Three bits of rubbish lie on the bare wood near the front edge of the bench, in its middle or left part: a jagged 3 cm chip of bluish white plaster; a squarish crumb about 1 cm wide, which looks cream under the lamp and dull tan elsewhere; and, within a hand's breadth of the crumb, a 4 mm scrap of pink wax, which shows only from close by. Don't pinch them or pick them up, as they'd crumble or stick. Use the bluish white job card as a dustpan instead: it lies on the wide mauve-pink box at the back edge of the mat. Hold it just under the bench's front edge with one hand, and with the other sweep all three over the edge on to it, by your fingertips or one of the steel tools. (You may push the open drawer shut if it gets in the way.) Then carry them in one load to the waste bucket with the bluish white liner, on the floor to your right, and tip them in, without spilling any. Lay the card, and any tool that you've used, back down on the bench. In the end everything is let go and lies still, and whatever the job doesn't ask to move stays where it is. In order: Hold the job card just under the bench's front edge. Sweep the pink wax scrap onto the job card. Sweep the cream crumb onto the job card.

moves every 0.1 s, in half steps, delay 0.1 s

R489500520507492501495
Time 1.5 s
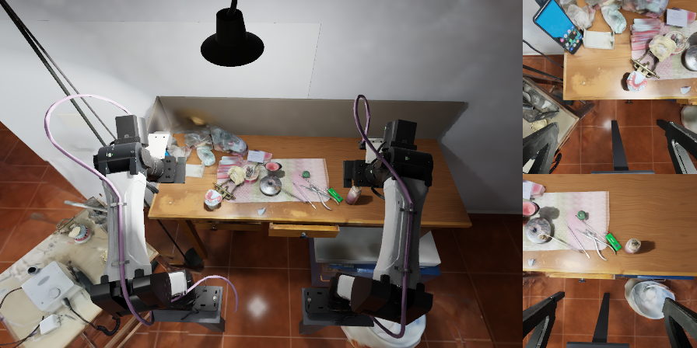C557 R572663354501588548600499500090 L434661355504586551600498497090

R480500540515486504495
R457516568522472508494
R439528590527458512494
R418548609530446517494
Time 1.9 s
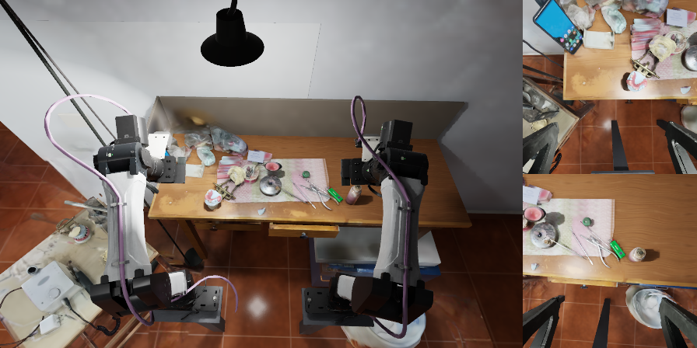C557 R568665359496585552600501507082 L434661355504586551600498497090

R408556624535438521500
R401560629536432522500
R397554631541430523500
R396550629543428523500
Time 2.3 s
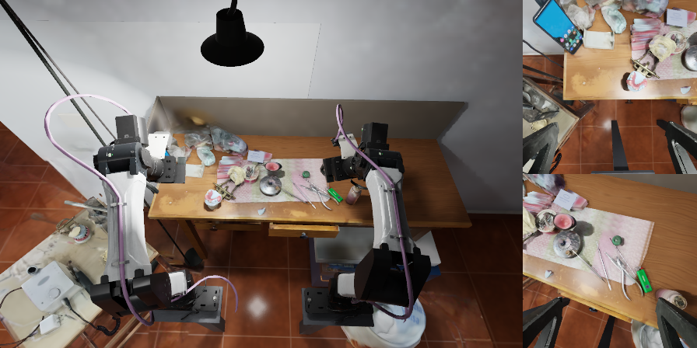C557 R555679376473580554594509534078 L434661355504586551600498497090

R394552625544426526500
R395554621542426527500
R396556614541426529500
R396548614541428529500
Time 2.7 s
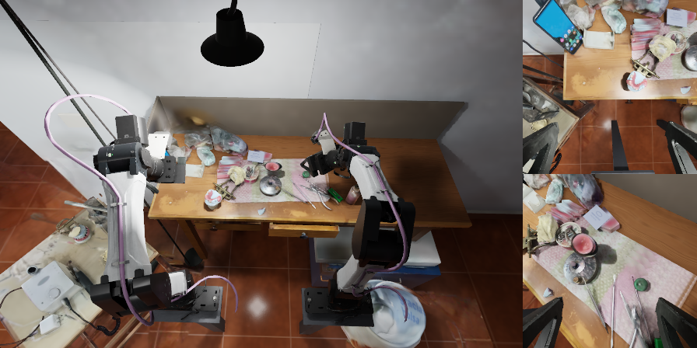C557 R541695394446569549576515563078 L434661355504586551600498497090

R396536616544428528500
R396536614544432528500
R395546605540436527500
R393558588534442525500
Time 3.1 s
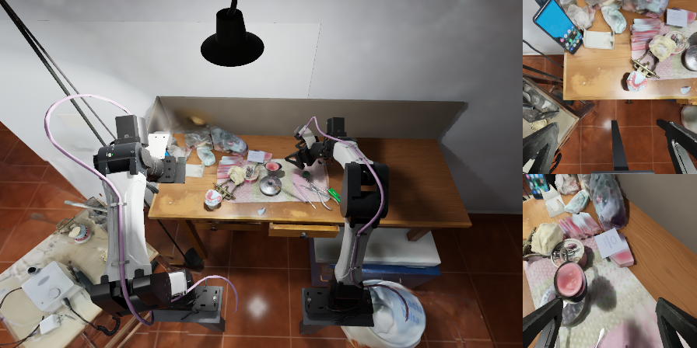C557 R525707414425554537550512586078 L434661355504586551600498497090

R394568575529450524500
R405564546520460519500
R417556528514468517500
R440536510510478513500
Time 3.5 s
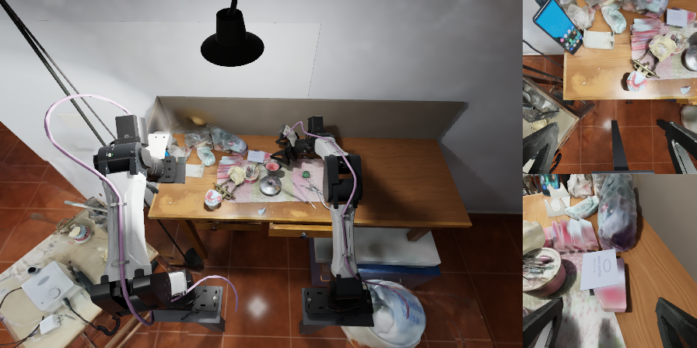C557 R510721427414544525529504596078 L434661355504586551600498497090

R458520504507484511500
R476504498505490509500
R484496500504492508500
R488496498502492507500
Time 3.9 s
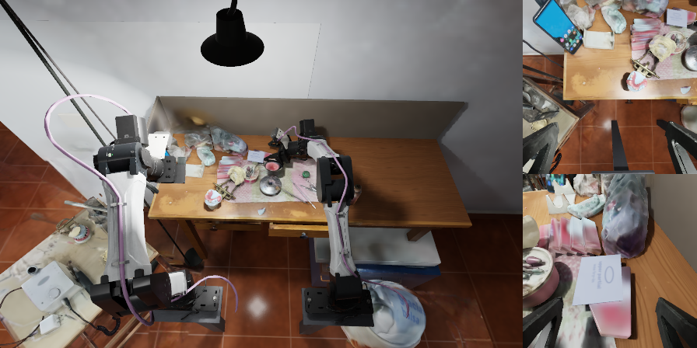C557 R504725428411541521524502597078 L434661355504586551600498497090

R490498497501494506500
R491500495499494507500
R491506492498494506500
R492506494498494506500
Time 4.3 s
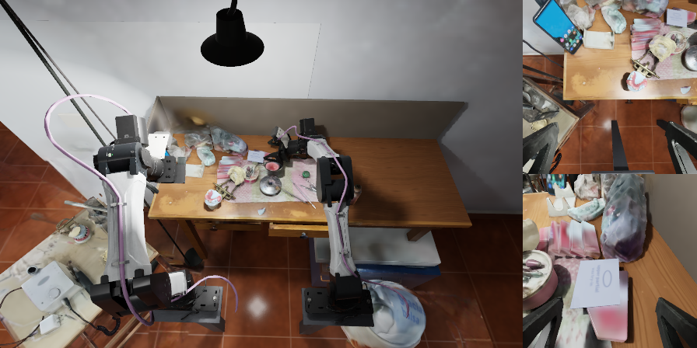C557 R503724429411540521523500597078 L434661355504586551600498497090

R494506495
R495500496
R497496497
R498496499
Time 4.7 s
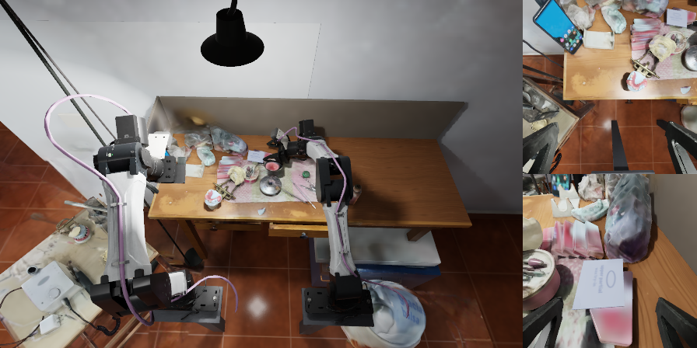C557 R502725428409538518520502598078 L434661355504586551600498497090

hold
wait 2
R493504505
R484510510501504498500
R474524510
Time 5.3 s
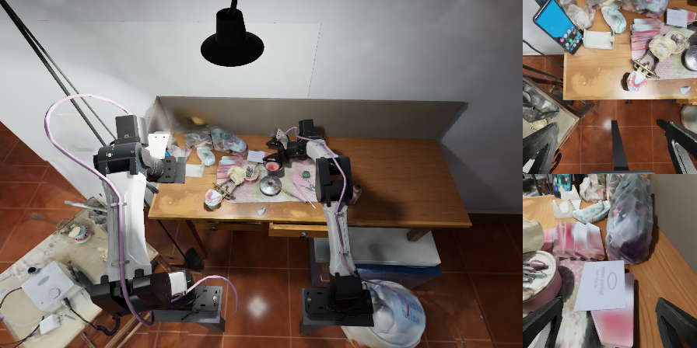C557 R502725428409538518520501598078 L434661355504586551600498497090

R466540506498502499500
R476550504
R491552505494506498500
R502532510497508497500
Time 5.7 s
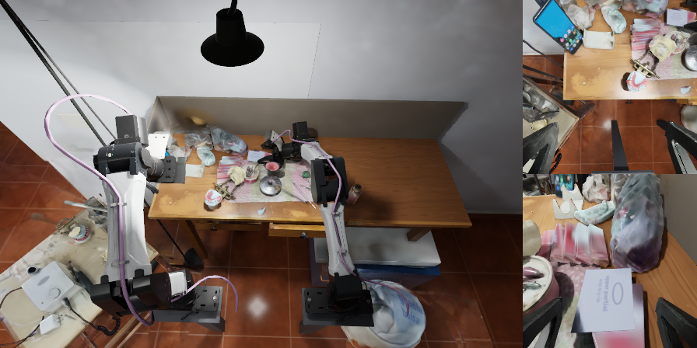C557 R496729427408537516518502598078 L434661355504586551600498497090

R508516512500508497500
R510512510501506496500
R509514508498506496500
R509514508498506496500
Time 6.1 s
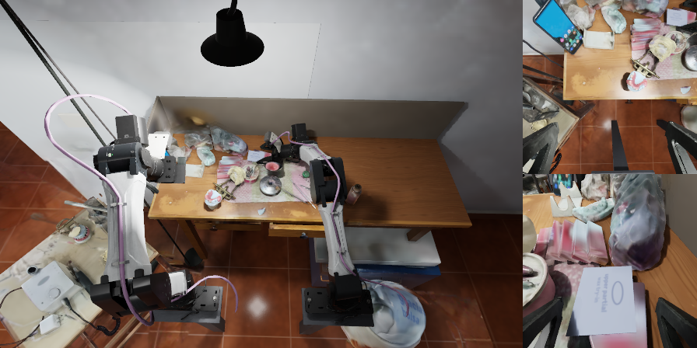C557 R496730428408536516518502598078 L434661355504586551600498497090

R509514508498506496500
R508512506498506496500
R506512502
R503510500
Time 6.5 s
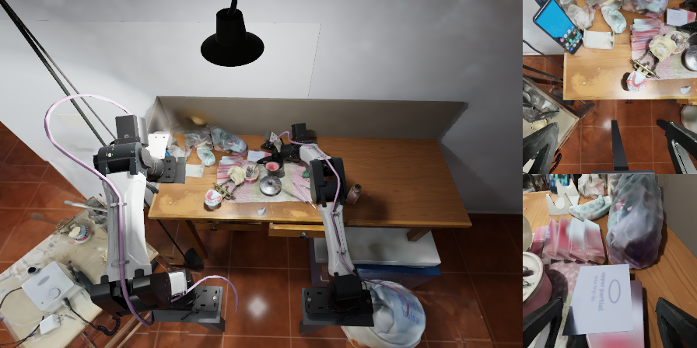C557 R496730429409537518520501598078 L434661355504586551600498497090

R503508497
R500504497
hold
hold
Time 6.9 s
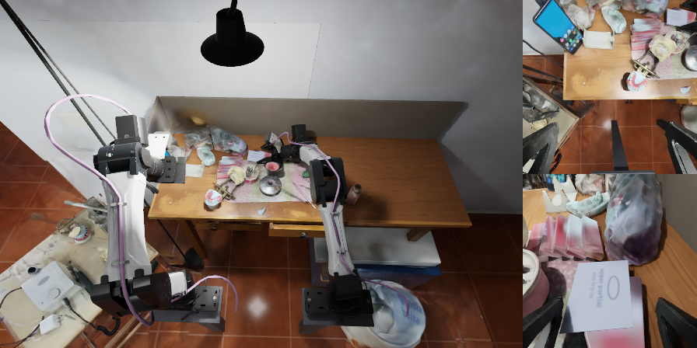C557 R496732429410538518521502598078 L434661355504586551600498497090

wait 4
R500500500500500500495
R500500500500498500495
R500500500500500500492
R500500500500500500492
R500498500500500500492
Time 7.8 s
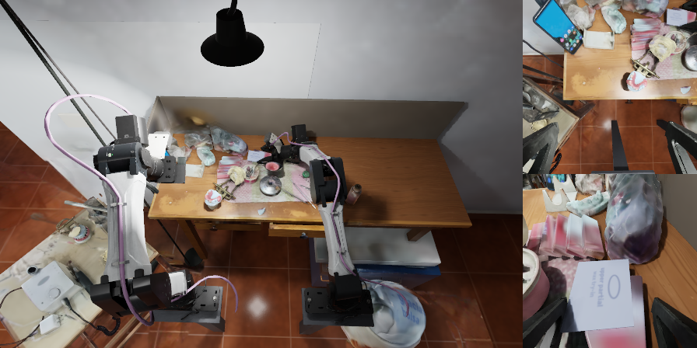C557 R497732429410538518521502598067 L434661355504586551600498497090

R500498500502498501492
R500500500502500501492
R500498500500500500492
R498500499500498500492
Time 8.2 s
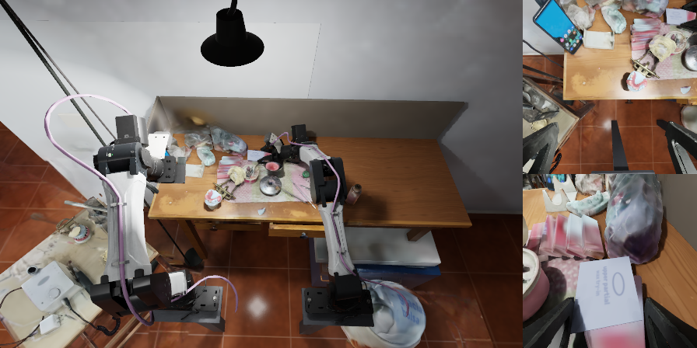C557 R497732429410538518521502598057 L434661355504586551600498497090

R498500499500498500492
R500500500500500500492
R500500500500500500495
R507490498496500499495 L500500500500500500460
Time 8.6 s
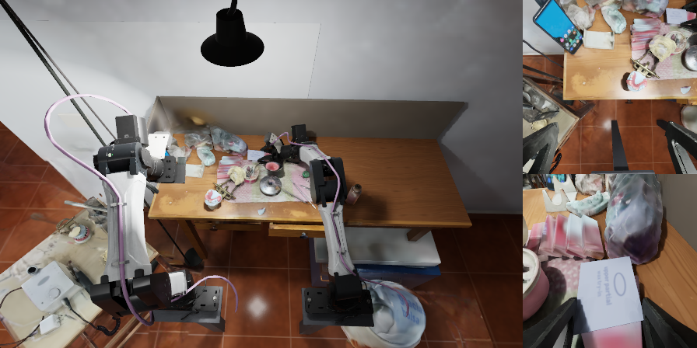C557 R497732429410538519521502598054 L434661355504586551600498497090

R513482497490500500506 L500500500500500500460
R516444503493500499500 L500500500500500500460
R517410511 L500500500500500500461
R515364526509506502500 L500500500500500500471
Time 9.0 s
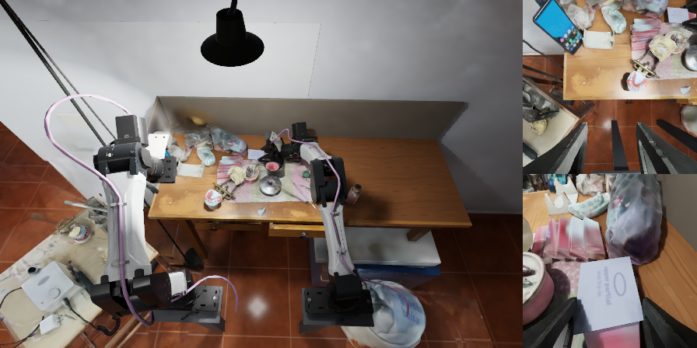C557 R497729429410540517521506598054 L434661355504586551600498497031

R512324539520510504500 L500500500500500500490
R505322512523522503500 L499500502
R502316491526532503500 L497498503502498501500
R502358434522550502500 L505506509
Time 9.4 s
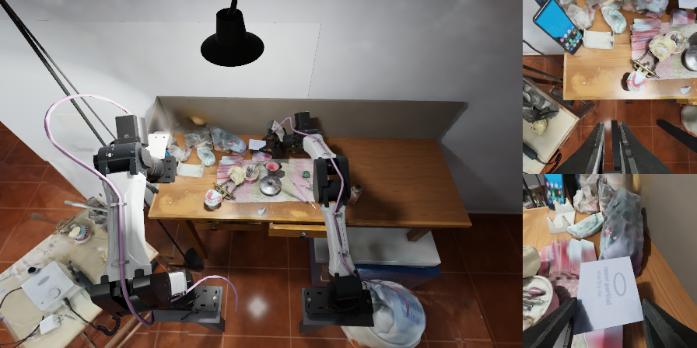C557 R499716430411540522526505596054 L434661355504586551600498497012

R501396408522562502500 L514514514503496503500
R497438378519574502500 L542542519502498501500
R497450384522582505500 L565562522500500500500
R511448390526590506500 L589584524500504500500
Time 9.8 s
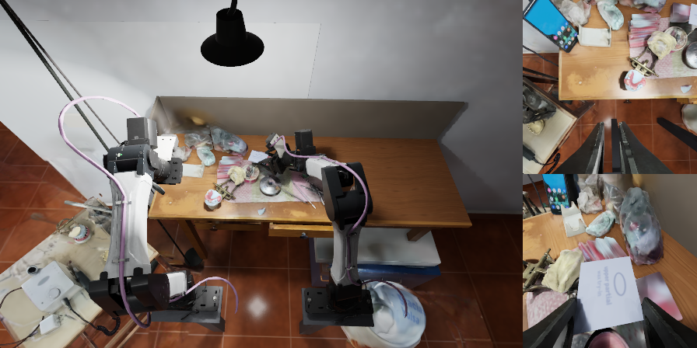C557 R499713401424547544553507585054 L441669356505588547600498493012

R521442396529598506500 L599592530500504500500
R530440395529602506500 L607600534500504500500
R536446390528604507500 L609600538500502500500
R544454381525604510500 L612608541497502500500
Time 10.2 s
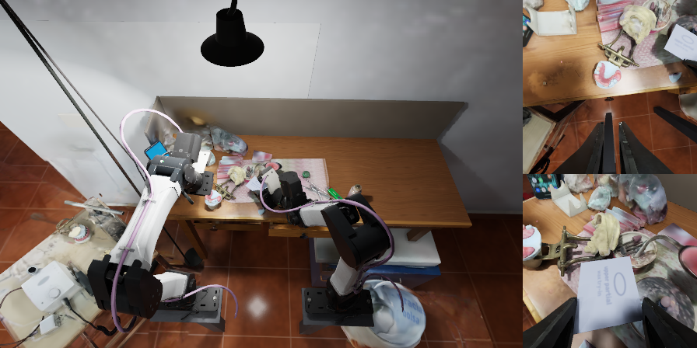C557 R499715376444551566576500565054 L457685357509591541599498485012

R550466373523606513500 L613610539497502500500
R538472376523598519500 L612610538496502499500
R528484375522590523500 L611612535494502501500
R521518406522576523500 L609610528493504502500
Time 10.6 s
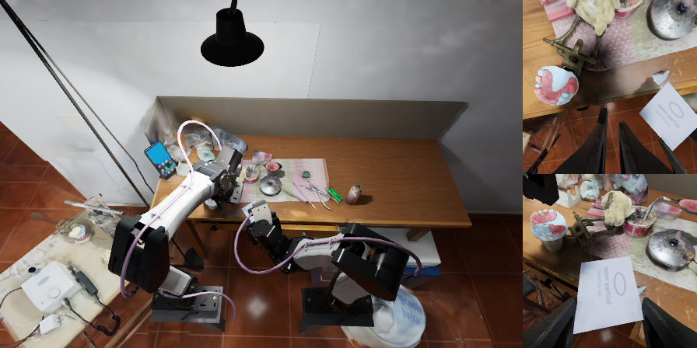C557 R495716349468547582593496538054 L475705360509594532597498478012

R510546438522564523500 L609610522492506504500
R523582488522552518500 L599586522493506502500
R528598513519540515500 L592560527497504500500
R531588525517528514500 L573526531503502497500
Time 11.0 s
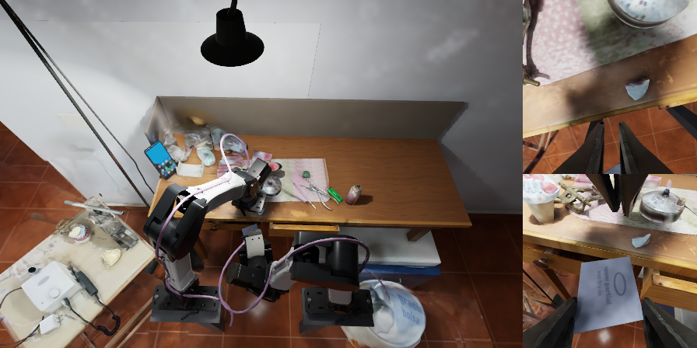C557 R496731335488545589598492517054 L491724360507597522596499471012

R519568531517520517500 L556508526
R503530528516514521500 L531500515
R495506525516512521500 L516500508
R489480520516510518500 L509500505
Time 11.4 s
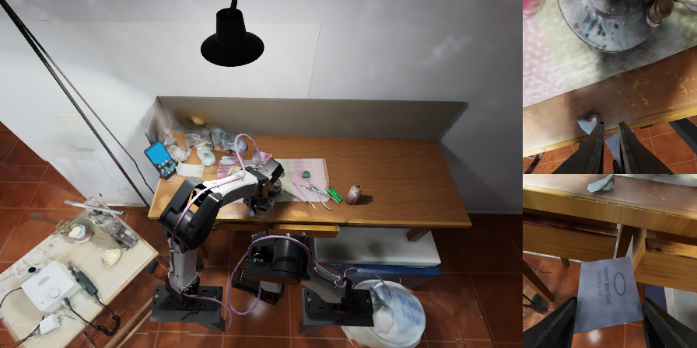C557 R501749337496544590599490510054 L499727363509597523595498470012

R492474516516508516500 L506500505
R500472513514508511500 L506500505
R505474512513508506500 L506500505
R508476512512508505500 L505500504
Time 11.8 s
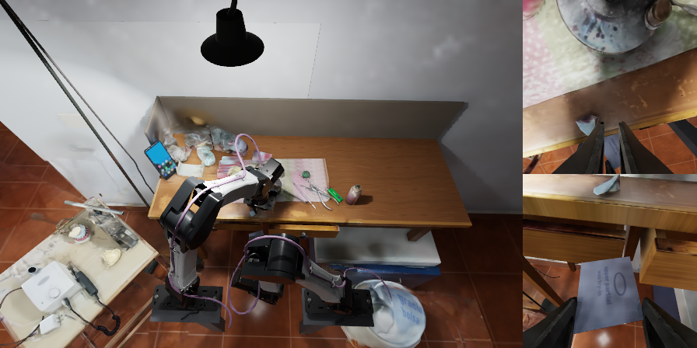C557 R499749338494543590599495510054 L500727364509597523595498470012

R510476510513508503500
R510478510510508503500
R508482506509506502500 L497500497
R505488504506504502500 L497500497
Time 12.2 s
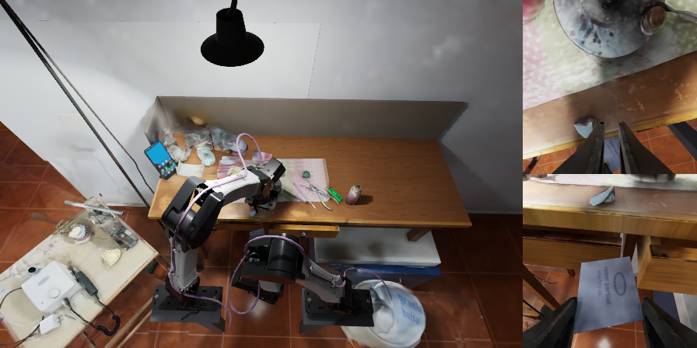C557 R500747339496539592600495506054 L500727364509597524596498471012

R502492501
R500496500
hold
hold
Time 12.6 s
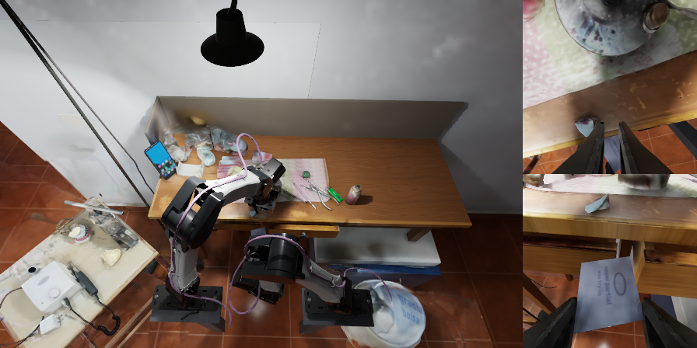C557 R500746339497537593600495505054 L500727364509597523596499471012

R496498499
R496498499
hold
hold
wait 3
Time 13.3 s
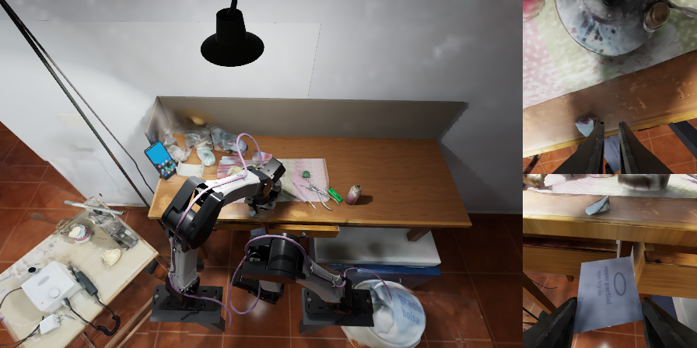C557 R500745340497537593600496505054 L500727364509597523596499471012

hold
R487500500497494500500 L487498497493494502500
R476498501499488502500 L471498494487486503500
R466498503499484502500 L456496500485476503500
R463500503498480499500 L445496504482470503500
R472504503497484497500 L449502505483472502500
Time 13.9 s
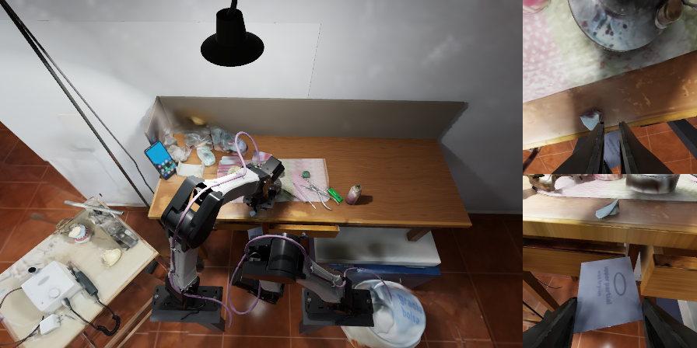C557 R496744340491537593599498510054 L496725364505598520598499478012

R480508502498486496500 L462508499484478500500
R489512501498490496500 L478512492487488500500
R494514501498492496500 L489510491490494500500
R500516500497494495500 L494506495494496498500
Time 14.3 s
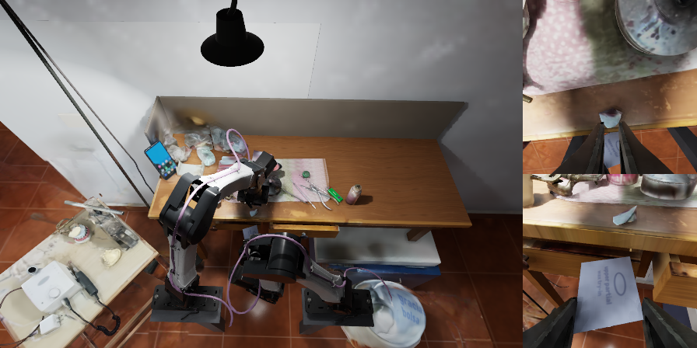C557 R493743340487536592599499514054 L493726365503599516599499486012

R504518498497496495500 L495502496497496497500
R506520499498496493500 L496502499
R506518499498496493500 L494502498
R506516499497498495500 L494502498
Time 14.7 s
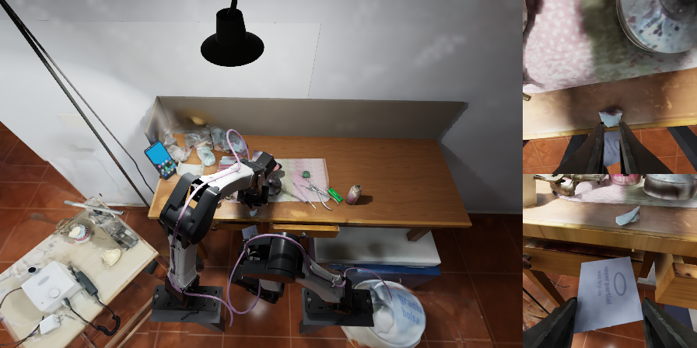C557 R493744341487537592599498515054 L492726365503599515599499486012

R503508500 L497502497
L498502496
L498502496
L498502496
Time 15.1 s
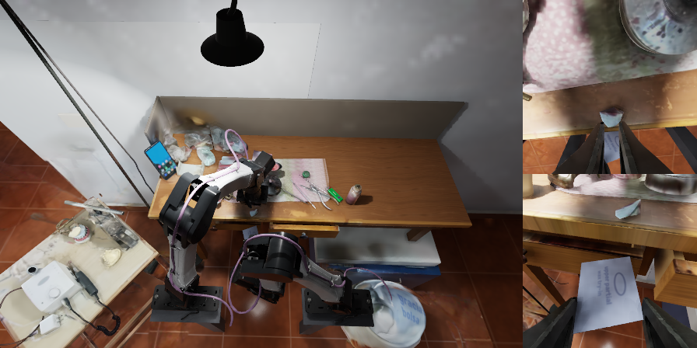C557 R494745340486538592599497516054 L492726365504599515599498488012

L498502496
L497502497
hold
hold
hold
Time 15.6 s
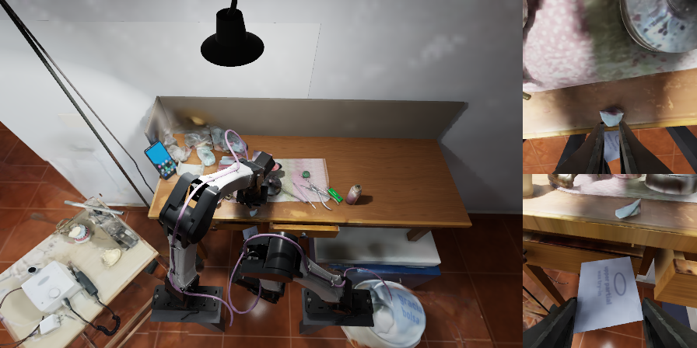C557 R494745340486538592599497516054 L492726364504599514599498488012

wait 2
R501500508 L504504517
R499500517500502497500 L509510533504500498500
R499498530501506498500 L509530539
R492496538502508501500 L509548539501502498500
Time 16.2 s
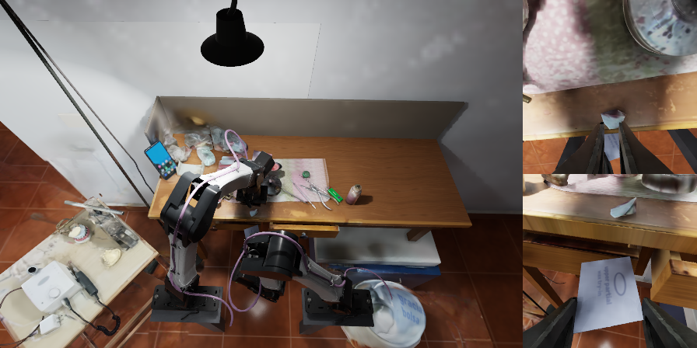C557 R495745342489538592599495514054 L492728365503599514599498489012

R491496536502508501500 L510550526
R491496529 L509542518501504498500
R493498515 L511520515
R493500505 L509512508
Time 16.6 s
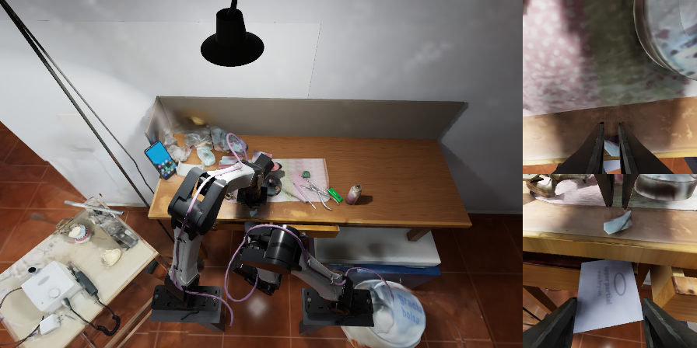C557 R495745348493537592600497509054 L492734368503599513599499489012

R492500501 L507508495
R492498501 L508506484
R492496501 L506504474
R492496501 L506498471
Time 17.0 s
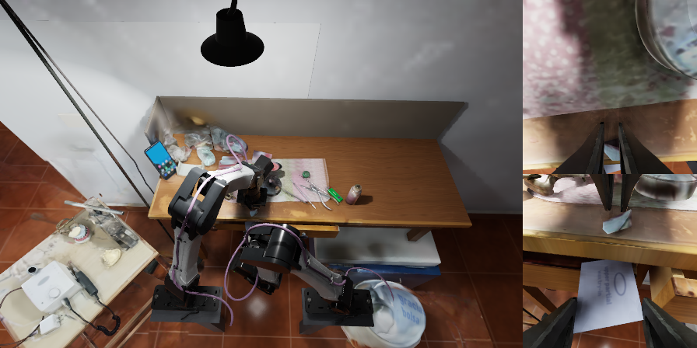C557 R495745348493538592599495509054 L490737366502599512599499489012

R492496501 L509490471505502497500
R494496501 L510490466
R496498499 L510490466
L510490469
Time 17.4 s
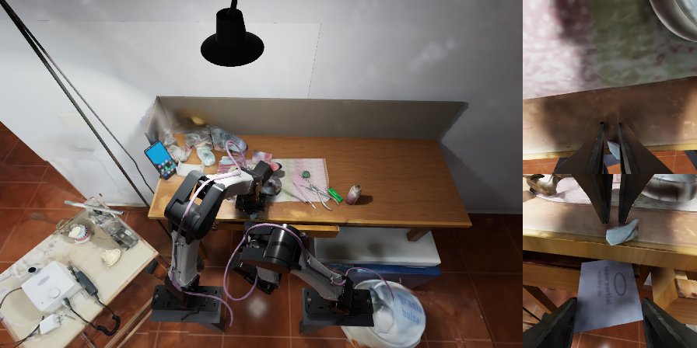C557 R494745348493538592599495510054 L490737362502599513599499489012

L510492469
L508494468
L506494471503502500500
L506494474
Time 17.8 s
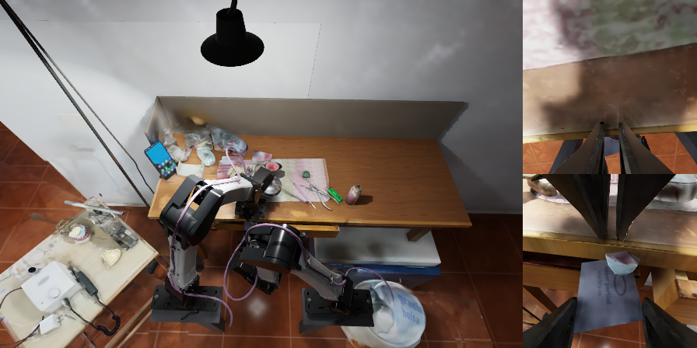C557 R494745348493538592599496510054 L490737356503599513599499489012

L506494484
L505494491
L505494497
L507492498
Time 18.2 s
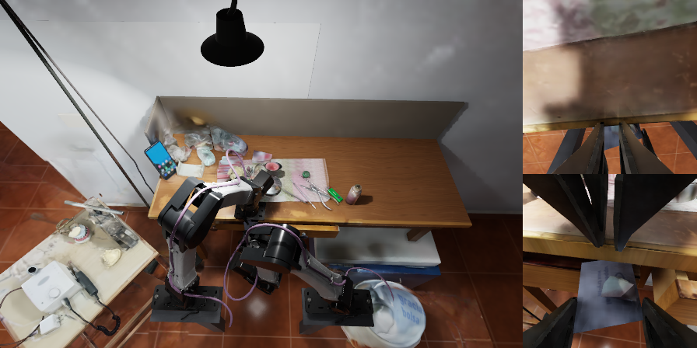C557 R494745348492538592599496510054 L490737354503599513599499488012

L507492498
L507492498
L506492499
L504494501
L502494501
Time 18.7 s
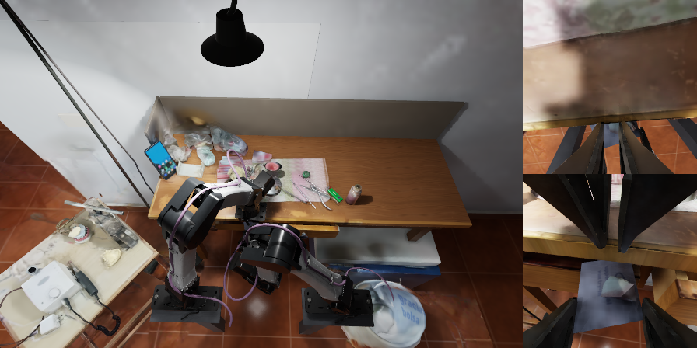C557 R494745348492538592599496510054 L491736354503599513599499488012

hold
hold
hold
hold
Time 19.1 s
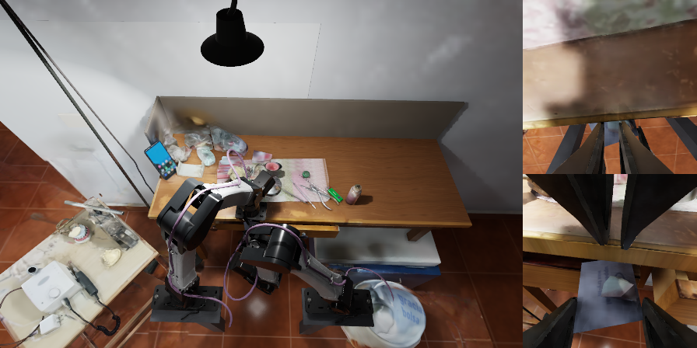C557 R494745348492538592599496510054 L491736354503599514599498488012

hold
R498496490500498503500 L488490495496502502494
R492492481501496506500 L478480489493502505494
R488490464501488506500 L468448494493502505500
R483488452501482506500 L466418503495502503500
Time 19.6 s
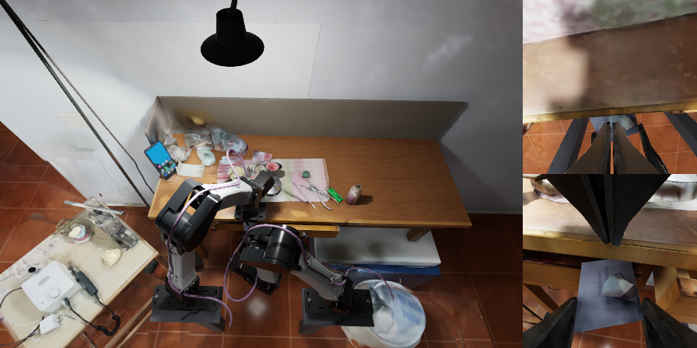C557 R493745347491538592599496511054 L490734352502599512599500488001

R468486458502472504500 L460394527501500498500
R450484469501464506500 L457382542507500495500
R433490484499454502500 L428412549505494497500
R425502490499444494500 L403446552502490501500
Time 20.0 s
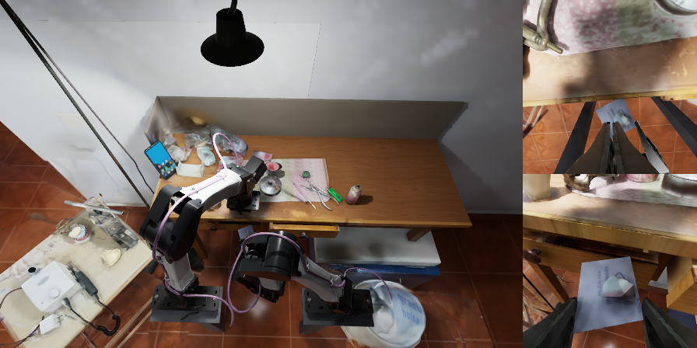C557 R487744341476538589596498527054 L483716358504598517600498491001

R403510495499438492500 L376480553499482502500
R382510501501436493500 L366492558499480502500
R354498507501442498500 L364492567503478500500
R344494503502446501500 L366492574507478498500
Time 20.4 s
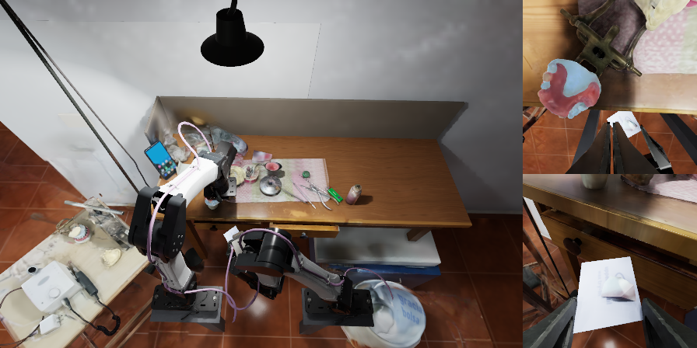C557 R471747342454540580586495551054 L460714366499599517600500508001

R355494497500454500500 L369500584510478498500
R370504491499462494500 L369514589511478499500
R398512491499472492500 L382542584510482498500
R418514492499478492500 L392564577510484498500
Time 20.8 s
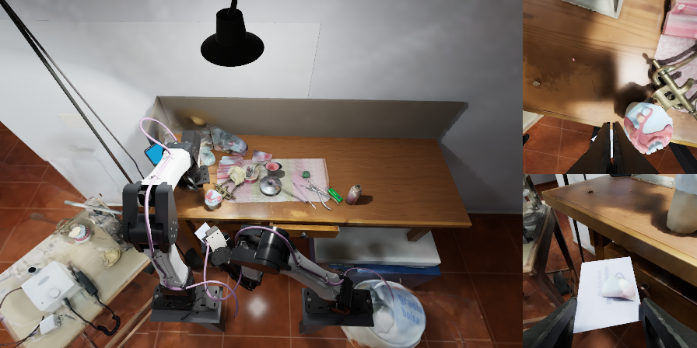C557 R450743344440535572576499565054 L440714375495598519597500523001

R448516494499484492500 L420578559505490497500
R464514493498486493500 L443580547504494498500
R481512492499490494500 L468562539505500497500
R488508493498492496500 L480546530505502497500
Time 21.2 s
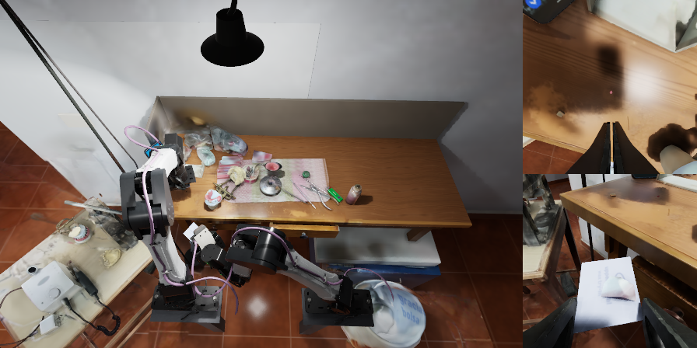C557 R441744344436536568572498569054 L428725381493598518595501532001

R492506494500494497500 L488532521
R492504494500494497500 L491524514
R493504496 L495522509
R493504496 L498522506
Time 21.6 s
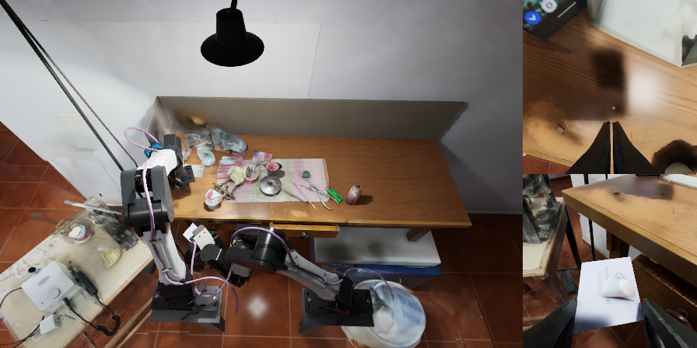C557 R441744344436537567571497570054 L426727383492598521595501531001

R493502496 L496522505
R495502496 L496522505
L497520503
L500512503
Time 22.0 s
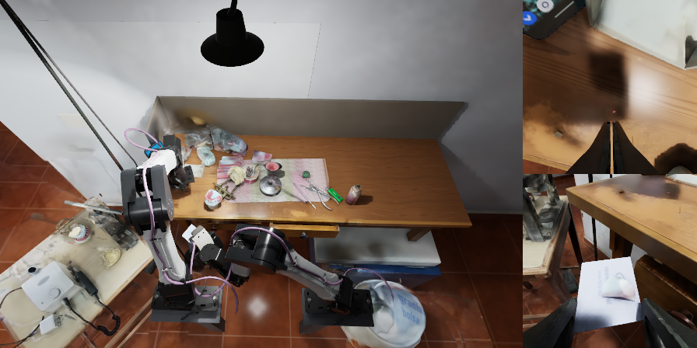C557 R440745344435537566570497571054 L426729384494598520595500531001

L502502504
hold
hold
hold
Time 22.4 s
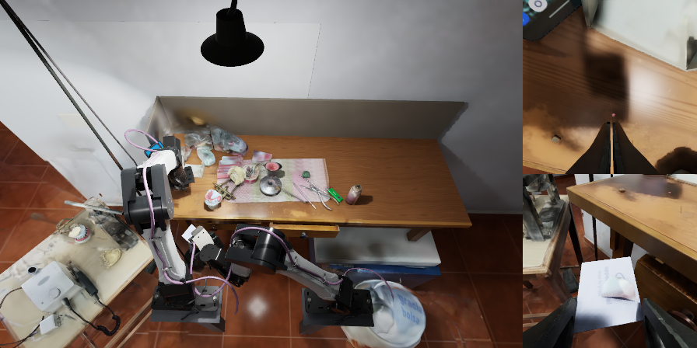C557 R440745344435537566570496572054 L426730384495598520595499530001

R504502511498510499500 L496502515
R509506520498518499500 L492504532502498501500
R509504530498526499500 L491516536
R509502536500530500500 L492524532
R511502537499528502500 L494526513
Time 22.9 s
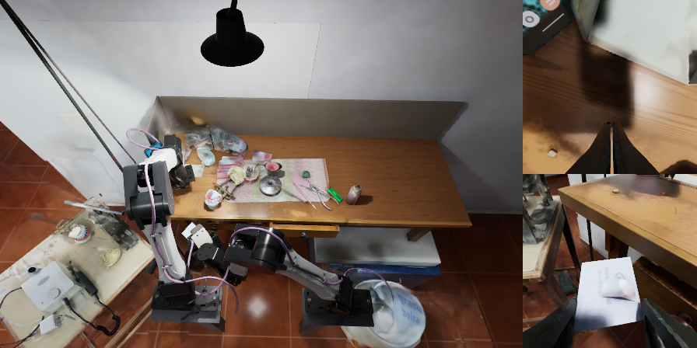C557 R439745346439538569574496567054 L425733387495598520595499530001

R511500537499526502500 L498524506
R514502527499520502500 L496510505
R513504516499514502500 L497506503
R514504511498510499500 L503502497
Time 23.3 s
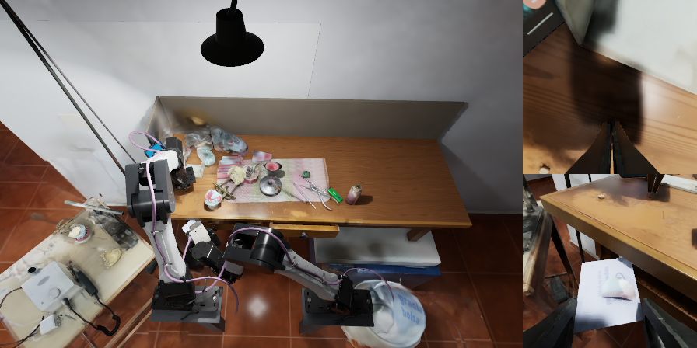C557 R439744349444537574579496561054 L425736388495598521595499530001

R512504510498508499500 L507500488500500500500
R511500509499508502500 L512500473
R508498509500508503500 L514496467
R506496508500506503500 L517496457
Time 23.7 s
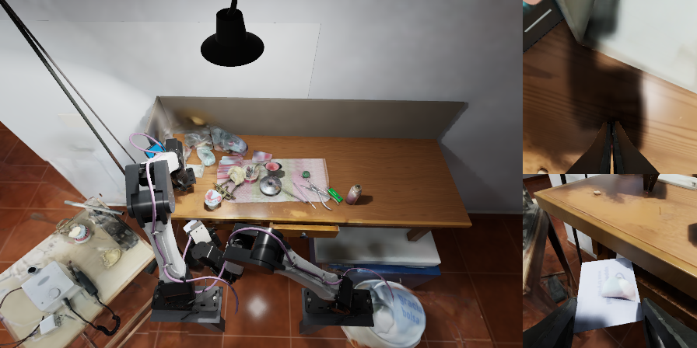C557 R440745349446538575580496560054 L425737387494597522595498530001

R505498507 L517496452
R503498505 L518496450
L519496448
L521496450
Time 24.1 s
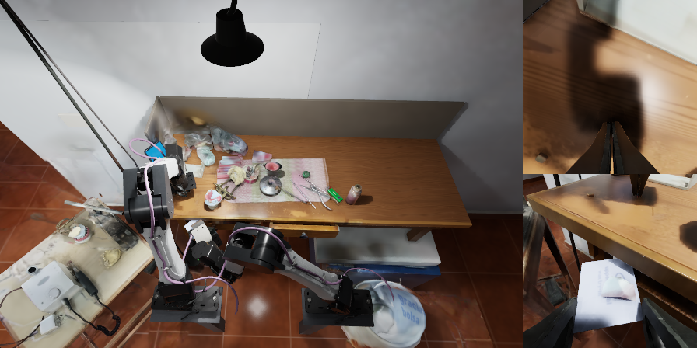C557 R441745351447537576581496558054 L426737382494597524595498530001

L522496451
L524496449
L524496449
L522496448
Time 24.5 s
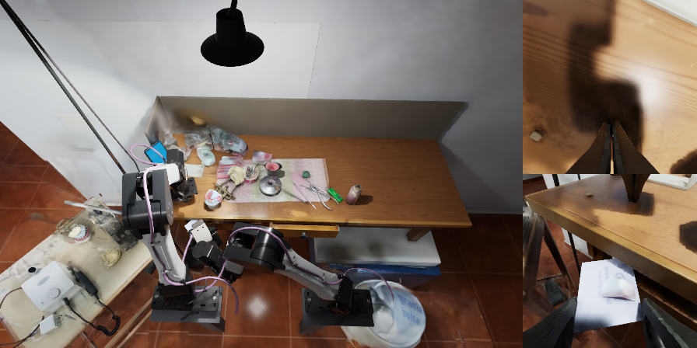C557 R441745351448537576582496558054 L428737376494597523595498530001

L521496450
L520496451
L520496451
L520496451
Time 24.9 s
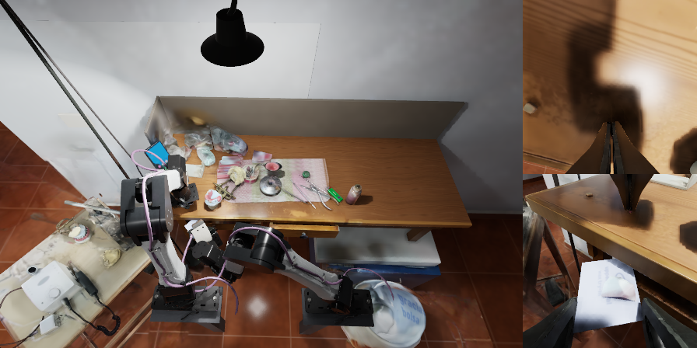C557 R441745351448537576582496558054 L430737370494597523595498530001

L521496450
L520496451
L520496451
L520498451
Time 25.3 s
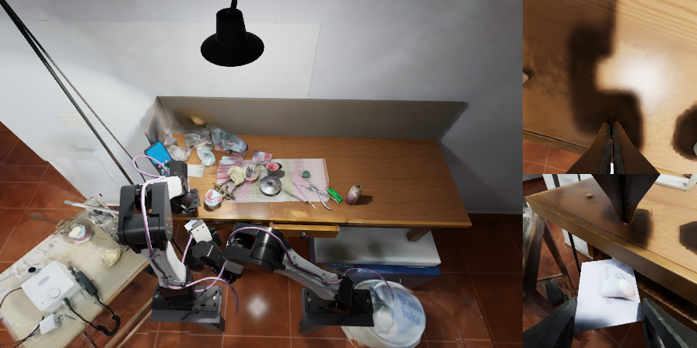C557 R441745351447537577582497558054 L432737364495597523595498530001

L520500451
L517500454
L514502457494498501500
L512500466493498499500
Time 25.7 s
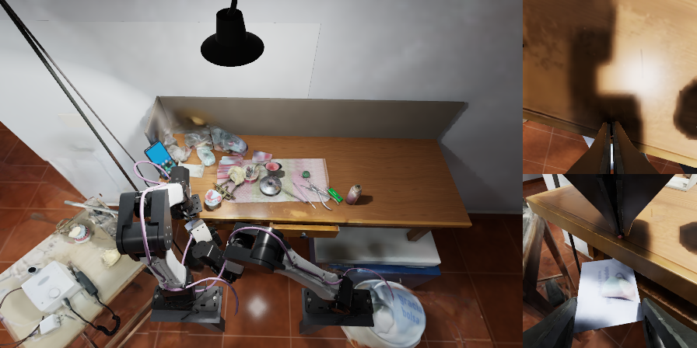C557 R441745351447537577582497558054 L434737360494597524595498530001

L509500474493498499500
L509500476493498499500
L509500476493498499500
L509500476493498499500
L509500476493498499500
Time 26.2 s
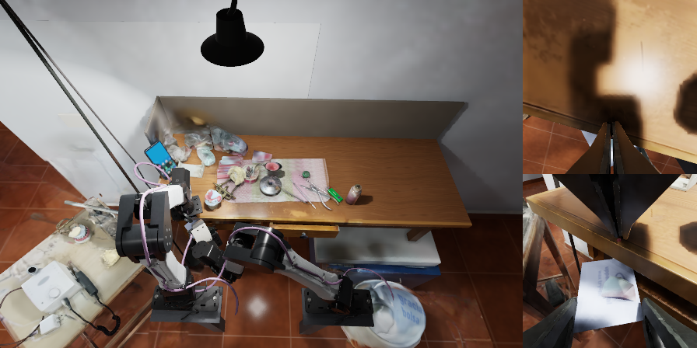C557 R441745351447537577582497558054 L435737359494597524595498530001

L507500479494500501500
L503500487
L501500493
hold
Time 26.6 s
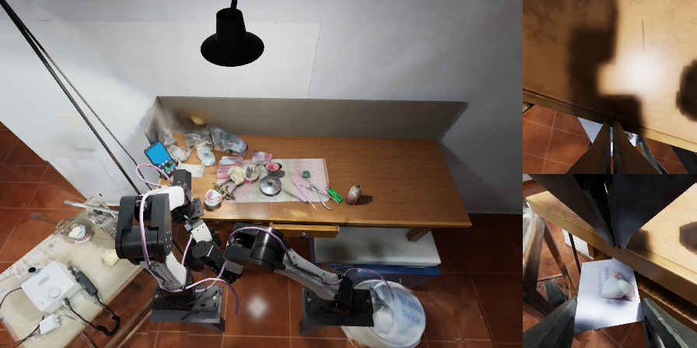C557 R441745351447537576582497558054 L436737355495598520595499530001

L499498504
L499498507
L499498507
L499498507
L501498506
L499498504
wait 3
R490504497500500497500 L496490499497500500505
R479506493 L491480492493502499505
R467506496 L470458514497500500505
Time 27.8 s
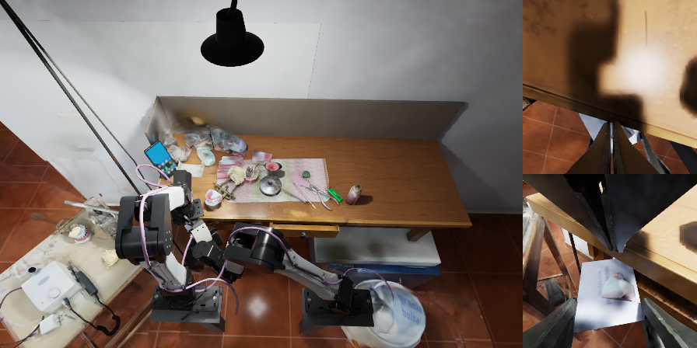C557 R440745351447537576581497558054 L436737354495598518595499530001

R457504501 L449436543504498501505
R452506502 L416442571507492501505
R453508503 L398460576507490501500
R455508504499502494500 L402490565500490500500
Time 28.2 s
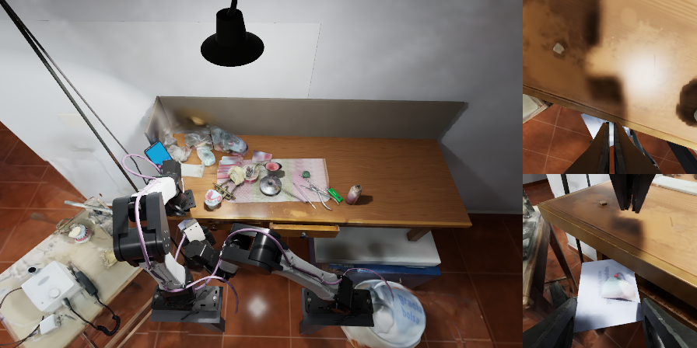C557 R433744351446536576581498559054 L427728361493598521594499534003

R458510504499502494500 L418512549496492499500
R465508502 L446516534
R470506501498504496500 L462514523
R483508499 L479510513
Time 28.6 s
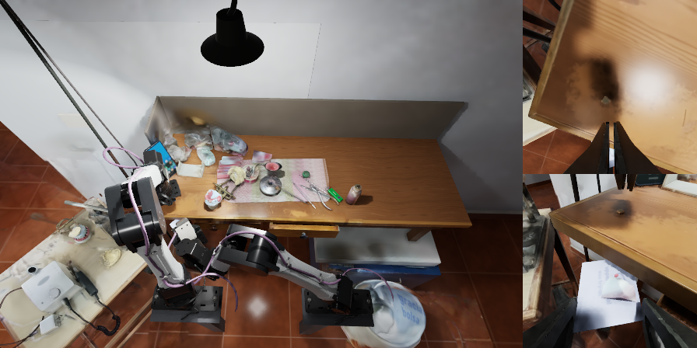C557 R426744352445536576580497559054 L415729369492598520592500539003

R490508500 L487506510
R498510499 L490504510
R500510500 L490504510
R500506500 L490504510
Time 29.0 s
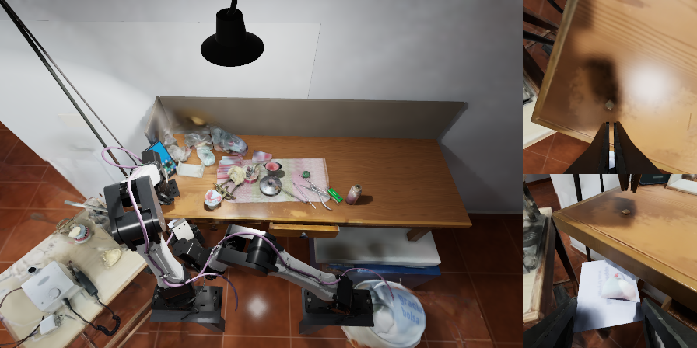C557 R425744352446537575581497559054 L414729369492598520592500538003

R497504500 L490504510
R497504500 L491502508
L495502506
L497500503
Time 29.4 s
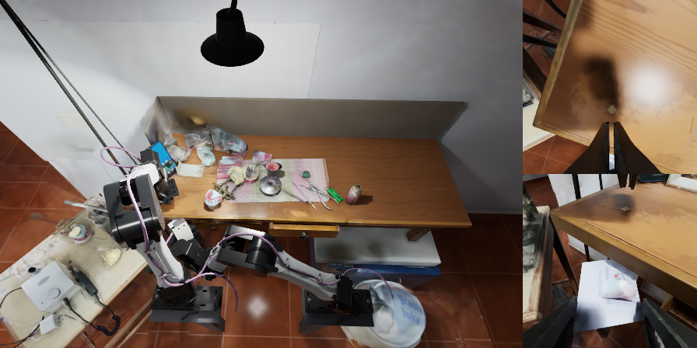C557 R425745352447538576581497558054 L413730370493598520592499538003

hold
hold
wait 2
R500498500 L497502510
R501498498 L493502518
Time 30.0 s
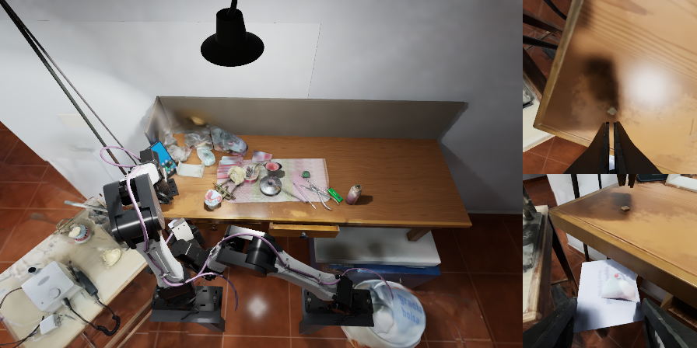C557 R425745352448538576582496558054 L413730370493598520592499538003

L486506535
L481508544503498500500
L489520529
L496532507
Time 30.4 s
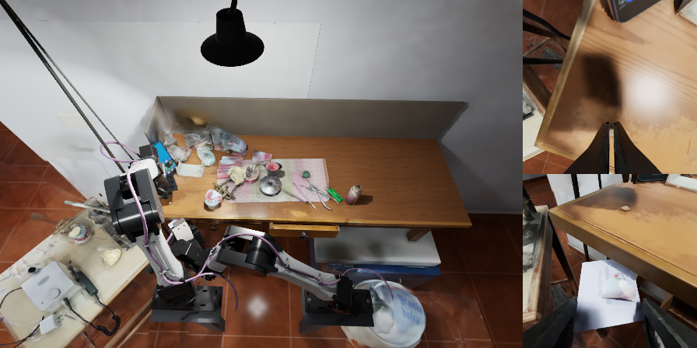C557 R425745352448538576582496558054 L411731377492598521592499539003

L504532493498500499500
L506532487
L506526487
L503518490
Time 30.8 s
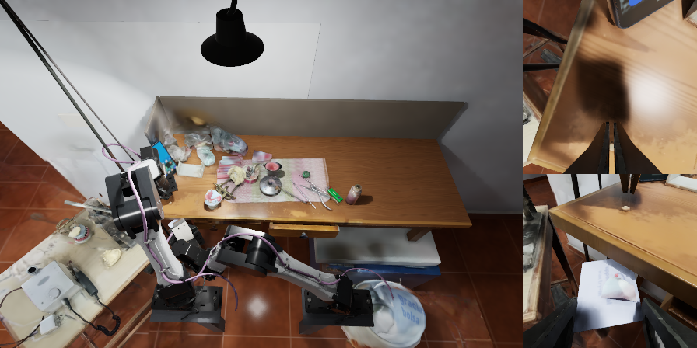C557 R425745352448538576582496558054 L410734377493598521592499539003

L507510488
L514506480
L518508468
L521502463
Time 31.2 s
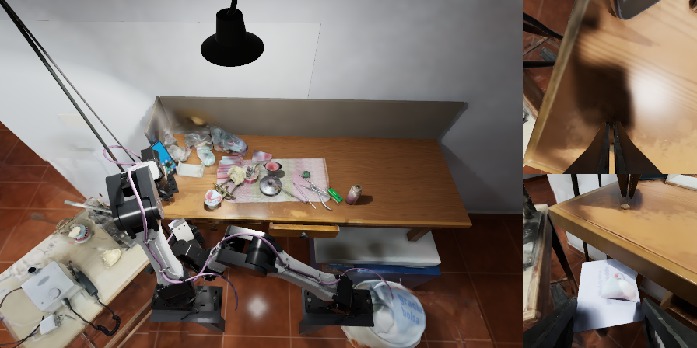C557 R425745352448538576582496558054 L411736376493598520592499539003

R497496500 L522494461
R497496500 L525494451
R497496500 L528494448
R497496500 L526494446
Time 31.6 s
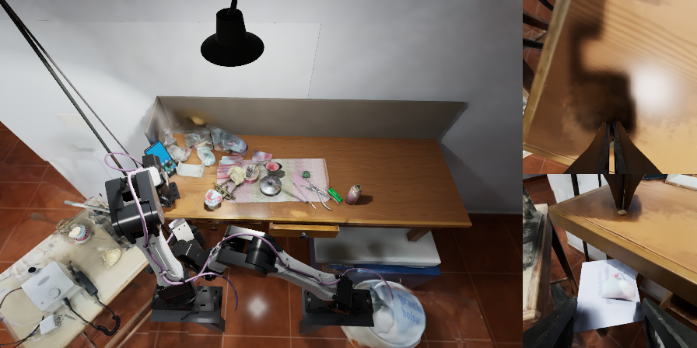C557 R425745352448538576582496558054 L413737370493598520592499539003

R497496500 L525494451
L526494456
L525496461
L523498462
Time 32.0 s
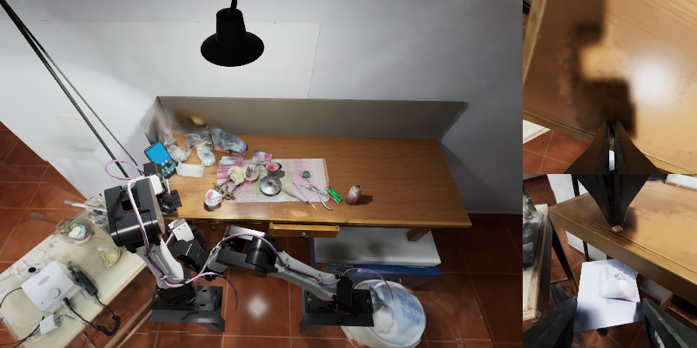C557 R425745352448538576582496558054 L416737361493598519592499539003

L521500468
L520500470502500501500
L517500480
L514500483
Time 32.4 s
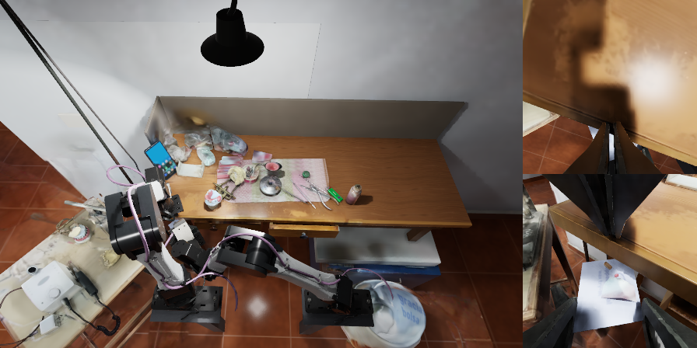C557 R425745352448538576582496558054 L418737358493598520592499538003

L511500486
L510500488
L510500488
L510500488
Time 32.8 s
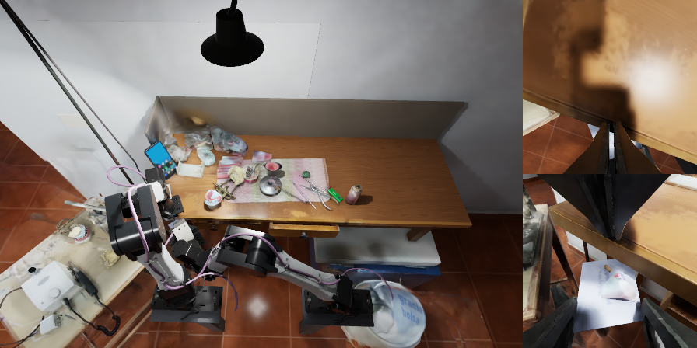C557 R425745352448538576582496558054 L418737357493598521592499538003

L510500488
L506498492
L503498497
hold
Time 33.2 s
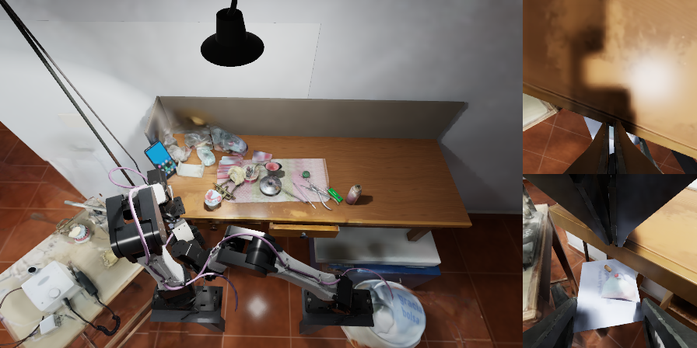C557 R425745352448538576582496558054 L420737356493598520592499538003

hold
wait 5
R496484499502494504500 L500486490494500498500
R488468498504488508500 L501474480487500497500
R489468491504480508500 L493434489490500497500
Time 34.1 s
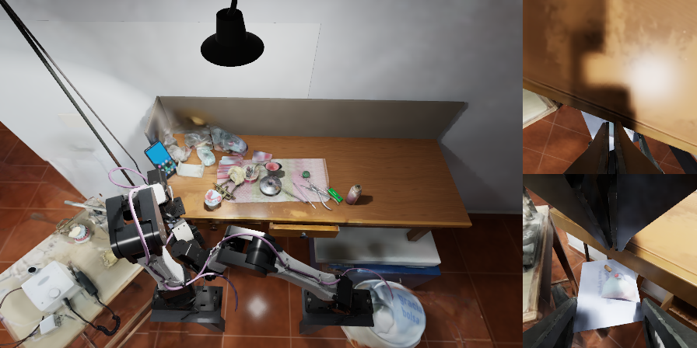C557 R424744352446537576581498559054 L420736354494598517592499539003

R496472486503474505500 L482398506494502498500
R499478479503472503500 L465372518
R498478480504470501500 L450364516498502499500
R498478483504470501500 L441382506497502500500
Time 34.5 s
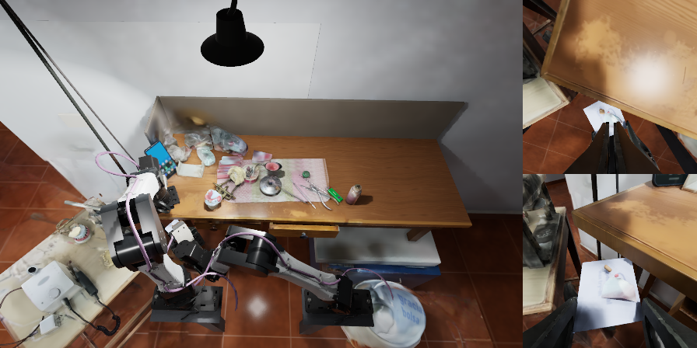C557 R423744348437536569573498568054 L415716360493598520592499539003

R500480484504470501500 L442400498496502499500
R504478485503474503500 L458432494494502498500
R506478487503476503500 L470456496495502496500
R523474491503486503500 L488488493494504495500
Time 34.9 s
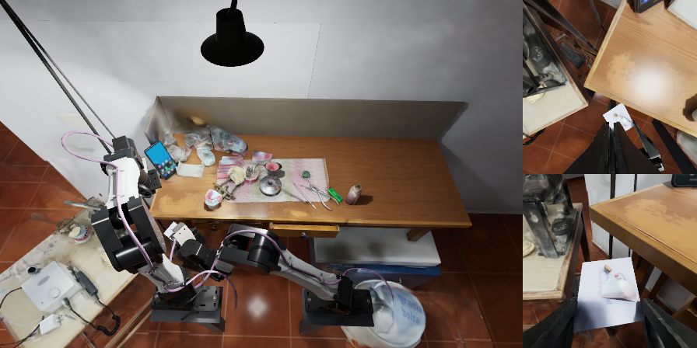C557 R423744345430536562566498575054 L407702362490597523591500541003

R538470495503494503500 L494504492492504494500
R568456496502504501500 L495510496494504495500
R589442499502510501500 L493508502
R623428505502522501500 L491508505
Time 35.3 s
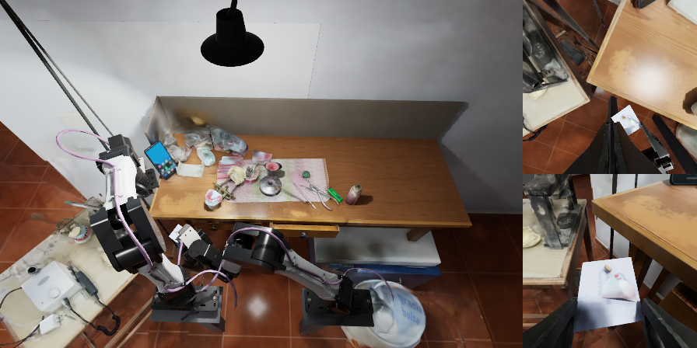C557 R431742343429538560564497577053 L407701361492598521592499540003

R643420512502532504500 L489506507
R665428520502544504500 L492506506
R680440524501554506500 L496502505
R686466516500562503500
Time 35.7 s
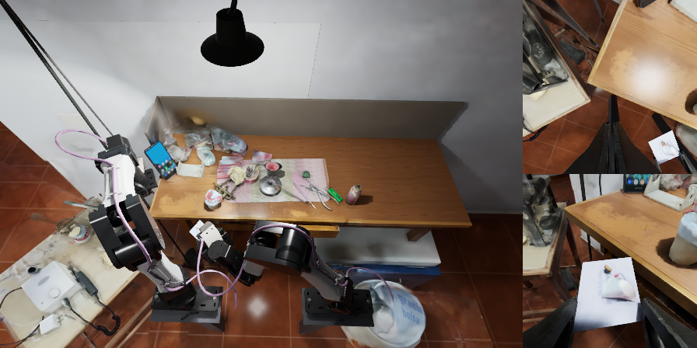C557 R453731342439539569573496568053 L406701361493598520592499539003

R691486507499568502500
R695500508498574499500
R702510513498578496500
R704510520499578494500
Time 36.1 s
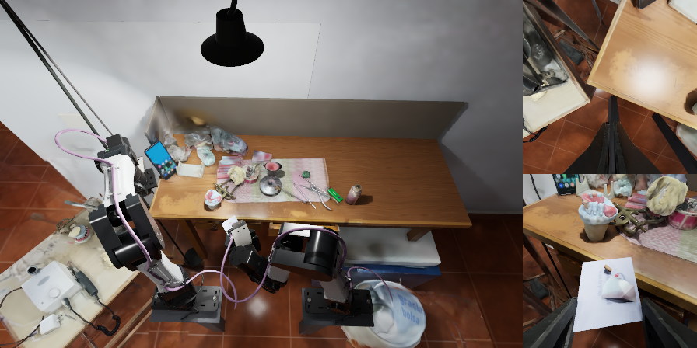C557 R481726343463538584591498541053 L406701361493598520592499539003

R707512526501580493500
R708510531501580493500
R707508536501580493500
R705510534500578490500
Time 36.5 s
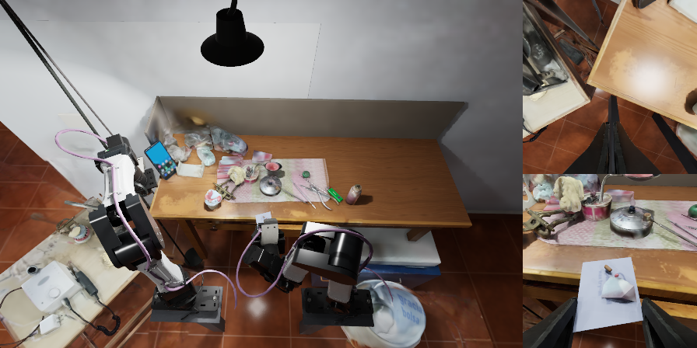C557 R509726347495538592600500505053 L406701361493598520592499539003

R703510533499576489500
R705512524496576489500
R703512515496576489500
R697512497495576491500
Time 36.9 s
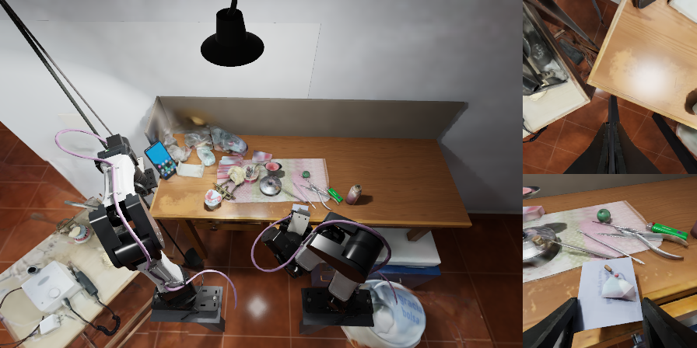C557 R539726354533538586593502463053 L406701361493598520592499539003

R694512482493576489500
R690512462492574491500
R685512448494574492500
R680514433495572493500
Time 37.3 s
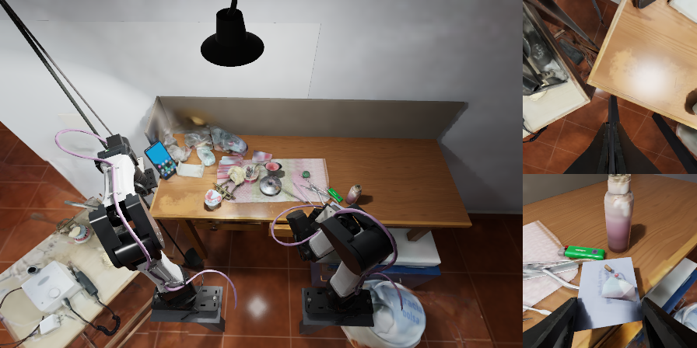C557 R569726354566538564569502428053 L406701361493598520592499539003

R673514425497572495500
R665528410497574495500
R654538404494572495500
R639556392491570495500
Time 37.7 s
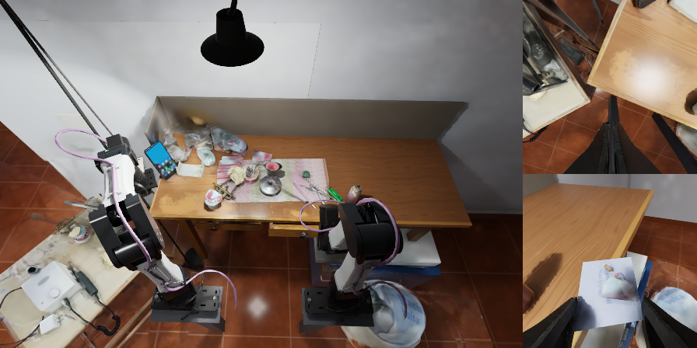C557 R597729343587538531532504405053 L406701361493598520592499539003

R629562388493570496500
R611572387494566498500
R601576384493564499500
R585574388493558499500
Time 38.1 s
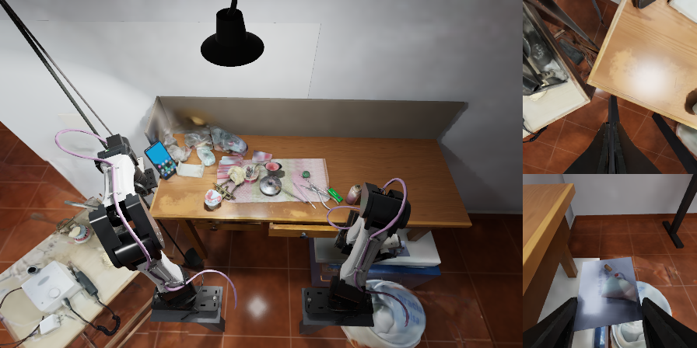C557 R618740324592539492492500400053 L406701361493598520592499539003

R573570396493554499500
R554556415493542499500
R541548422492536501500
R521534437490524502500
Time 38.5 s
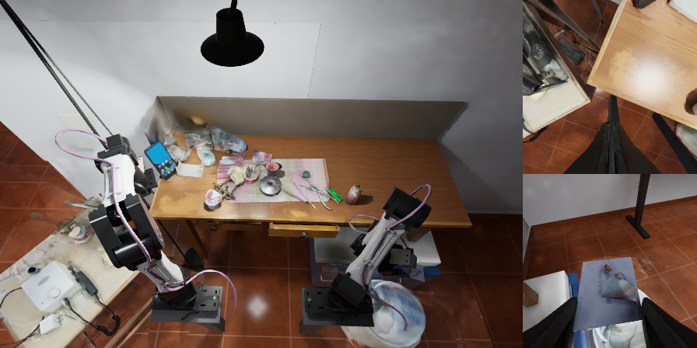C557 R631751310586538466463501407053 L406701361493598520592499539003

R508526447489518504500
R496516461488510505500
R490512468488506505500
R486512470486504507500
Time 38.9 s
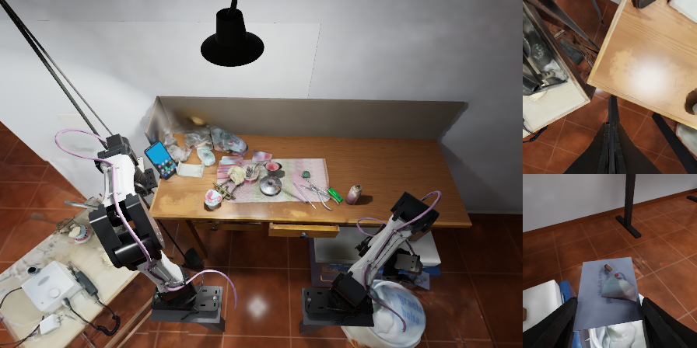C557 R635754307584538460456503410053 L406701361493598520592499539003

R483512470486504507500
R481512469485504509500
R481512469485504509500
R485512472486504507500
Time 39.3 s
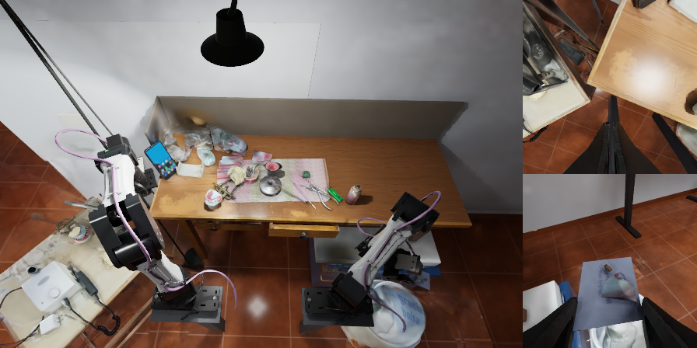C557 R635754306583537459455502411053 L406701361493598520592499539003

R488508477489504507500
R490506484493502505500
R494502492
hold
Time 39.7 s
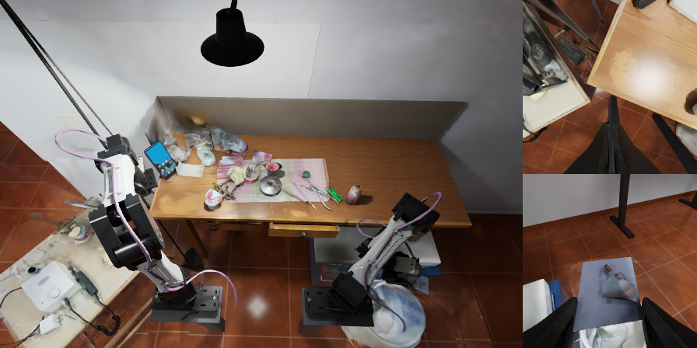C557 R633755303582538457454497411053 L406701361493598520592499539003

hold
hold
hold
R502508501501502498500 L500500500500500500540
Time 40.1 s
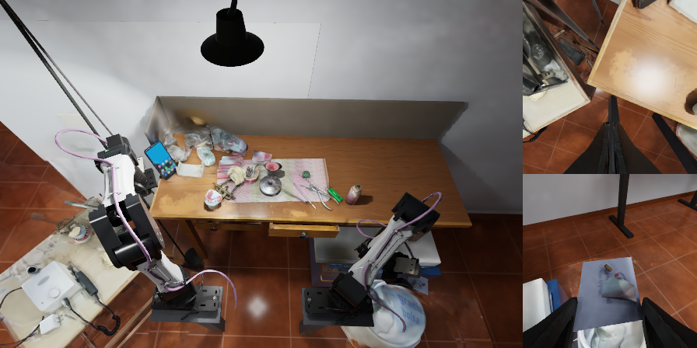C557 R633755303582538456454496411053 L406701361493598520592499539003

R503516500503504497500 L500500500500500500540
R504548493501508498500 L500500500500500500540
R506572489501514498500 L500500500500500500529
R509604486504518498500 L500500500500500500519
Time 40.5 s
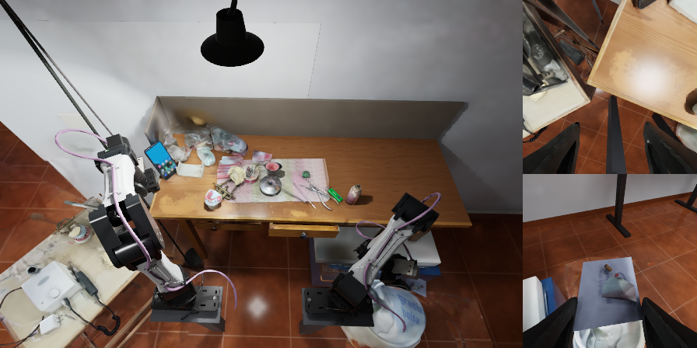C557 R633760302580538454453493412053 L406701361493598520592499539060

R511620483504522498500 L500500500500500500505
R508636481503522500500
R508640478503524500500
R507642479503522500500
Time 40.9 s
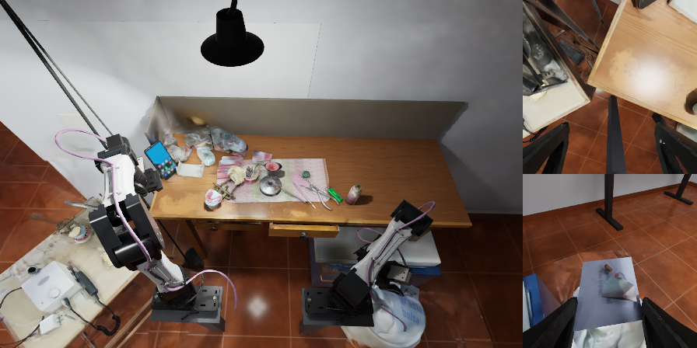C557 R635784300574539445443494418053 L406701361493598520592499539071

R507644482503520503500
R502640488506514508500
R498634493510508513500
R493620496516502524500
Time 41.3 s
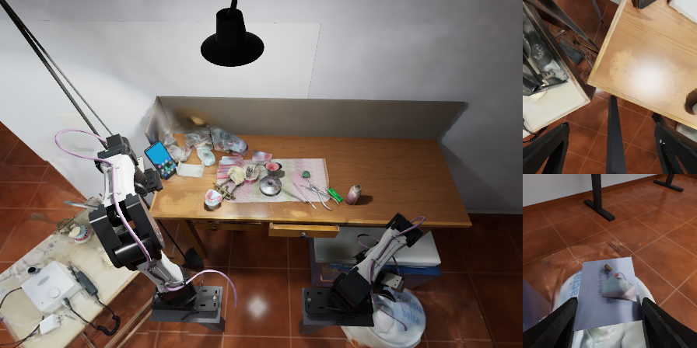C557 R637804299570540440437495423053 L406701361493598520592499539071

R492610501523498535500
R493588502531496547500
R493576505538496557500
R492564506543494567500
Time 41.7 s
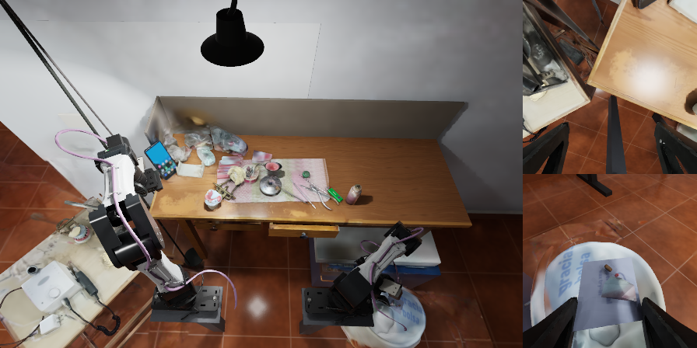C557 R636819296562555444436494424053 L406701361493598520592499539071

R494552513548492571500
R508532522554492570500
R520522527556494567500
R524512528554494560500
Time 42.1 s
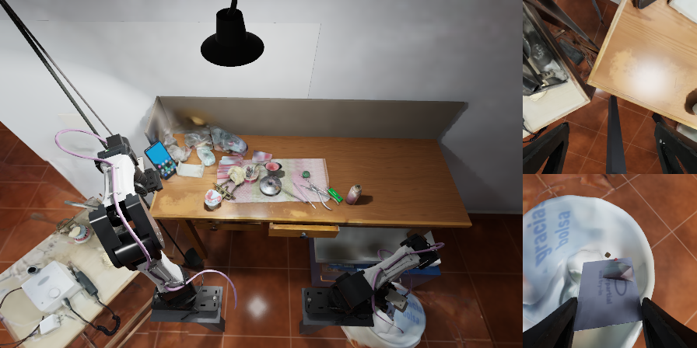C557 R634828292533584458437487424053 L406701361493598520592499539071

R524508525551494555500
R522502526543492546500
R521498525538492539500
R518494525530492527500
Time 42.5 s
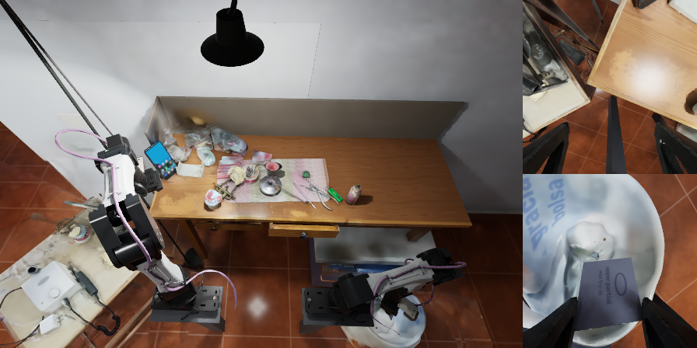C557 R638831291513596475438488423053 L406701361493598520592499539071

R516490524523494519500
R511488525517494511500
R514486524513496506500
R516486521512496502500
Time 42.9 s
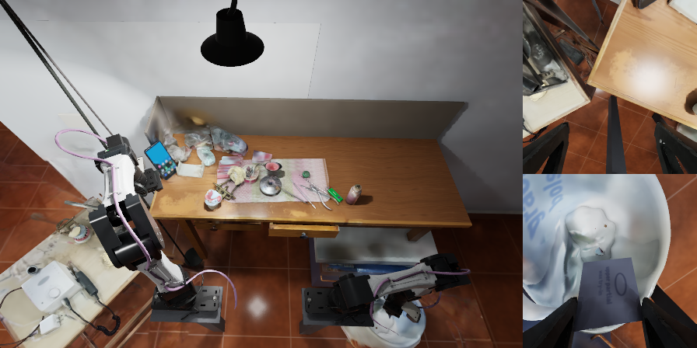C557 R637831292506598480440488421053 L406701361493598520592499539071

R520486519510498500500
R523484519510498500500
R523484519508498499500
R524484518508498496500
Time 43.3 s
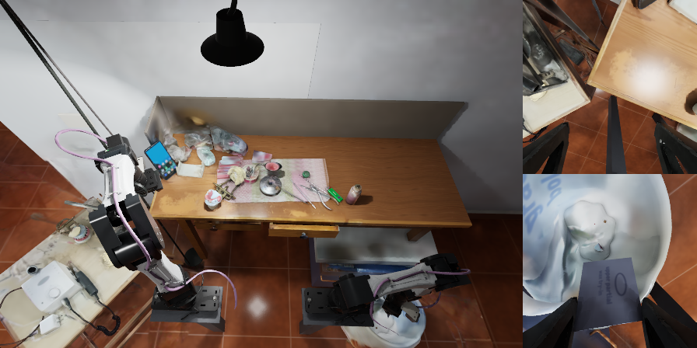C557 R637831293504598482441488420053 L406701361493598520592499539071

R524486512505500497500
R516492508
R505500504
R496502499
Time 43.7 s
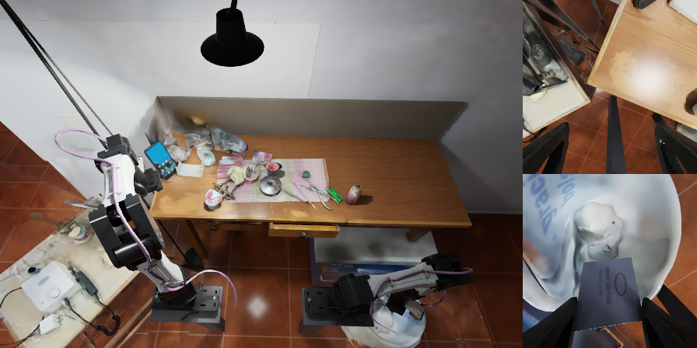C557 R641829295506599485441491420053 L406701361493598520592499539071

R493502499
R494502498
R496502499
R496502499
R496502499
R496502499
R497502497
R497502497
R508488506499496492500
R520474514500490482500
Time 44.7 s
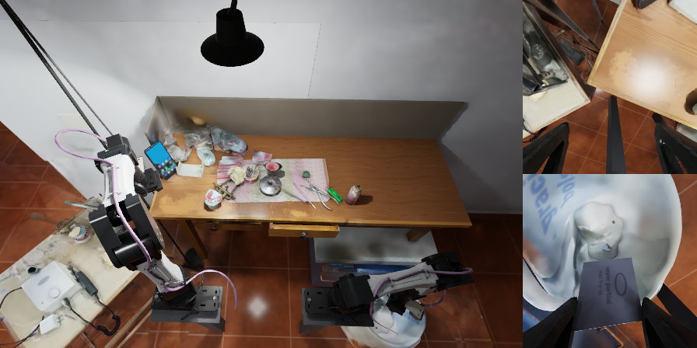C557 R640829295506599485441491420053 L406701361493598520592499539071

R528434526498482467500
R542396540497474456500
R552352556496462442500
R553328565497456435500
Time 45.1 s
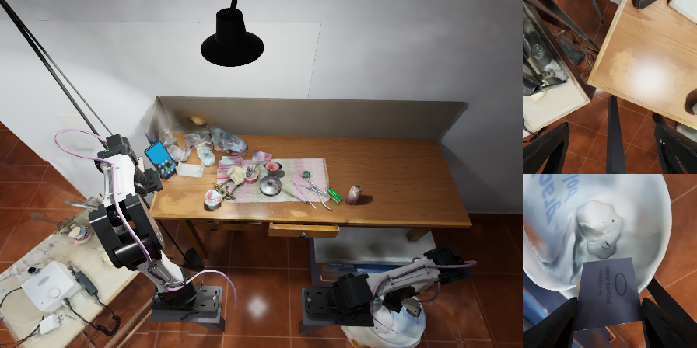C557 R635817298516598485449495414053 L406701361493598520592499539071

R550314568496452429500
R545310568495452428500
R542308568493450427500
R539306569494450425500
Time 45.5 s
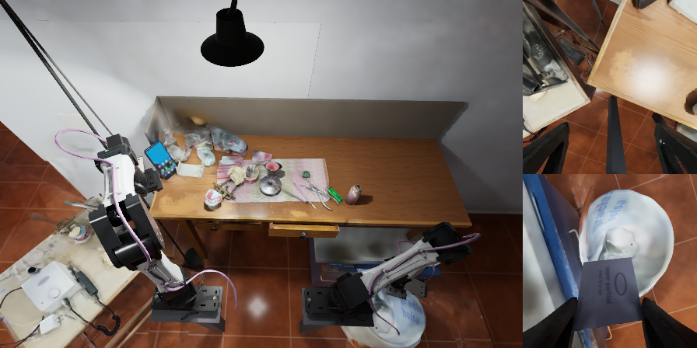C557 R636793306541591490470503405053 L406701361493598520592499539071

R535306568496450427500
R529304568495450428500
R525306573495450431500
R520308576495448434500
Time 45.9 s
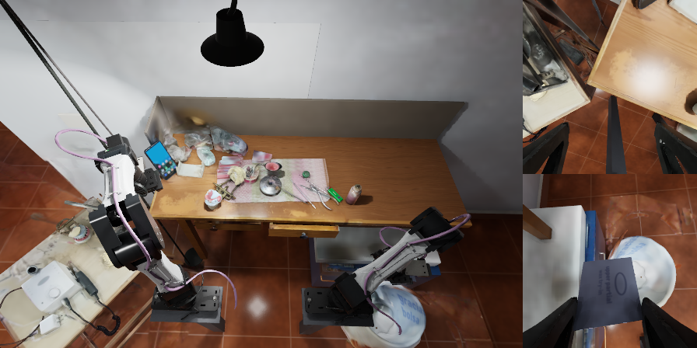C557 R636762316569572505502505400053 L406701361493598520592499539071

R517314586497448435500
R511320597498448439500
R508348619501448449500
R507374633502450457500
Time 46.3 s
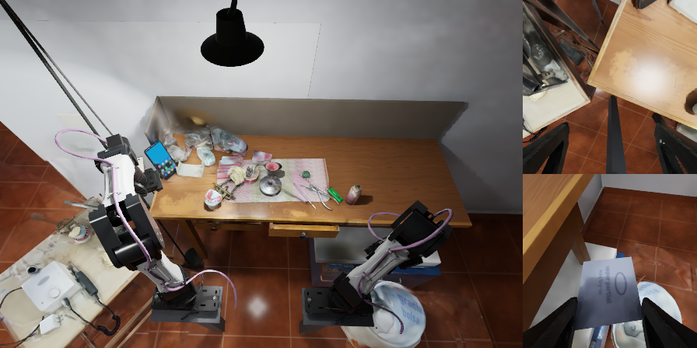C557 R638734331583550526530501405053 L406701361493598520592499539071

R507432646502452473500
R509472658501456483500
R510502645502462488500
R506522627501470493500
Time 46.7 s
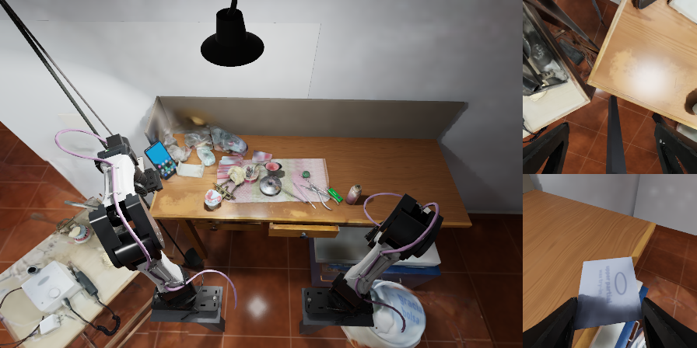C557 R640726355580540545550497414053 L406701361493598520592499539071

R502538585500480497500
R503544557503488497500
R500540531503492497500
R499530520504494495500
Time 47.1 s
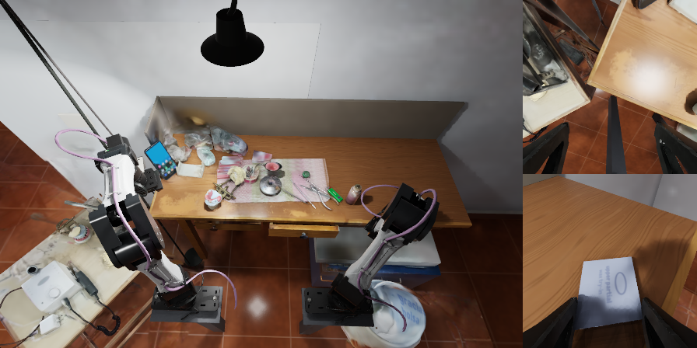C557 R639736363575544549556495417053 L406701361493598520592499539071

R503502521508494494500
R503498518507494495500
R502500517504494495500
R500498516504496495500
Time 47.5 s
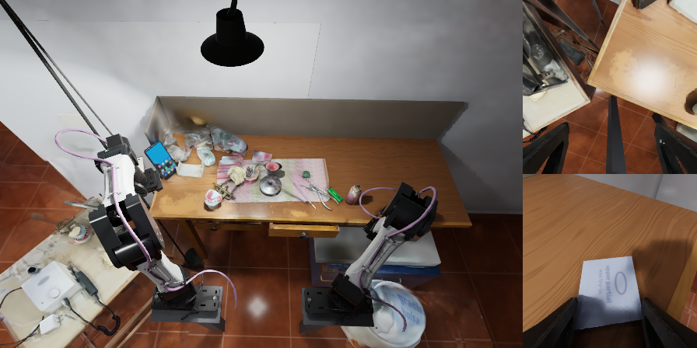C557 R639736364576542550556496418053 L406701361493598520592499539071

R501498514504496495500
R500498516504496495500
R501498514504496495500
R500498510
R499500504
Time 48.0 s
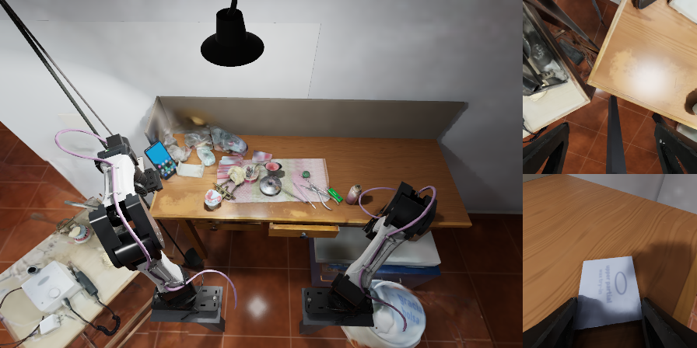C557 R640736366576540551557496418053 L406701361493598520592499539071

hold
hold
R500500500500500500518
R500500500500500500518
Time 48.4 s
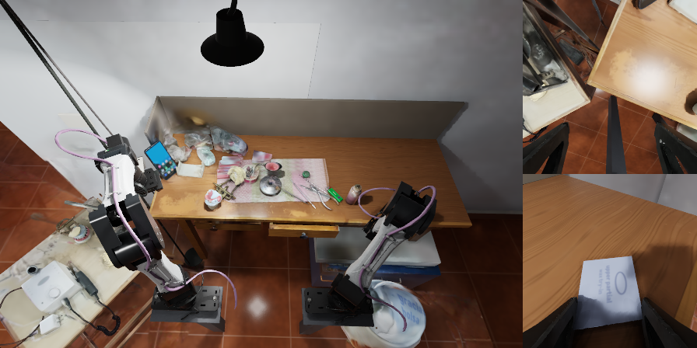C557 R640736366576540552558496418056 L406701361493598520592499539071

R498502499499500502511
R500504497
R494496492497502503500
R489490485495502506500
R472460471495502506500
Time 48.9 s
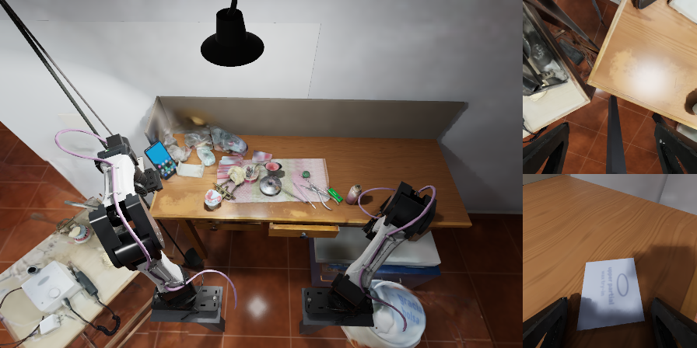C557 R639736366575540552558496419070 L406701361493598520592499539071

R455430460496502505500
R449406458
R454402462504504498500
R466432466503506500500
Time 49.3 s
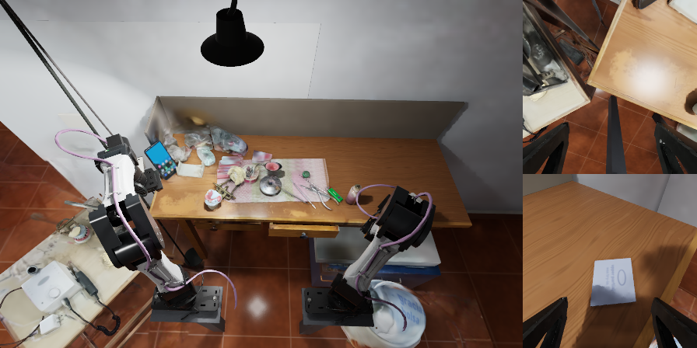C557 R632725363574540554560496420070 L406701361493598520592499539071

R476462467499506502500
R488490474496506505500
R493500476496508505500
R498500483500506503500
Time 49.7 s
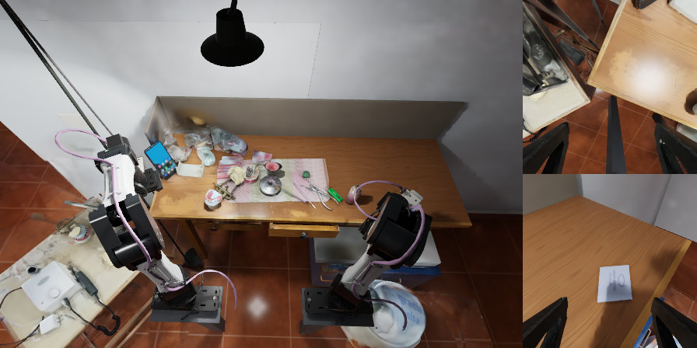C557 R629718360574540554560495420070 L406701361493598520592499539071

R500496484502506501500
R501492486503506500500
R502490488503506500500
R503490490503506500500
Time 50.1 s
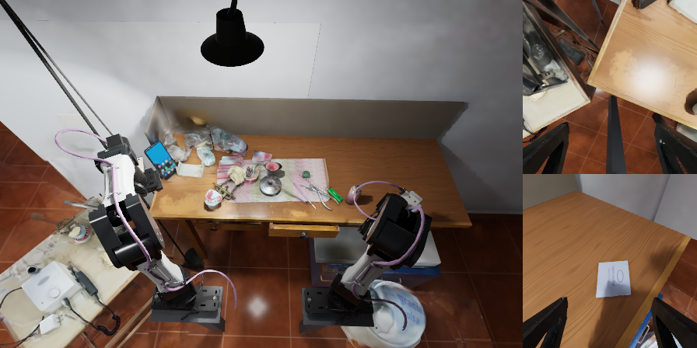C557 R628719359574541553560495420070 L406701361493598520592499539071

R502490494
R501496496
R501502496
hold
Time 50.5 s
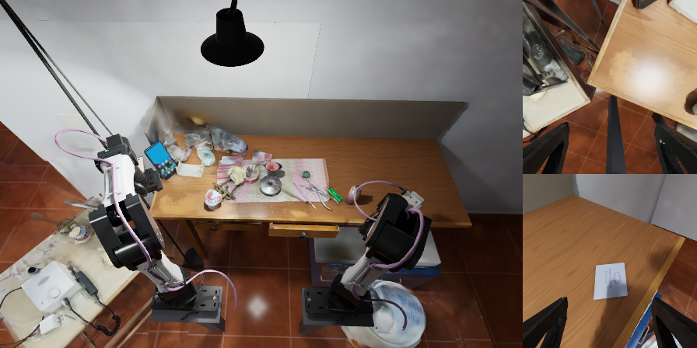C557 R629717358575540552558496419070 L406701361493598520592499539071

hold
hold
hold
hold
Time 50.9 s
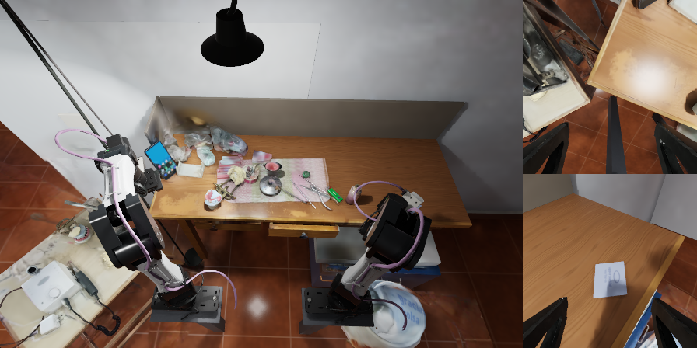C557 R628717358575540552558496419070 L406701361493598520592499539071

hold
hold
hold
hold
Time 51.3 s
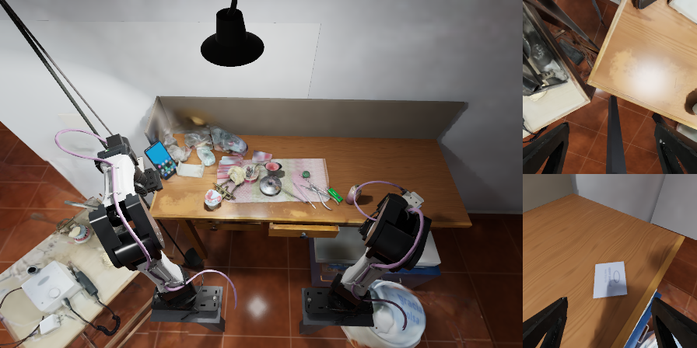C557 R628717358575540552558496419070 L406701361493598520592499539071

hold
hold
hold
hold
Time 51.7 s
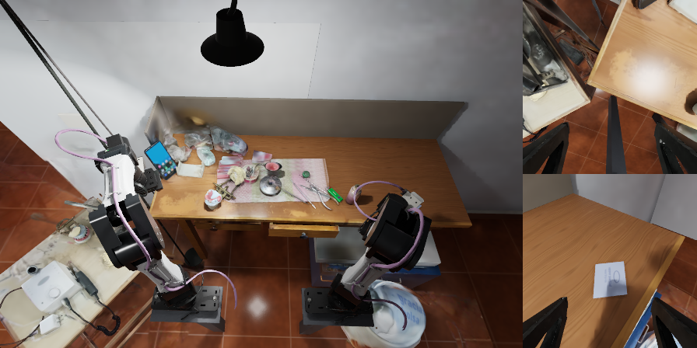C557 R628717358575540552558496419070 L406701361493598520592499539071

done
